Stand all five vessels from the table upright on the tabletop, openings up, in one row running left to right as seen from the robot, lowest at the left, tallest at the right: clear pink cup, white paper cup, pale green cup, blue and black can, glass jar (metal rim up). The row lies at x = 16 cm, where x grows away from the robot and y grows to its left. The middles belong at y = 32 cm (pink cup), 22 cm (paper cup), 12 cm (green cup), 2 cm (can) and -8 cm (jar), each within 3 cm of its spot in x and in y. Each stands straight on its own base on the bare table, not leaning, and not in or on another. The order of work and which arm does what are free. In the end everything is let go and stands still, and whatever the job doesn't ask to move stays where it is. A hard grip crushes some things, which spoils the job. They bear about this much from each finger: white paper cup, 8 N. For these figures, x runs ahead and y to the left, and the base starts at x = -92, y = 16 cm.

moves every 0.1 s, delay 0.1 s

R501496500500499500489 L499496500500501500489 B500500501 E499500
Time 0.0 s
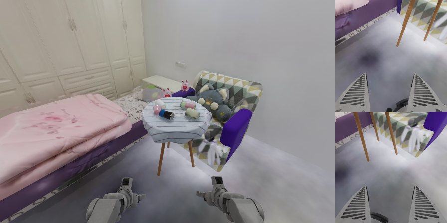C533 R559709353498583555600501502119e552608232 L450712352504587550600497498119e437608233 E500533

R503492501500497500489 L497491501500503500489
R507482501499494500494 L494481501499506500494
R510473502498491500500 L492473501498509500500
R514463505498489500500 L488463504498511500500
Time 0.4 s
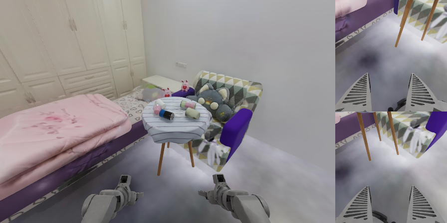C533 R561703353493584553600502509107e558608233 L448705353508587549599496491107e431606234 E500533

R518456507498487499500 L485456506498513500500
R521454507498486499500 L483453507498514500500
R522453508498486499500 L481453507498514501500
R523453508498486498500 L479452508498514501500
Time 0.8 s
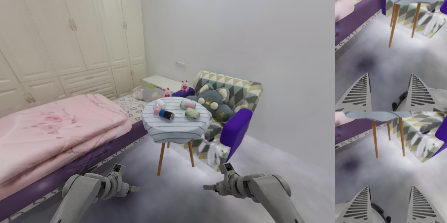C533 R566686355482586547596504529107e576607238 L444688355519588543596494472107e415600240 E500533

R523453508499486498500 L479452508498514501500
R523453508499486498500 L477452509498514502500
R523453508498486498500 L478451509498514502500
R523452509498487498500 L479451508498514501500
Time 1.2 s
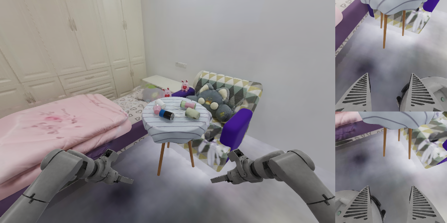C533 R573667357473588540588505548107e598599248 L438669357527590535588492453107e397585250 E500533

R524453508498487498500 L479452508498513501500
R523453507498486499500 L479452510499513501500
R524453509499486499500 L480451510499514501500
R523454509499487498500 L480453510499513501500e480440518
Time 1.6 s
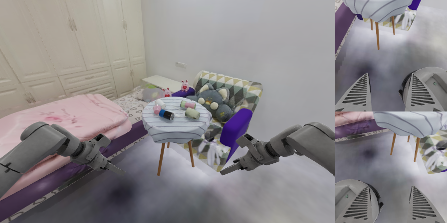C533 R580650359466589530576508564107e615584258 L433651359534590525576488437107e386566259 E500533

R522455509499488498500e531449520 L480453511500512501500e485442516
R519461509500490499500e523456516 L480459511500510501500
R520465511501492498500 L484466510500508501500
R510477507500495499500 L489476509501505501500
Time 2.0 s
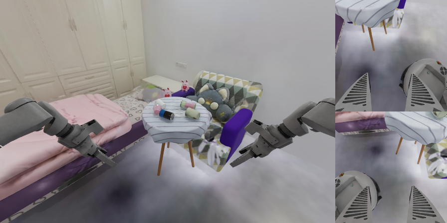C533 R585636359462590522565510575107e624569264 L428636360538591517566486426107e381549264 E500533

R508482508501497499500 L492483508502503501500
R504491504 L496493503
R503496503 L497498501e499493501
R502499501 L498500500e499494501
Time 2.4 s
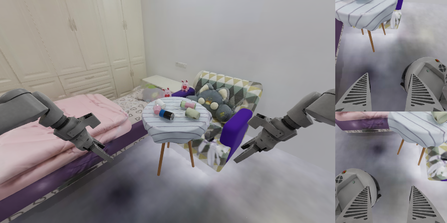C533 R587632361462590521564509577107e626565266 L427632362538591517564487424107e380544265 E500533

L498498502
hold
hold
hold
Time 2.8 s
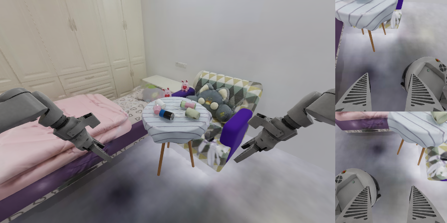C533 R587632362462590522563508577107e626565267 L426632362538591517564488424107e380543266 E500533

B505499501
B510499500
B515499500
B519498500
B521498500
B522498500
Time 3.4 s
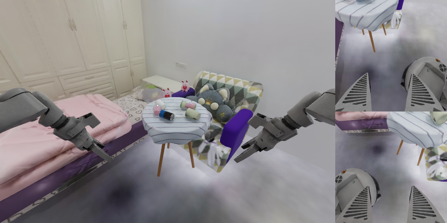C532 R587626361462590522564508577107e626559266 L426626362538591517564488424107e380537266 E500533

B522497500
B522497500
B522497500
B521497500
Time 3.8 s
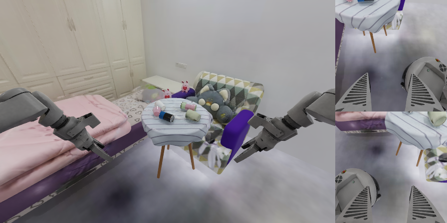C533 R587633362462590521563508577107e626566267 L425633362538591517564488424107e380544265 E500533

B521497500
B521497500
B522497500
B522497500
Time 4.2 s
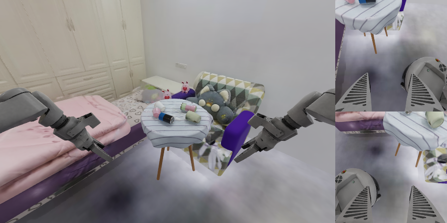C533 R588633362462590522564508577107e626566266 L427633362538591517564488424107e381544266 E500533

B522497500
B522497500
B522497501
B522497500
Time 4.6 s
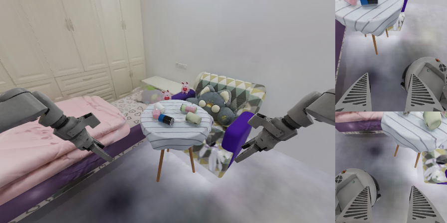C533 R588634362462590521563508577107e627567266 L427634362538591517564488424107e381545266 E500533

B522497500
B522497500
B521497500
B521497500
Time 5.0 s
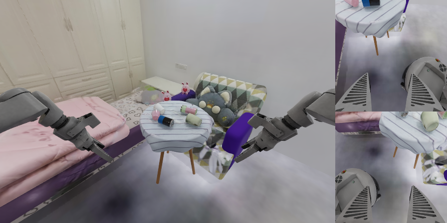C533 R589631362462590522564508576107e627564266 L427631363538591517563488424107e381543267 E500533

B521496500
B521496500
B522496500
B522497500
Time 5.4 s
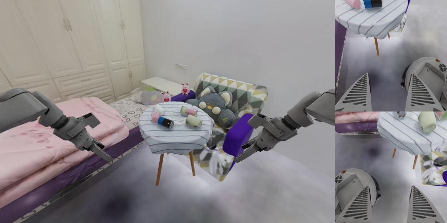C533 R592632363462590522564508576107e629565267 L430633365538591517563488423107e383544269 E500533

B522497500
B522497500
B522497500
B522497500
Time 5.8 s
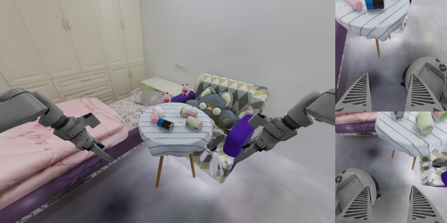C532 R589634363462590522564508577107e627567267 L428634364538591517564488424107e382545267 E500533

B522497500
B522497500
B522497500
B521497500
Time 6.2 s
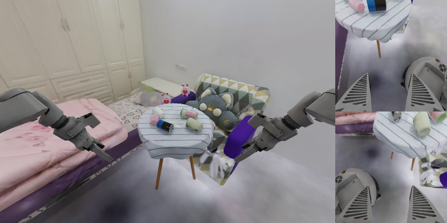C533 R589634359462590522564508577107e627567264 L428634360538591517564488424107e382545264 E500533

B521497500
B521497500
B521497500
B522497500
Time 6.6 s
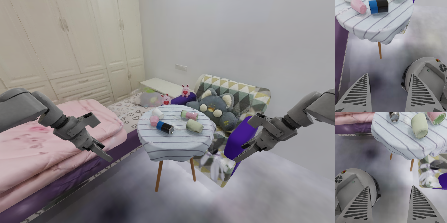C532 R588630361462590522564508576107e626563266 L427630363538591517563488424107e380541267 E500533

B522497500
B522497500
B522497500
B522497501
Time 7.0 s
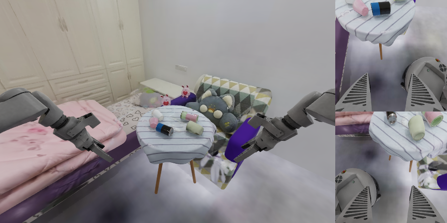C533 R588632363462590521562508578107e628565268 L427632361537591518565488425107e383543264 E500533

B522497500
B522497500
B522497500
B521496500
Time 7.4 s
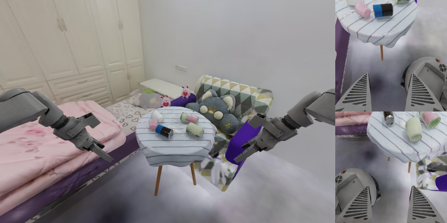C531 R585628365462590522564508577107e623561269 L424629366538591517564488424107e378540269 E500533

B521496500
B521496500
B522497500
B522497500
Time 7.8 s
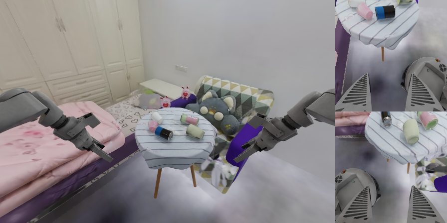C532 R589634365462590522564508577107e627567270 L427635366538591517564488424107e382546270 E500533

B522497500
B522497500
B522497500
B522497500
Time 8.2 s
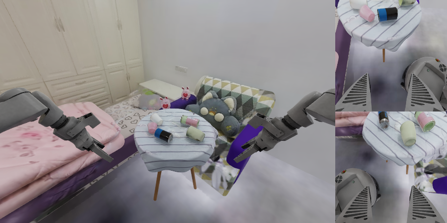C532 R589631363462590522564508577107e627564267 L427631364538591517564488424107e381542267 E500533

B522497500
B522497500
B521497500
B521497500
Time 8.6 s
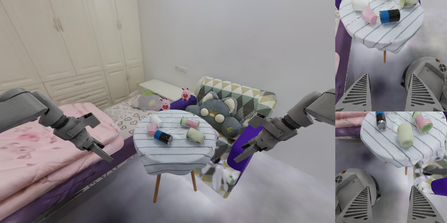C533 R590633359462590522564508577107e628566264 L429633360538591517564488424107e383544263 E500533

B521497500
B521497500
B522497500
B522497500
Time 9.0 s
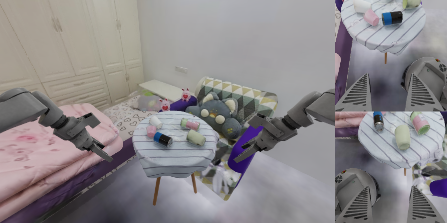C533 R587630360463590522564508576107e624563264 L425630362538591517563488423107e379541266 E500533

B522497500
B522497500
B522497500
B522497500
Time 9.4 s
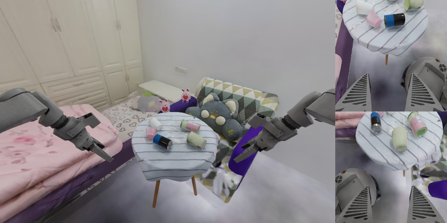C534 R587634365462590521563508577107e625567269 L425634365538591517564488424107e380545268 E500533

B522497500
B522497500
B522497500
B522496500
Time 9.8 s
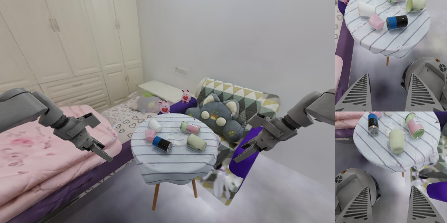C533 R587633362462590522564508577107e625566266 L426633363538591517564488424107e380544266 E500533

B521496500
B521496500
B521497500
B521497500
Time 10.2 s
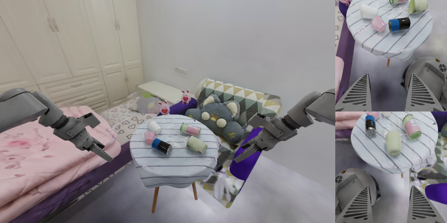C533 R587632363462590522564508577107e625565267 L426632364538591517564488424107e380544268 E500533

B522497500
B522497500
B522497500
B522497500
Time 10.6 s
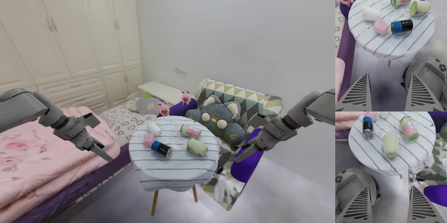C532 R590633359462590521563508577107e629567264 L428634359538591517564488424107e383545262 E500533

B522497500
B522497500
B522497500
B522497500
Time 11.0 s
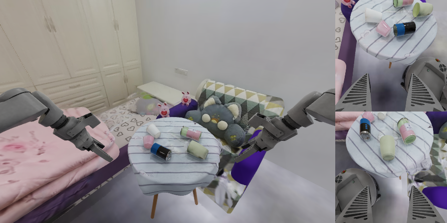C533 R588631362462590522564508576107e625564266 L426631364538591517563488423107e380543268 E500533

B522497500
B522497500
B522497500
B521497500
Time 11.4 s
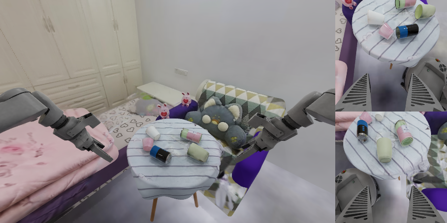C533 R589636361462590521563508577107e627569266 L427636362538591517564488424107e382547265 E500533

B521497500
B521497500
B521497500
B522497500
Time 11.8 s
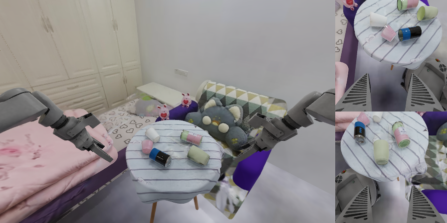C533 R588634361462590522564508577107e626567265 L427635362538591517563488424107e381546266 E500533

B522497500
B522497500
B522496500
B522496500
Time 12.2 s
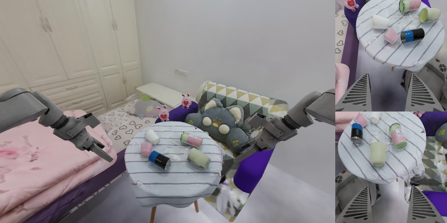C533 R587631361462590522564508576107e624564265 L425631362538591517563488424107e379542266 E500533

B522496500
B522497500
B522497500
B522497500
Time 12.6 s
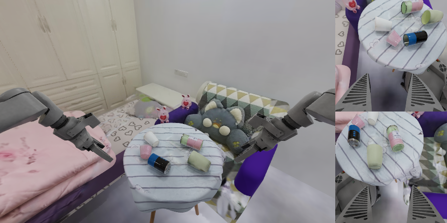C532 R588631362462590521562508578107e628564268 L427632360537591518565488425107e383543263 E500533

B522497500
B521497500
B521497501
B521497500
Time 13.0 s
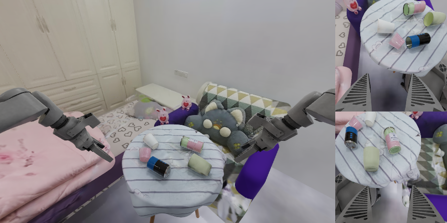C532 R587633362462590522564508576107e624566266 L425633364538591517563488423107e379544268 E500533

B522497500
B522497500
B522497500
B522497500
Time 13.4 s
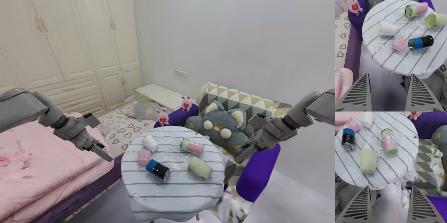C533 R587633361462590522563508577107e625566265 L426633361538591517564488424107e380545265 E500533

B522497500
B522497500
B522497500
B522497500
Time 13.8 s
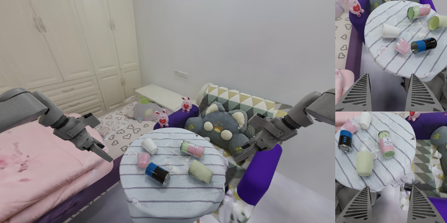C533 R587632363462590522564508576107e624565267 L425632364538591517563488424107e379543268 E500533

B521497500
B521497500
B521497500
B522497500
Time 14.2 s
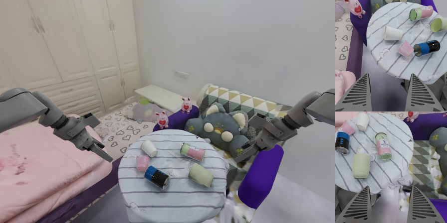C532 R591632365462590522564508577107e629565269 L430632365538591517564488424107e384543269 E500533

B522496500
B522496500
B522496500
B522497500
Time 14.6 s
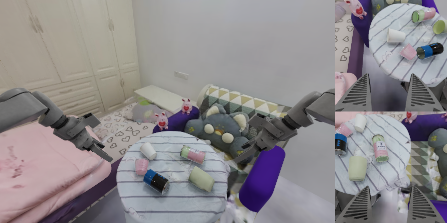C532 R590633363462590522564508577107e628566267 L428633364538591517564488424107e383544267 E500533

B517497500
B512498500
B507498500
hold
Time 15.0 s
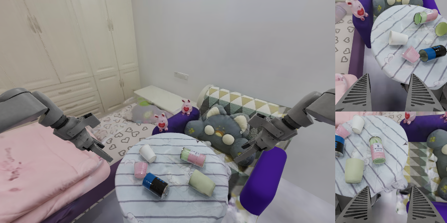C533 R587632363462590522564508576107e625565267 L426632365538591517563488423107e380543268 E500533

hold
hold
E505595
E505595
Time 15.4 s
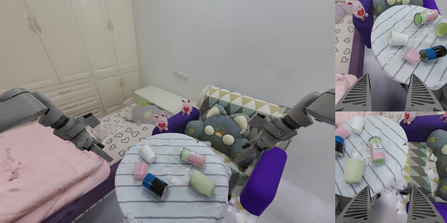C534 R588635357463590522564508576107e625568261 L427635359538591517563488423107e380546263 E500537

E502552
E502510
hold
hold
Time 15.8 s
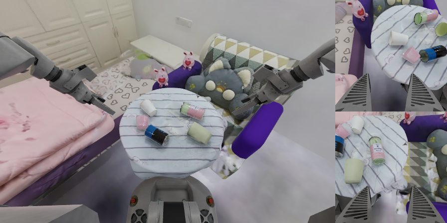C551 R589633362463590522564508576107e626566266 L427633365538591517563488423107e380544269 E500551

R498501500e500501499
R491502500500500502500e499502501
R481503501499499504500e497503504
R471504501499497505500e495504508
R462500506500497507500e494505512
R453500505499496508500e492505515
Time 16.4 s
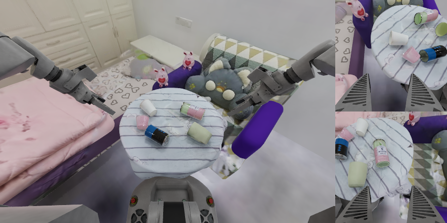C551 R578635362456588519562514578107e624567269 L427633365538591517563488423107e380544269 E500551

R446498505499495509500e490505519
R440494506499494509500e489503522
R435492503499493509500e487502525
R431488503499492509500e486499527
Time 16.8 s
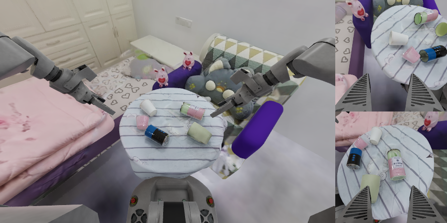C551 R555636361444582511553524581107e620569277 L427633365538591517563488423107e380544269 E500551

R429487498498491509500e485496529
R430483497498491507500e484493531
R432483493498491506500e484489532
R435483488498490504500e484485532
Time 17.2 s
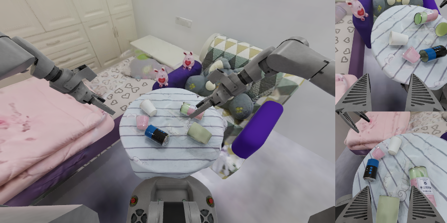C551 R526634356435576498539535585107e614567288 L427633365538591517563488423107e380544269 E500551

R443483487498490502500e483481532
R449485484498491500500e483477532
R458489483498492498500e484473530
R469492483498492496500e485469528
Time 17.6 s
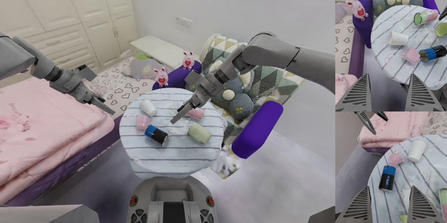C551 R506633346437576484528541587107e608559299 L427633365538591517563488423107e380544269 E500551

R480494486499494493500e485466526
R490497489499495491500e486463523
R502501491499497490500e487461520
R511502498501499488500e489459516
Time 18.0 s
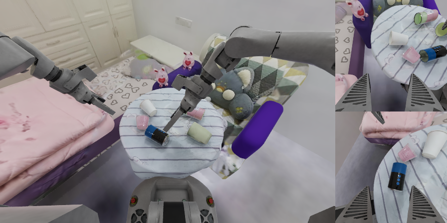C551 R503635338448582476527543586107e603546308 L427633365538591517563488423107e380544269 E500551

R520502503502500487500e489458513
R527502507502501487500e490457510
R532500513503502487500e491458507
R535497517504504487500e492460504
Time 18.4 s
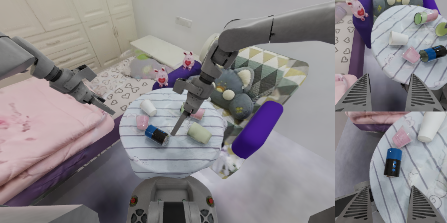C551 R515638338464591477537536586107e599530312 L427633365538591517563488423107e380544269 E500551

R537496517504505487500e493463502
R537494518505505488500e494466500
R535493518505504490500e495469498
R531492516504504492500e496474498
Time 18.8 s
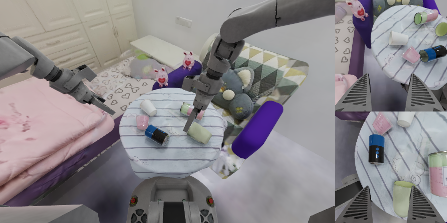C551 R531638343479596484549525584107e597517313 L427633365538591517563488423107e380544269 E500551

R525492514503504493500e496479498
R519493512503503495500e496485498
R511496507502502497500e498491499
R503498502e498496500
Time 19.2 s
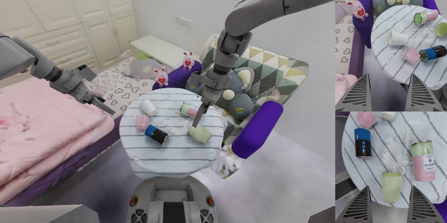C551 R539635348486598488554518582107e596511312 L427633365538591517563488423107e380544269 E500551

hold
hold
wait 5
R498514499e497509503
R493546496e493529509
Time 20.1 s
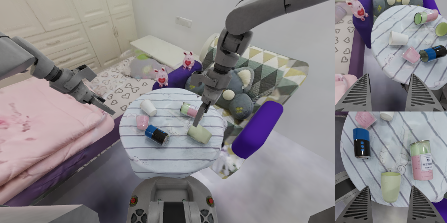C551 R539637348486598489554517582107e596513313 L427633365538591517563488423107e380544269 E500551

R489572488e490546512
R490565483e492543509
R495534487e496523504
R499510494
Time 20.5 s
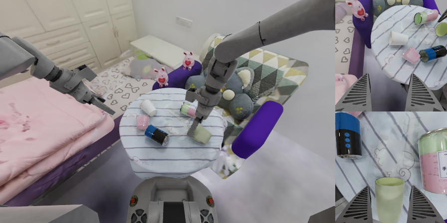C551 R536658344486598488554518582107e594523315 L427633365538591517563488423107e380544269 E500551

R500502499
hold
hold
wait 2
R500501500500500500460
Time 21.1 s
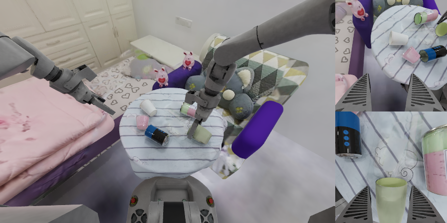C551 R536658344486598488554518582107e593524316 L427633365538591517563488423107e380544269 E500551

R500500500500500500460
R500500500500500500476
R500500500500500500483
R500500500500500500483
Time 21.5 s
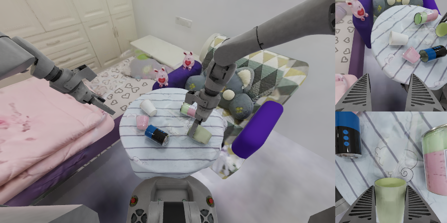C551 R536658344486598488555518582082e594524315 L427633365538591517563488423107e380544269 E500551

R500500500500500500483
R500497501
R500494501501501501490
R496487503505502504490
R491481505508503507490
R488479508512504510490
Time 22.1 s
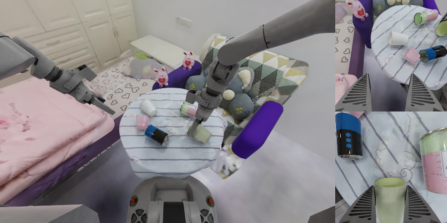C551 R534655345481598494555515582082e600523311 L427633365538591517563488423107e380544269 E500551

R487479510514505512490
R485479510515506514490
R484479511515506514490
R483480511515506513490
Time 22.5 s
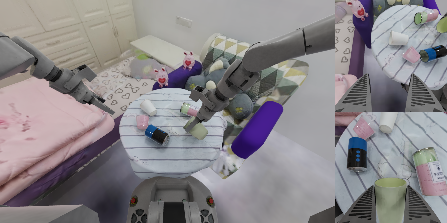C551 R529648349465592516559508580082e615523299 L427633365538591517563488423107e380544269 E500551

R483480512515506513490
R482481510515506514490
R482482510515506514490
R482484508514506513490
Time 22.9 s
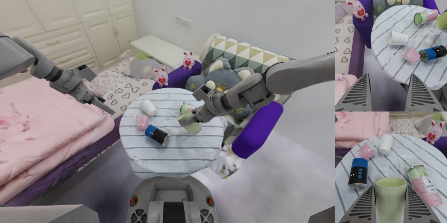C551 R523641354452578539564501577082e625530286 L427633365538591517563488423107e380544269 E500551

R483485508513506513490
R483487507513505514490
R483488507514506513490
R484490505513506513490
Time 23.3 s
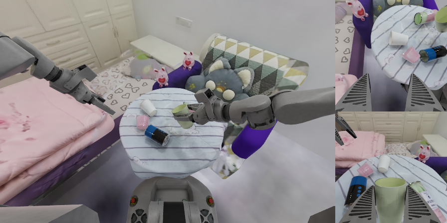C551 R516634360443558559570496571082e628539277 L427633365538591517563488423107e380544269 E500551

R484491502513505513490
R487493504513505513490
R487496501513505513490
R489498500513505513490
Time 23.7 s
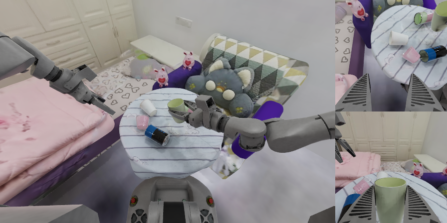C551 R511629363440532573576494565081e626551277 L427633365538591517563488423107e380544269 E500551

R489501498512504513490
R491502497512504512490
R493503496512505512490
R494505495509503510490
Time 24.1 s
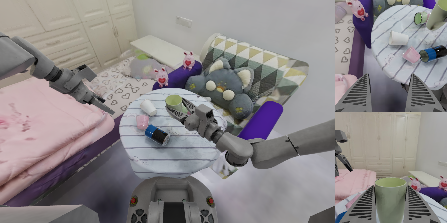C551 R508626365442505581581495558081e619566279 L427633365538591517563488423107e380544269 E500551

R495507493505502507490e487533485
R497503496502501503490e495518486
R500508493
R501502498
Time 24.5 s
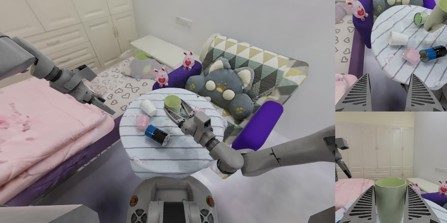C551 R507628363443499582582498557081e615576276 L427633365538591517563488423107e380544269 E500551

hold
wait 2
R499504500e497503500
R499517501e492511499
R499531501e485519498
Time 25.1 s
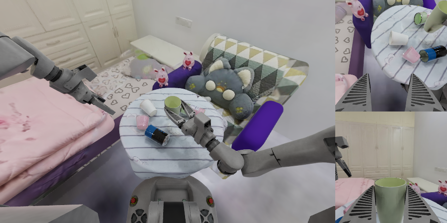C551 R507630364443498582582497557081e613579275 L427633365538591517563488423107e380544269 E500551

R499540499e480525496
R499540498e478525493
R499533497e481522492
R499521496e487515494
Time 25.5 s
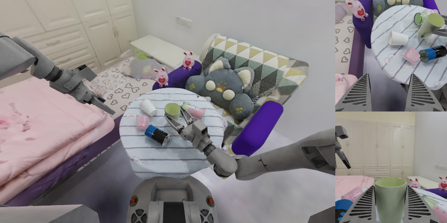C551 R507645364443498582582497557081e607586274 L427633365538591517563488423107e380544269 E500551

R499509498e494507497
R500502500
hold
hold
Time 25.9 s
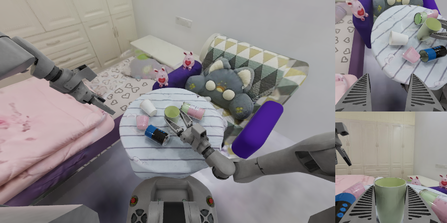C551 R507647363443498582582497557081e604589273 L427633365538591517563488423107e380544269 E500551

hold
R501501500500500500514
R500501500500500500512
R500501500500500500510
hold
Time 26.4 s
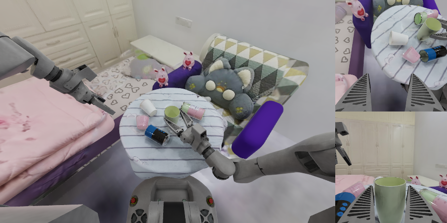C551 R507647363443498582582497557091e605589272 L427633365538591517563488423107e380544269 E500551

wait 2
R502497498
R503495496
R508489491
R512485487e520490485
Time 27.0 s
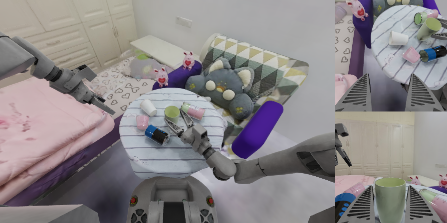C551 R508645361443498582582498557091e607587271 L427633365538591517563488423107e380544269 E500551

R519477489500500499507e527483481
R525475487499501499507
R519480494499500498514
R510489501498498497512
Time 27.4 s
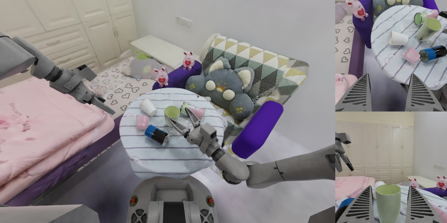C551 R515636357443499582582498557101e617579266 L427633365538591517563488423107e380544269 E500551

R506493504494496493507
R506493505491494490500
R507488508490493489500
R507487510489493488500
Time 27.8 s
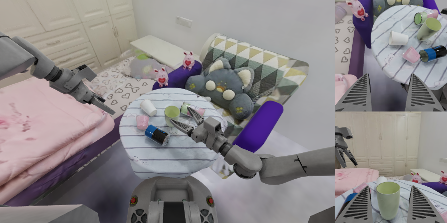C551 R516636356436518575576498565107e625566265 L427633365538591517563488423107e380544269 E500551

R507487511489493488500
R507487510489492488500
R507488509489492487500
R507489510489492487500
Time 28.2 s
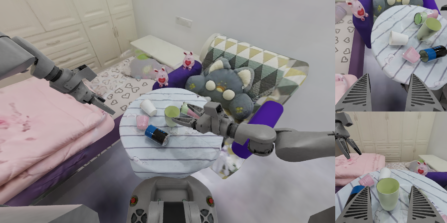C551 R517634357433543561567499574107e630552263 L427633365538591517563488423107e380544269 E500551

R506488511489492488500
R506489510488492488500
R504491508488491487500
R504492508489491487500
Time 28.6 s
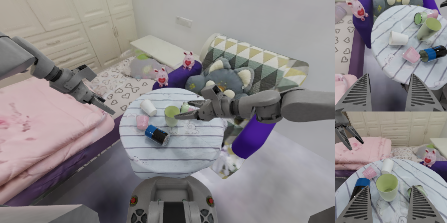C551 R519632359436564543559505581107e630544271 L427633365538591517563488423107e380544269 E500551

R504493508489491487500
R503494507488491487500e479467552
R503495507488491487500e473466553
R503492510489490487500
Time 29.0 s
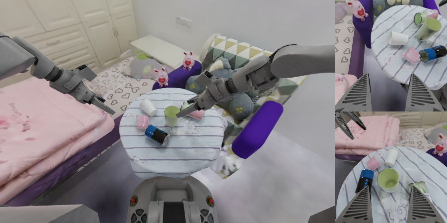C551 R520631360444580521549512586107e622534290 L427633365538591517563488423107e380544269 E500551

R502494507488491487500
R502497505488491487500
R501497504488491487500
R502497505489492487500
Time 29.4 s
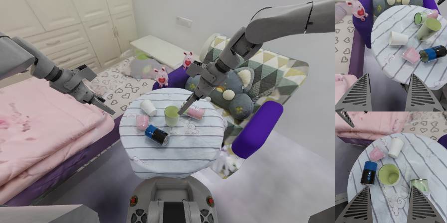C551 R521630361457590498541521589107e606525307 L427633365538591517563488423107e380544269 E500551

R501498505492494490500
R501499504495496493500
R502501502498498497500
R503501501
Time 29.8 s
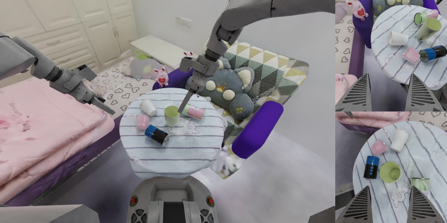C551 R520629362466593487537526589107e594523315 L427633365538591517563488423107e380544269 E500551

R504501501
R503501501
R503501501
R502501501
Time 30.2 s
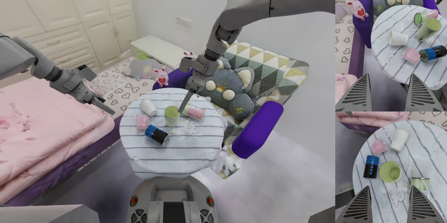C551 R520629363466593487538526589107e593523316 L427633365538591517563488423107e380544269 E500551

hold
hold
R504505503501500497500e494497502
R515515511502501490500e482492507
R525520524505502483500e467486511
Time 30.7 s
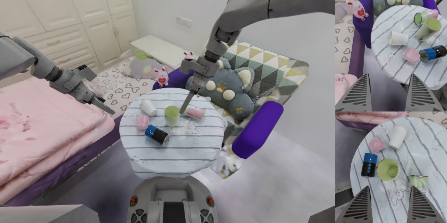C551 R524633364472595488540522589107e590521317 L427633365538591517563488423107e380544269 E500551

R534516536509502479500e460483511
R534505540511502480500e462483508
R522497531509501486500e473487504
R507495515504500494500e486493502
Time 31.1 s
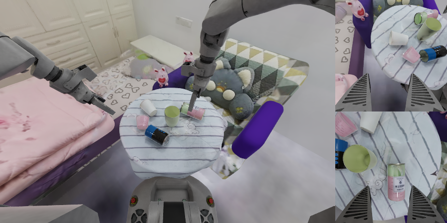C551 R538638377498600501546500589107e579517320 L427633365538591517563488423107e380544269 E500551

R500497503
R498498500
R498498500
R499498500
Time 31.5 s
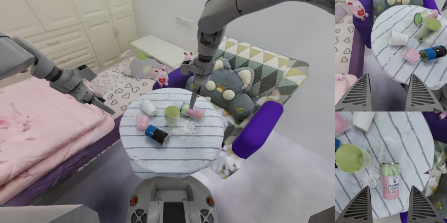C551 R538637379499600502546499589107e576517320 L427633365538591517563488423107e380544269 E500551

R499498500
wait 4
R500514501e499510501
R500547501e496532504
R500575498e493551504
R500568493499498500500e494546502
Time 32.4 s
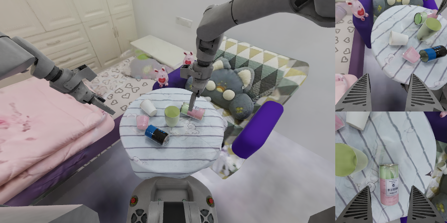C551 R538652380499600502547498588107e575523321 L427633365538591517563488423107e380544269 E500551

R499536492e498524500
R499512496
R499503500
R499502501
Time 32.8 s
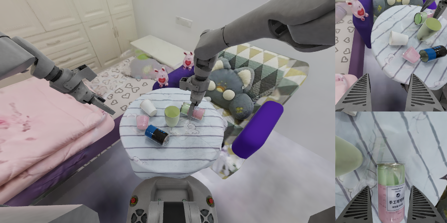C551 R538661378499600501545499589107e573532322 L427633365538591517563488423107e380544269 E500551

R499502501
hold
hold
hold
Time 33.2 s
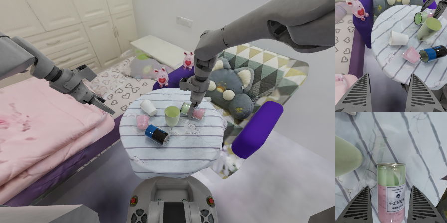C551 R538661378499600501545499589107e573532322 L427633365538591517563488423107e380544269 E500551

hold
R500500500500500500460
R500499500500500500460
R500499500500500500467
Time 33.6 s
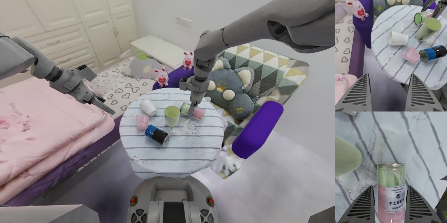C551 R538661378499600501545499589074e573532322 L427633365538591517563488423107e380544269 E500551

R500500500500500500483
R500500500500500500483
R500499500500500500483
R500497500501500501490
R500495500
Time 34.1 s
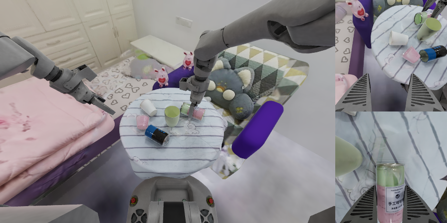C551 R538661378499600502545499590074e576531321 L427633365538591517563488423107e380544269 E500551

R502489499504502505490
R502485498507503509490
R506482496510505512490
R507481496512506515490
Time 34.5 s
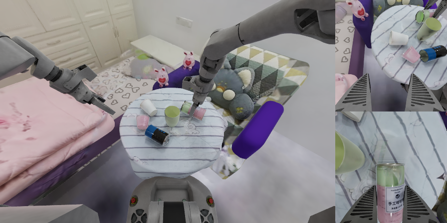C551 R539657377489599512547495588074e589527316 L427633365538591517563488423107e380544269 E500551

R508481494513506516490
R511482494513506515490
R510483493512505516490
R509483493513505516490
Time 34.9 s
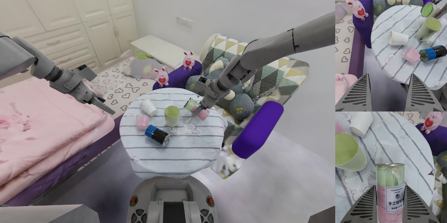C551 R543651374470591530554490584074e613525300 L427633365538591517563488423107e380544269 E500551

R509484493513506516490
R508483493513506517490
R510484493513506516490
R510484493513507516490
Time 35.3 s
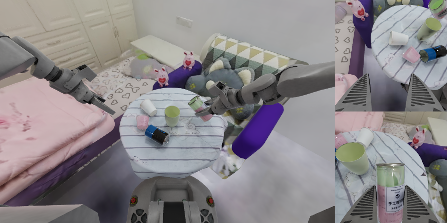C551 R547646371455575548561487578074e628532278 L427633365538591517563488423107e380544269 E500551

R510485494513507517490
R512487492512506517490
R513491490511506516490
R513493490512506515490
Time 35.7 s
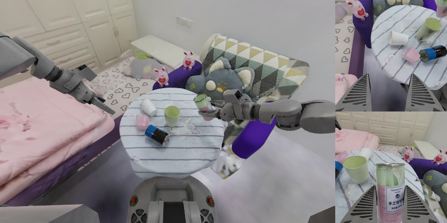C551 R550639369444552564570488571074e633541260 L427633365538591517563488423107e380544269 E500551

R512497489512506515490
R510499488511505515490
R506502486511504515490
R504504485511504515490
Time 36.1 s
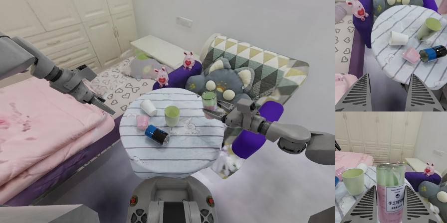C551 R555634368441525577578489562074e631549260 L427633365538591517563488423107e380544269 E500551

R501508483510503515490
R499510484509503514490
R498511485506502510490
R498511487503501507490
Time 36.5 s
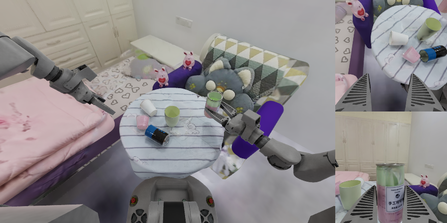C551 R556634366443501582582495557073e626564265 L427633365538591517563488423107e380544269 E500551

R499506493501500504490e494518491
R500506495e498508492
R503506496
R503504499
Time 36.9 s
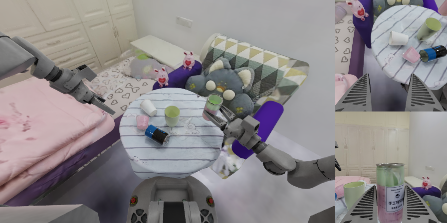C551 R556635364442498582582497557073e624570264 L427633365538591517563488423107e380544269 E500551

R502502500
R502501501
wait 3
R499504500e498505499
R496513502501499500490e492515496
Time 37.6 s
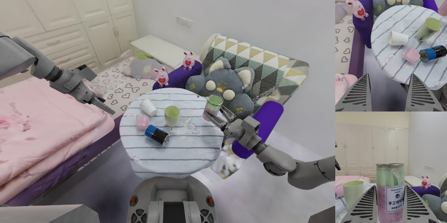C551 R556635364443498582582497557073e623572263 L427633365538591517563488423107e380544269 E500551

R493525501e486527492
R493535496e482533486
R498539491e480534481
R503538487e482529479
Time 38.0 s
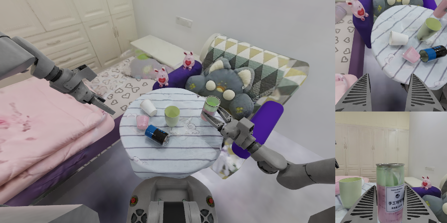C551 R555644367443496582582496557073e618581260 L427633365538591517563488423107e380544269 E500551

R503529487497501500490e488519484
R500516490e495508491
R499506495
R499502498
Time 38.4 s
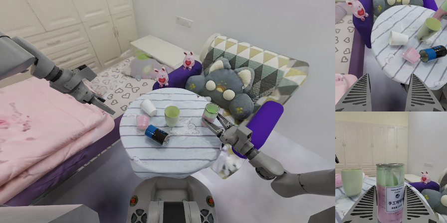C551 R557651364444498583583498556073e614587255 L427633365538591517563488423107e380544269 E500551

hold
hold
hold
R499500499500499500514
R499500499500499500512
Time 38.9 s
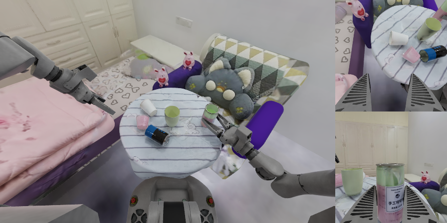C551 R556652363443498582582498557074e614587255 L427633365538591517563488423107e380544269 E500551

R501500501500500500510
hold
hold
hold
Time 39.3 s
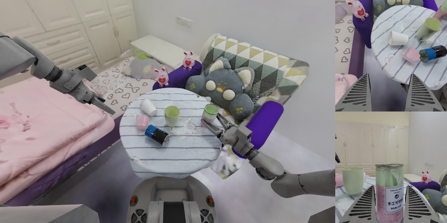C551 R556652364443498582582498557083e614587255 L427633365538591517563488423107e380544269 E500551

R502498498
R504496495
R508490490
R512485486
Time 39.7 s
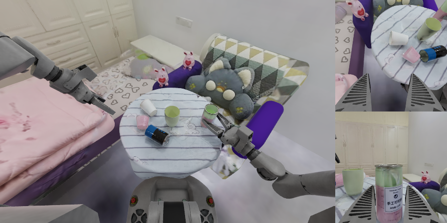C551 R558650362443499582582498557083e616585253 L427633365538591517563488423107e380544269 E500551

R521477486501500499507e520480479
R527472485501500499507e521476475
R533481481497501498529
R534477488498501497527
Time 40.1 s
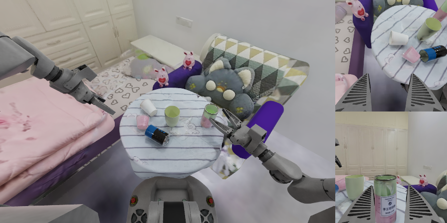C551 R567640357444498583583497556100e623576247 L427633365538591517563488423107e380544269 E500551

R535473499499502495514
R536474506500502495500
R526480507500502495500
R518487506500502495500
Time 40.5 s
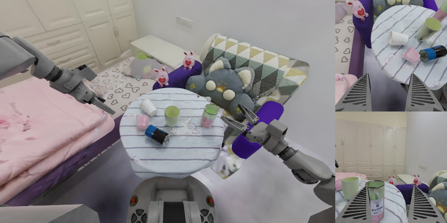C551 R580631358446503584584493554113e629565244 L427633365538591517563488423107e380544269 E500551

R508493503
R503496502
R499498500
R499498500
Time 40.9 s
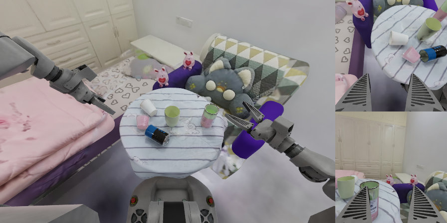C551 R582630358447504585584491553113e631561243 L427633365538591517563488423107e380544269 E500551

hold
L502500500500501500500e500500501
L506501503501504500500e501500503
L512502507503507500500e502500506
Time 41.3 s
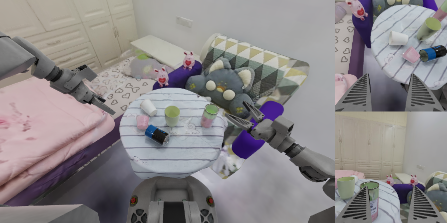C551 R582629358447504585584491553113e631561243 L428633365538591516561488422107e381544270 E500551

L518501511505510499500e502499509
L523501513506514499500e503498512
L528500514507517499500e504497515
L531497516508519499500e505496516
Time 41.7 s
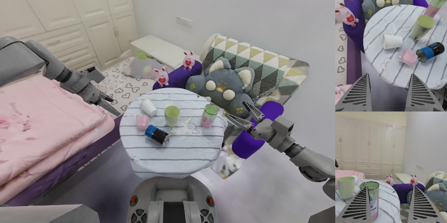C551 R582629358447504585584490553113e631561243 L437636367542590514545492411107e382543274 E500551

L533497514509520499500e505495517
L535496511510522499500e505493517
L534496507509523499500e506492518
L533495503509524499500e506490518
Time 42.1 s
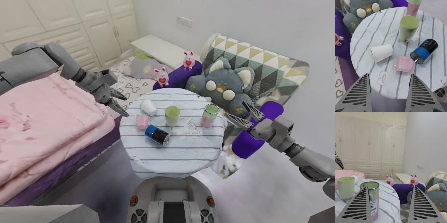C551 R582629358447504585584490553113e631561243 L451639368547588508516501401107e384541281 E500551

L532494498509525498500e506488517
L528494494509525498500e506487516
L523493491508524499500e506487514
L518493487507523499500e505487513
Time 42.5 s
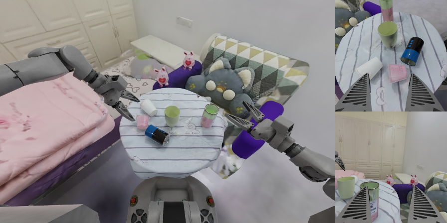C551 R582629358447504585584490553113e631561243 L463640363550587499481510402107e387537287 E500551

L514495483506521499500e505486511
L509495482505519499500e504486509
L505494484504517499500e504488508
L502495485504515499500e504490507
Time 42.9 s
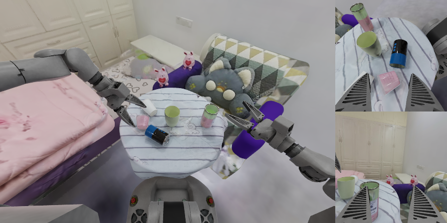C551 R582629358447504585584490553113e631561243 L467641353550586489456515411107e388533291 E500551

L500496486503513499500e503491505
L499496491502509499500e502493504
L499497496501505500500e502496502
L499498499e501498501
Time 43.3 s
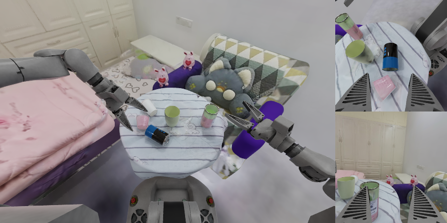C551 R582629358447504585584490553113e631561243 L467640348549586485445517418107e389530293 E500551

hold
hold
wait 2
L513522497e505510507
L538560490e516529519
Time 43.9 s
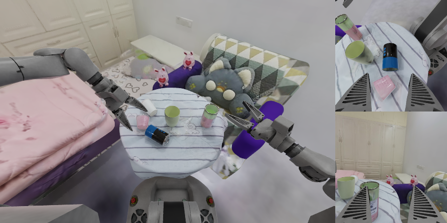C551 R582629358447504585584490553113e631561243 L468642348548586485444518419107e391533295 E500551

L545570483e520535520
L526541484e511521510
L508512494
L500502501
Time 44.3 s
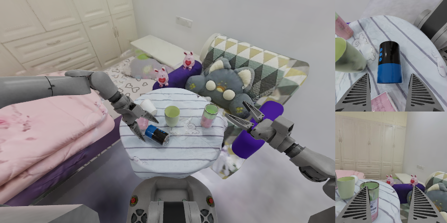C551 R582629358447504585584490553113e631561243 L479660344548586484444517419107e395540299 E500551

L500501502
L500500502
L500500502
hold
hold
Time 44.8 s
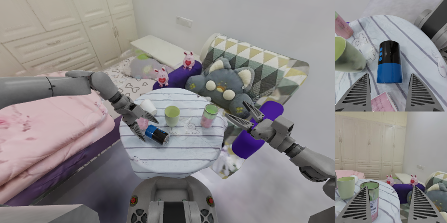C551 R582629358447504585584490553113e631561243 L479660344548586484444517419107e395540299 E500551

hold
L500500500500499500460
L500500500500499500460
L500500500500500500466
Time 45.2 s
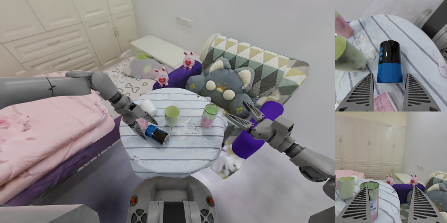C551 R582629358447504585584490553113e631561243 L479660344548586485445517418071e395540299 E500551

L500499500500500500483
L500499500500500500483
L500500500500500500484
L500497500
L501494500
L502488501503502500490
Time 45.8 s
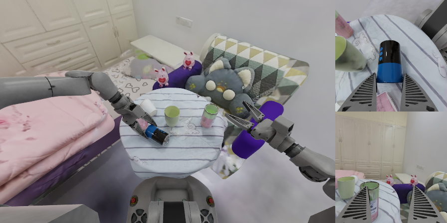C551 R582629358447504585584490553113e631561243 L479659344548586485444517419071e394540299 E500551

L503482501505504499490
L505477504509507499490
L508474505511509499490
L512472504514512499490
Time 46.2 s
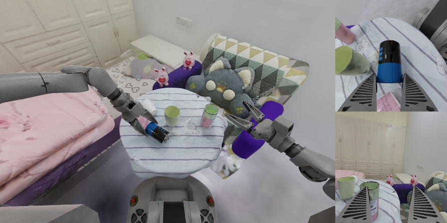C551 R582629358447504585584490553113e631561243 L481652345548587490438525426071e392536296 E500551

L514472505515513499490
L516473505515514498490
L517474505516514498490
L518475504516514499490
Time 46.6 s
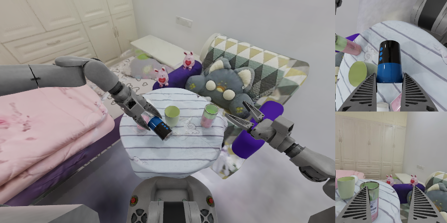C551 R582629358447504585584490553113e631561243 L487642347548588500426540447071e390532294 E500551

L519476505515513499490
L520477505515513499490
L521478505515514499490
L522478505515514499490
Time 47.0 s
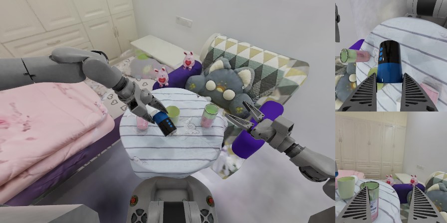C551 R582629358447504584584490553113e631561243 L494633350549586511418550471071e389530292 E500551

L522479504515514499490
L523480504515515499490
L523480504515515499490
L524480504515514499490
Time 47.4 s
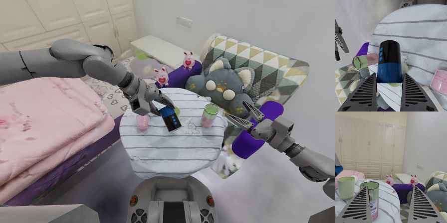C551 R582629358447504584584490553113e631561243 L502625353553583520416554500071e389528293 E500551

L524481503515514499490
L524482503515514499490
L524482503515514499490
L524482503515515499490
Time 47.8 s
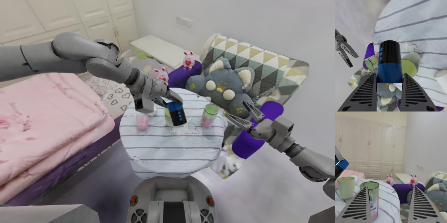C551 R582629358447504584584490553113e631561243 L511618356558577528419552527071e391528295 E500551

L524483503515515499490
L523485503515514499490
L522486502515514499490
L520488500514514499490
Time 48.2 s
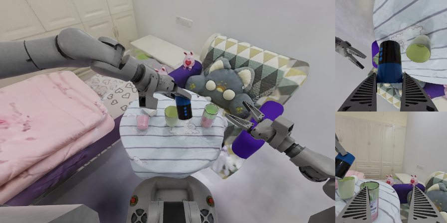C551 R582629358447504584584490553113e631561243 L520611359565569532428543554071e392528297 E500551

L519490500514514500490
L517491500514514500490
L516492500514514499490
L513493500514513499490
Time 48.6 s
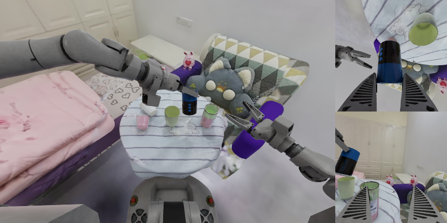C551 R582629358447504584584490553113e631561243 L526607361572561533441529575071e393529298 E500551

L512493500514513499490
L511493500515513499490
L510494500515513499490
L508497499513512499490
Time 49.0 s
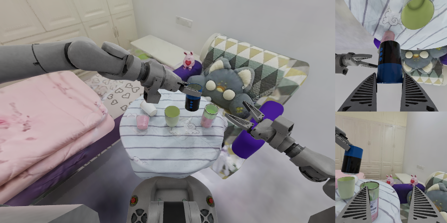C551 R582629358447504584584490553113e631561243 L531604362579553531457510590071e393530298 E500551

L505499500511511499490
L503500500508507499490
L501500500505504500490
hold
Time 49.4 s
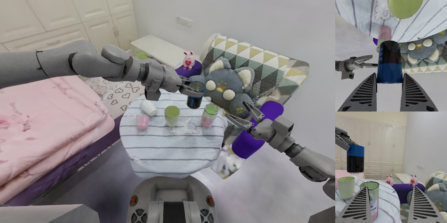C551 R582629358447504584584490553113e631561243 L532603362582549529468499595071e393532298 E500551

hold
hold
hold
hold
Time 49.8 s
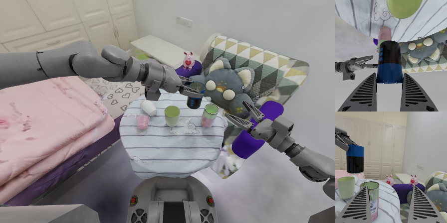C551 R582629358447504584584490553113e631561243 L532604362582549528468498595070e393532298 E500551

hold
L500511504e502506502
L501538511500499499490e508521507
L502572510499498498490e515539511
L502594499e520549510
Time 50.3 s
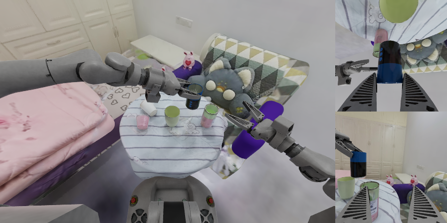C551 R582629358447504584584490553113e631561243 L532618367582548530467497594070e396539300 E500551

L503592485498502500490e520548506
L503565480498503501490e514534502
L503529487e506516500
L503507495
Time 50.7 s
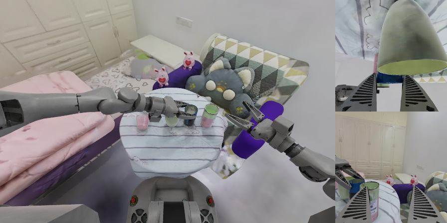C551 R582629358447504584584490553113e631561243 L532643363583549528469498595070e401552302 E500551

L501503497
L500503498
L500503498
L500502498
L500503498
L500503498
L500502498
L500502498500500500514
L500503498500500500512
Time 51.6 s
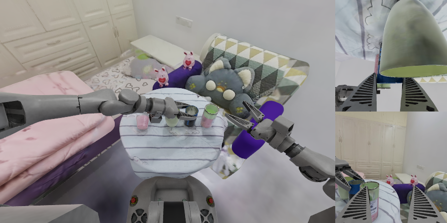C551 R582629358447504584584490553113e631561243 L532644362583548528469498595072e402553302 E500551

L500502498499500500510
hold
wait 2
L497498500
L494496499
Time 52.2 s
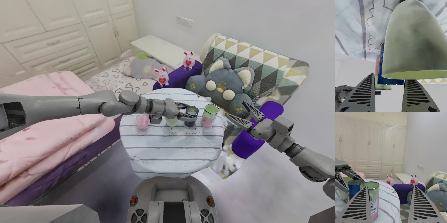C551 R582629358447504584584490553113e631561243 L532644362583549528469499595081e401552301 E500551

L487490497
L482485496
L473480497500499500507
L467476498501499500507
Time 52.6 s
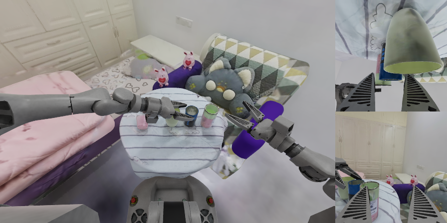C551 R582629358447504584584490553113e631561243 L526639360583549527469500595083e396549298 E500551

L472480501499499502522
L481485502497498503520
L486487502493496507511
L485488502489495510500
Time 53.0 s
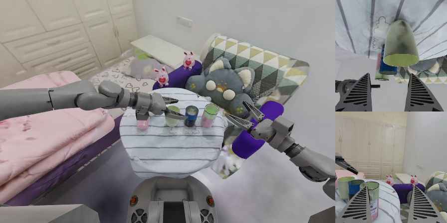C551 R582629358447504584584490553113e631561243 L517634359579555527466504594104e391541294 E500551

L485486504489495511500
L486487504489494512500
L487487503488494512500
L487487503488495512500
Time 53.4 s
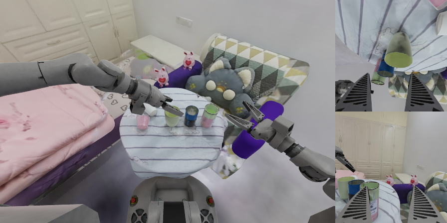C551 R582629358447504584584490553113e631561243 L511630359567571521456515589105e393532298 E500551

L486487506488495512500
L486487506488494512500
L487487506488494512500
L488488506488495512500
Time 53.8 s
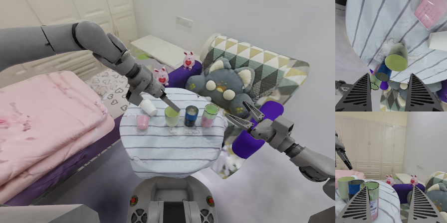C551 R582629358447504584584490553113e631561243 L504626360552585511445524580105e402524306 E500551

L490489506489495512500
L491491505488494512500
L492492504487494512500e550467522
L493492504488495512500e558465520
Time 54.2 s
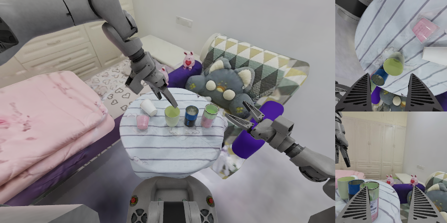C551 R582629358447504584584490553113e631561243 L499624360536593496434529569105e419516315 E500551

L498486509490495511500
L500490505489495511500
L500495501491496509500
L504489508496498506500e563482497
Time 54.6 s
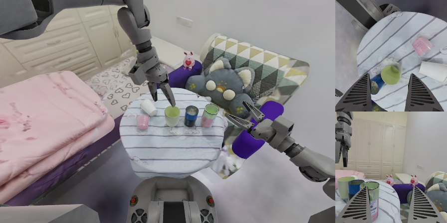C551 R582629358447504584584490553113e631561243 L497622361523596483425529559105e442506321 E500551

L504493506499500503500
L505495507
L502498503
L501500502
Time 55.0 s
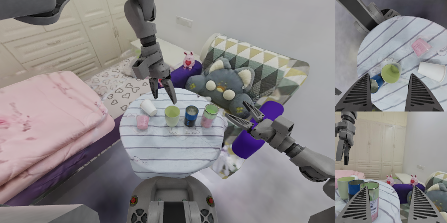C551 R582629358447504584584490553113e631561243 L498620362521596481424528558105e454503320 E500551

hold
hold
hold
L495503500499497500500e499502501
L480511500496491500500e495508503
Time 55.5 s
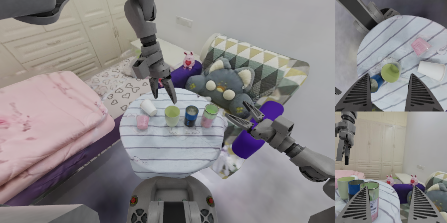C551 R582629358447504584584490553113e631561243 L498621361521596481423528557105e453504320 E500551

L461520502493484500500e490515505
L448526503491478500500e486521506
L441527505492475499500e483524506
L438525506493475499500e481524505
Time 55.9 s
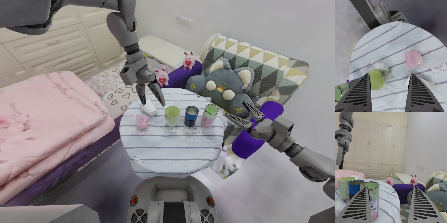C551 R582629358447504585584490553113e631561243 L478631362527594477410533530105e449510322 E500551

L442520510496477500500e481522503
L452515507497481500500e484518502
L468509504499489500500e489510500
L488503501500495500500e495503500
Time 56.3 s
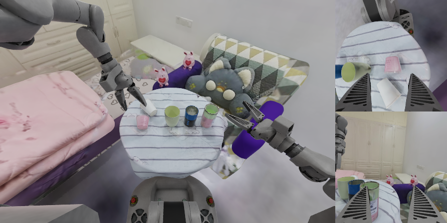C551 R582629358447504584584490553113e631561243 L458637365532593480406533504105e443517323 E500551

hold
L501499502
hold
hold
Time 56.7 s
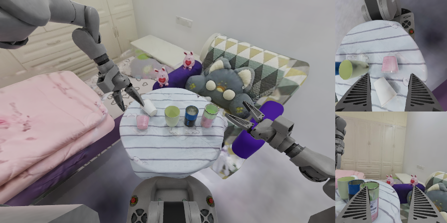C551 R582629358447504584584490553113e631561243 L458637366532593481406534503105e442517323 E500551

hold
hold
L508523495500502500500e504513502
L525565485500504500500e509535503
L531576479499504500500e509541503
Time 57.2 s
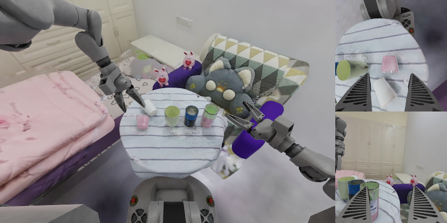C551 R582629358447504584584490553113e631561243 L461648364531593482406533506105e443521324 E500551

L520543484e505526501
L506513494
L502501502
L503500502
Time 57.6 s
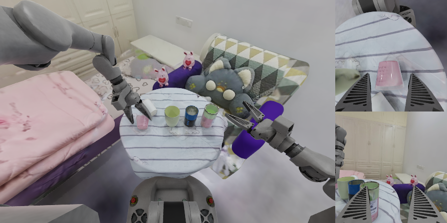C551 R582629358447504584584490553113e631561243 L466659360531593479406533507105e445529324 E500551

L503499501
L502499500
hold
hold
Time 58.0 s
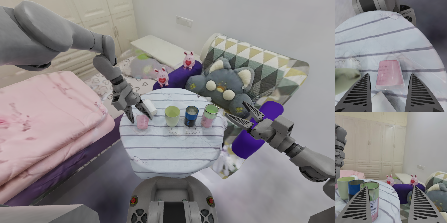C551 R582629358447504584584490553113e631561243 L466659360531593479406533507105e445529324 E500551

L501499501500500500460
L500500501500500500460
L500500500500500500467
L499500498500500500482
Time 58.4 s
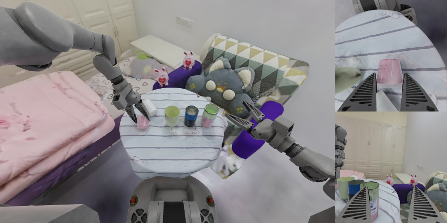C551 R582629358447504584584490553113e631561243 L467659361532593480406534507072e445529324 E500551

L499500498500500500482
L499500500500500500482
L499499501
L499498500501501500490
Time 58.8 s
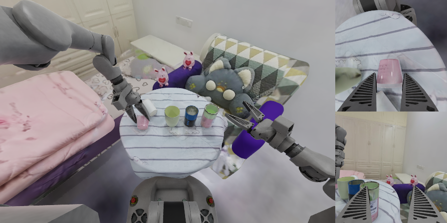C551 R582629358447504584584490553113e631561243 L466659361532593480406534507072e443527324 E500551

L499494499506503498490e478471497
L499491503510504496490
L498487505514505494490
L496487506517507493490
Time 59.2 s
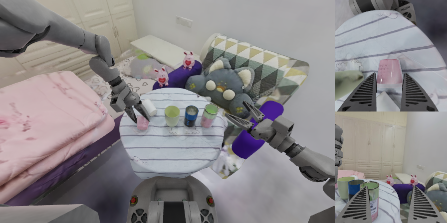C551 R582629358447504585584490553113e631561243 L466657360535593488408536517072e434517321 E500551

L497486505518507492490
L498486506517507491490
L497486505517507491490
L497486505517507492490e450497469
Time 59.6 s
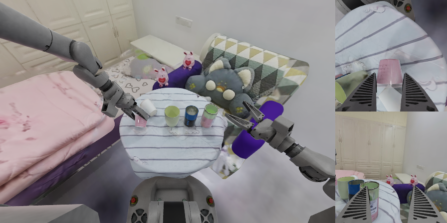C551 R582629358447504584584490553113e631561243 L464654360544590505416539537072e415508313 E500551

L498486505518507491490e450504467
L496488504517506491490
L496489502517506491490
L497487505517507491490
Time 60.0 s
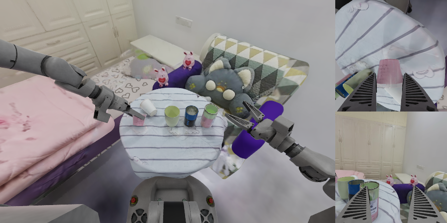C551 R582629358447504584584490553113e631561243 L462650361554581521425536556072e399510301 E500551

L496488504517507491490e467522466
L495489504517507491490e470526466
L494493499516506491490
L493494500516506492490
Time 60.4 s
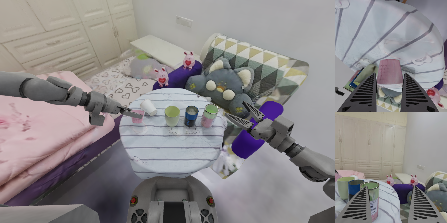C551 R582629358447504584584490553113e631561243 L460646362566568532437528572072e389518291 E500551

L493495501516507492490
L493497499516507492490
L494498499516507492490
L495500496516508493490
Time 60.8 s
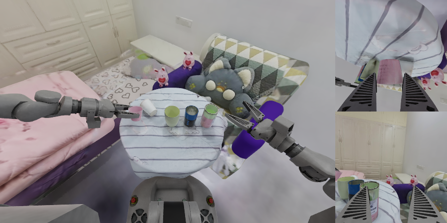C551 R582629358447504584584490553113e631561243 L458643364577551539447516583072e387528289 E500551

L497502494516509493490
L498504493515509493490
L498506492511506495490
L500508491507504497490
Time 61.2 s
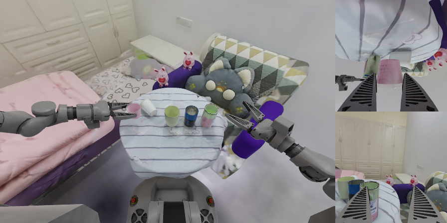C551 R582629358447504584584490553113e631561243 L456642364585535540457501590072e391541293 E500551

L501504495503502498490
L501502497
hold
L500498501
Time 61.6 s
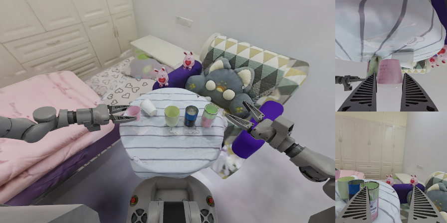C551 R582629358447504584584490553113e631561243 L456644363586533539459500591072e393546295 E500551

L500498501
L500498501
hold
hold
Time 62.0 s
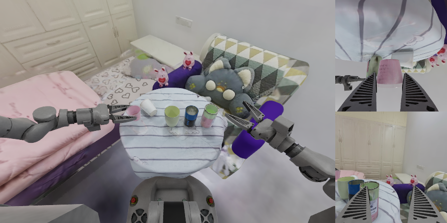C551 R582629358447504584584490553113e631561243 L456643363586533539459499591072e394548295 E500551

hold
L499509501e505508503
L497531502500500501490e517531508
L500549497e527550508
L505546490e525547503
L506527488e513526499
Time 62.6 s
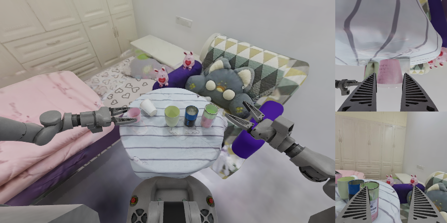C551 R582629358447504584584490553113e631561243 L456656365585533540458498591072e399557297 E500551

L503509493
L500504497
L500503497
L500503497
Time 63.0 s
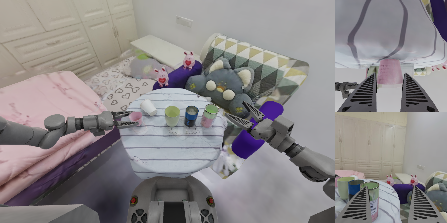C551 R582629358447504584584490553113e631561243 L456657364586533540458498591072e401562297 E500551

L500503497
L500503497
L500503497
L500503497
L500503497499500500514
L500503497499500500512
L499503497499501500510
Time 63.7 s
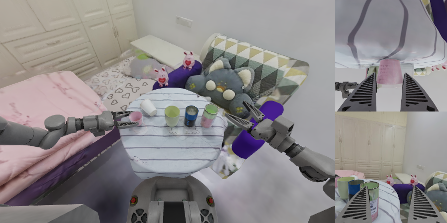C551 R582629358447504585584490553113e631561243 L456658363586533540458499591081e401562297 E500551

hold
L499499503
L500498502
L497496501
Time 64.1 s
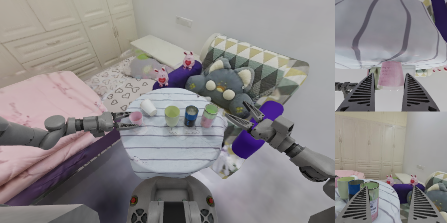C551 R582629358447504585584490553113e631561243 L456659362586533539459499591082e401562297 E500551

L495494500
L489488498
L485482496
L486473501500500500507
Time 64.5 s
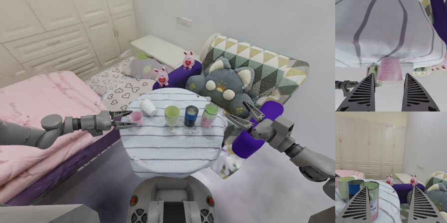C551 R582629358447504585584490553113e631561243 L453654362586533539459500591082e399558296 E500551

L490464508501500500507
L495470512499498501510
L498480511497496501508
L501484510492493501500
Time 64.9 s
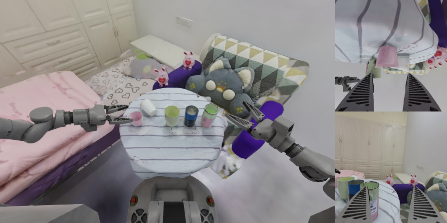C551 R582629358447504585584490553113e631561243 L451645365585535540456502590093e392546294 E500551

L502486510489491502500
L503483513487489502500
L504482514486488502500
L505483513486488502500
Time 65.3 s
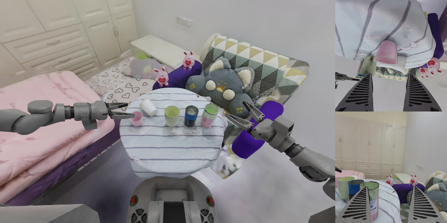C551 R582629358447504585584490553113e631561243 L452642367577546545443518580093e386532288 E500551

L506483513486488502500
L506484512486488502500
L506485511486488502500
L506487510485488502500
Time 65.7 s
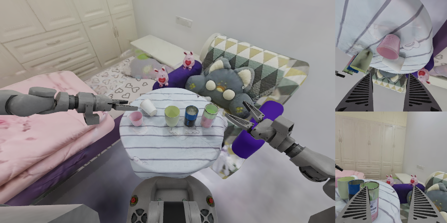C551 R582629358447504585584490553113e631561243 L455637372566558546429531563093e384521282 E500551

L507488509485488502500e506475507
L508489508486489503500e510474513
L508489508486490503500
L507491507485490503500
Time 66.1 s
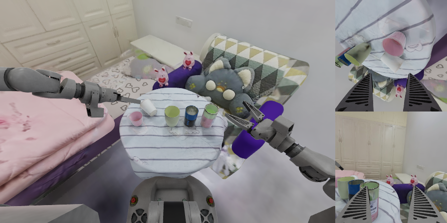C551 R582629358447504585584490553113e631561243 L457634375556570543418540541093e387512285 E500551

L506493505485489503500
L503496504485489503500
L503496504485489503500
L502498504485489503500
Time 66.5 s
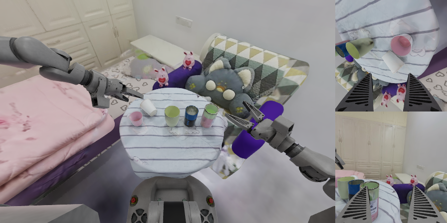C551 R582629358447504585584490553113e631561243 L459631377547581535412544516093e393505293 E500551

L502499502485489503500
L501500502489492502500
L501500502493496502500
L500500501497498501500
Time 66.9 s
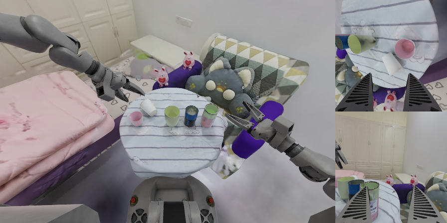C551 R582629358447504585584490553113e631561243 L459631378540588526409542498093e400501299 E500551

hold
hold
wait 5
L500500503500499500500e501501501
L499501509499497501500e502505504
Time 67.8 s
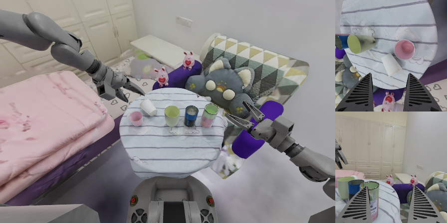C551 R582629358447504585584490553113e631561243 L460631378540588526409542497094e401501301 E500551

L498503517498494502500e504509508
L498508517496492503500e506515512
L498511516494491503500e506520514
L500513513492490502500e507524515
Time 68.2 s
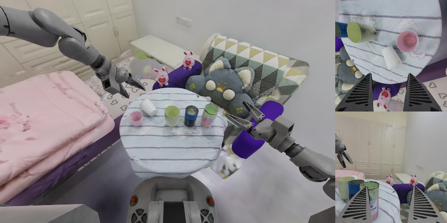C551 R582629358447504585584490553113e631561243 L460630388535590528409539486094e403506304 E500551

L500516507489488501500e507528514
L502517501487488499500e506531513
L502519494486489498500e506533511
L501520487485490497500e504532509
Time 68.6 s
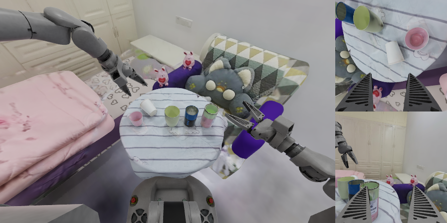C551 R582629358447504585584490553113e631561243 L462632393532593520415537464094e405516308 E500551

L502518483485491496500e503531506
L501517481486492496500e502529503
L501515480488494496500e501524501
L500513482491496496500e500519500
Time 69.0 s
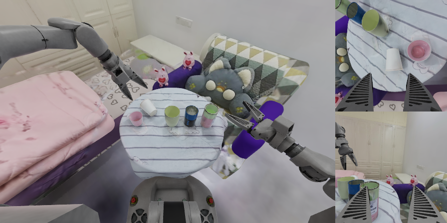C551 R582629358447504585584490553113e631561243 L462635388536593508423535447094e406526310 E500551

L500508488494498498500e500512500
L500505493497499500500e501506500
L502503496
L501502498
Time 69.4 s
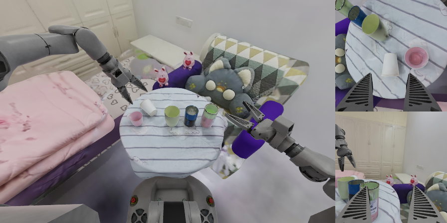C551 R582629358447504585584490553113e631561243 L463637385538592504424534444094e406530310 E500551

L500501499
L500501499
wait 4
L510523502e512512508
L530564504e533533518
L537575500e539539519
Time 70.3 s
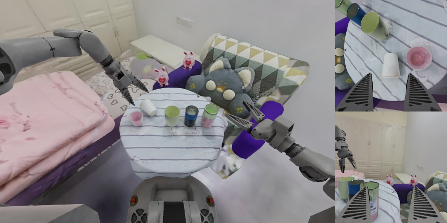C551 R582629358447504584584490554113e631561243 L467648387538592505425534443094e410534312 E500551

L524544494e524524510
L508513497
hold
L499500502
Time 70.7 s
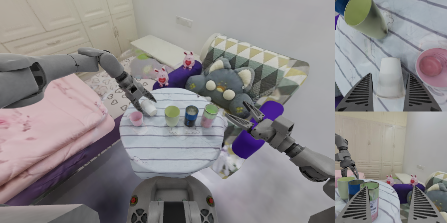C551 R582629358447504585584490553113e631561243 L473659385538593504424533444094e417541316 E500551

L499499502
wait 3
L500499501500500499473
L500499501500500499473
L502500499500500500488
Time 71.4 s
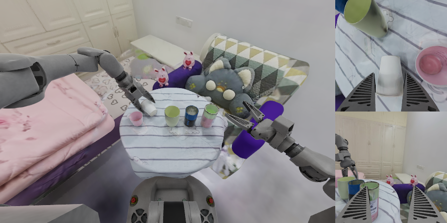C551 R582629358447504585584490553113e631561243 L473659386538592504425533443068e417541316 E500551

L502500499
hold
hold
hold
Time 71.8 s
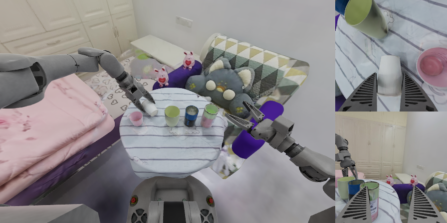C551 R582629358447504585584490553113e631561243 L473659386538592504425533443068e416541316 E500551

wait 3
L500496499
L500493499501501500500
L501484501506502502500
L501478501510503504500
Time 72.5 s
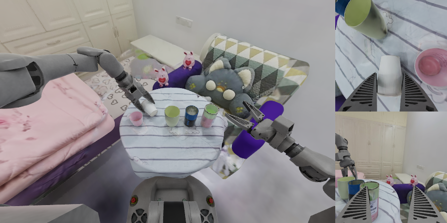C551 R582629358447504585584490553113e631561243 L473657385536593506423534446068e412539313 E500551

L500474499514504505500
L500473498516505506500
L501473495517505507500
L502474494517505507500
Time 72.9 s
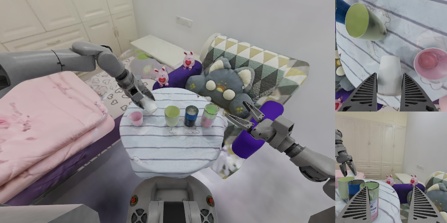C551 R582629358447504585584490553113e631561243 L474647384529593524416536459068e400533305 E500551

L503475491516505507500
L503477488516505507500
L504479486516505507500
L505480484516505507500
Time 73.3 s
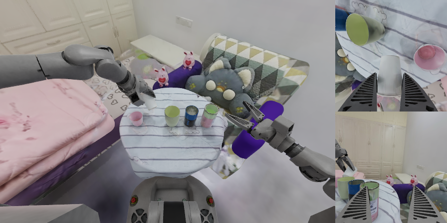C551 R582629358447504585584490553113e631561243 L475637381522587544410535475068e391531296 E500551

L506482482516506507500
L507483481515506506500
L507485480515505506500
L507486479515505507500
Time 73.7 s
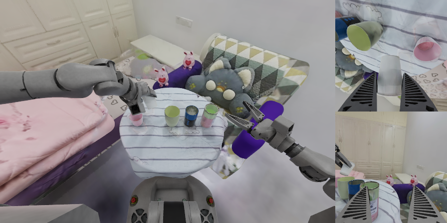C551 R582629358447504585584490553113e631561243 L477629375517576563405529491068e387533290 E500551

L508488478515506507500
L508489479515506506500
L507492480514505506500
L506495481514505507500
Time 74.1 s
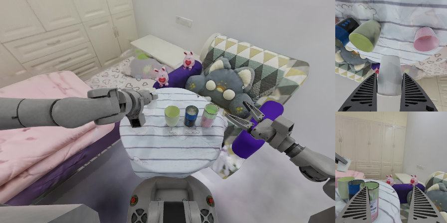C551 R582629358447504585584490553113e631561243 L480622369515560578402519504068e386540287 E500551

L506497483514506507500
L507499484514506507500
L505500487514505507500
L504502488514506507500
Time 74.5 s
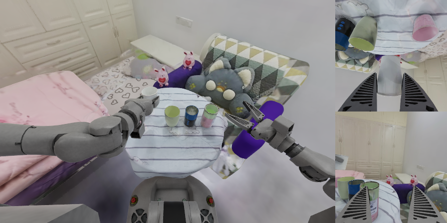C551 R582629358447504585584490553113e631561243 L482619365517542589401506515068e387548284 E500551

L502504491510504505500
L501506494506503503500
L501504496502501501500
L500504497
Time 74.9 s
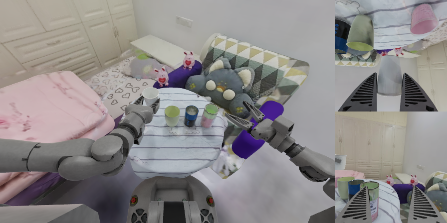C551 R582629358447504585584490553113e631561243 L482619363518532593402499520068e387553283 E500551

L501502498
L502502498
L502502498
L501502499
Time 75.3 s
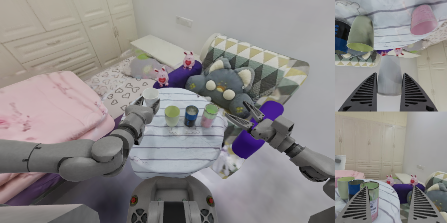C551 R582629358447504585584490553113e631561243 L482619363519533593402499520068e387553283 E500551

hold
hold
hold
L499506501e501502500
L498520503e505509503
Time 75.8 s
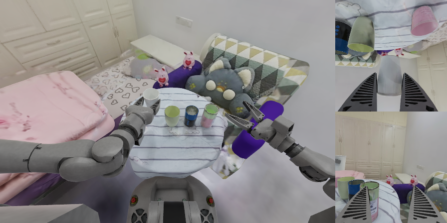C551 R582629358447504585584490553113e631561243 L482620363518533593402499520068e388555284 E500551

L498537504e510519505
L499550504500500501500e515527506
L501558501e519533506
L504556498e521534504
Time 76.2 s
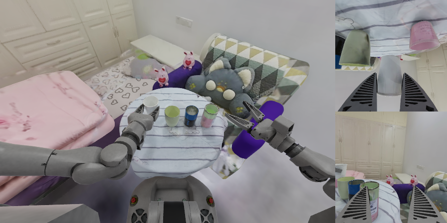C551 R582629358447504585584490553113e631561243 L480640364517534592402498519068e393563285 E500551

L505549496e520531501
L506538495501501499500e517525500
L505522496e511516499
L504509497e505507499
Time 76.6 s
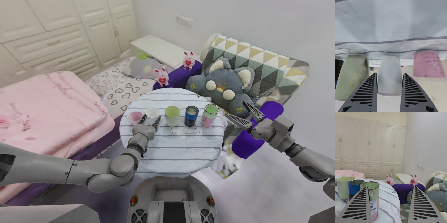C551 R582629358447504585584490553113e631561243 L481655363518533593402499519068e399573286 E500551

L503502499
L502498501
L502498501
L502498501
L501498501
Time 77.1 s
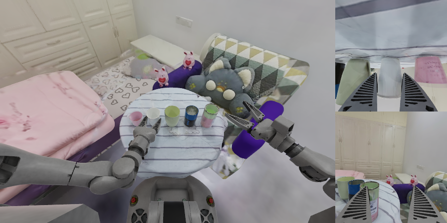C551 R582629358447504585584490553113e631561243 L482656362518533592402499520067e400574286 E500551

L500498501
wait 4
L500499500500501500512
L500500500500501500512
L500500500500500500507
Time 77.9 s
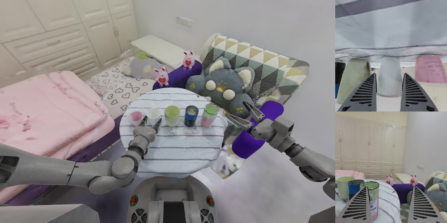C551 R582629358447504585584490553113e631561243 L482656363519533592402499520077e399574286 E500551

hold
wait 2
L499498497
L499496494
L496491487
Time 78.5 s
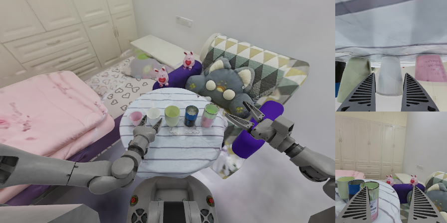C551 R582629358447504585584490553113e631561243 L482655362519533593402500520078e398573285 E500551

L494487482
L490480478500500501508
L488473476500500501508e477485477
L483464480502500500534e474478473
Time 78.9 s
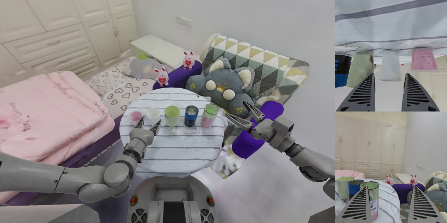C551 R582629358447504585584490553113e631561243 L480645355519531593402500520084e393568280 E500551

L478462480502500500530
L480467489503500499516
L484473497505500499500
L491486500503500499500
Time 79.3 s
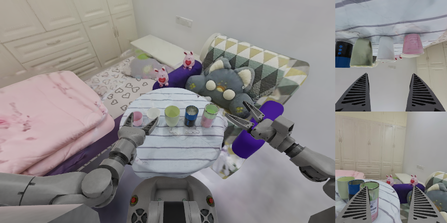C551 R582629358447504585584490553113e631561243 L473631350520526595402500521113e385561273 E500551

L497498499
L500501498
L500502498
L500502498
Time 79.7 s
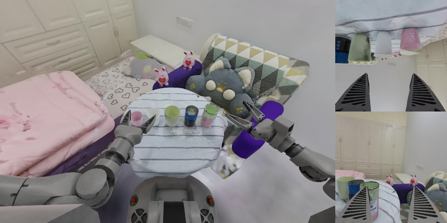C551 R582629358447504585584490553113e631561243 L472630350520525595402500521113e384559272 E500551

L500502498
hold
hold
hold
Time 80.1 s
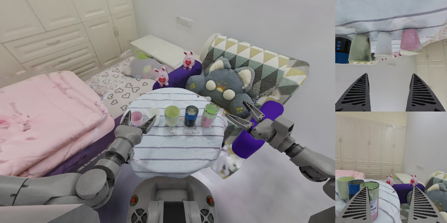C551 R582629358447504585584490553113e631561243 L472630350520525595402500521113e384559272 E500551

hold
hold
hold
hold
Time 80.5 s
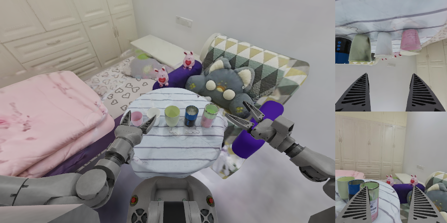C551 R582629358447504585584490553113e631561243 L472630350520525595402500521113e384559271 E500551

hold
hold
hold
hold
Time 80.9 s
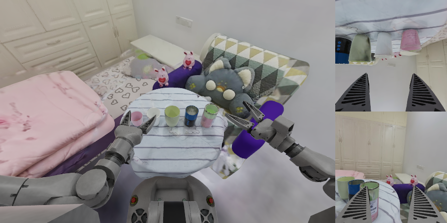C551 R582629358447504585584490553113e631561243 L472630350520525595402500521113e384559271 E500551

done
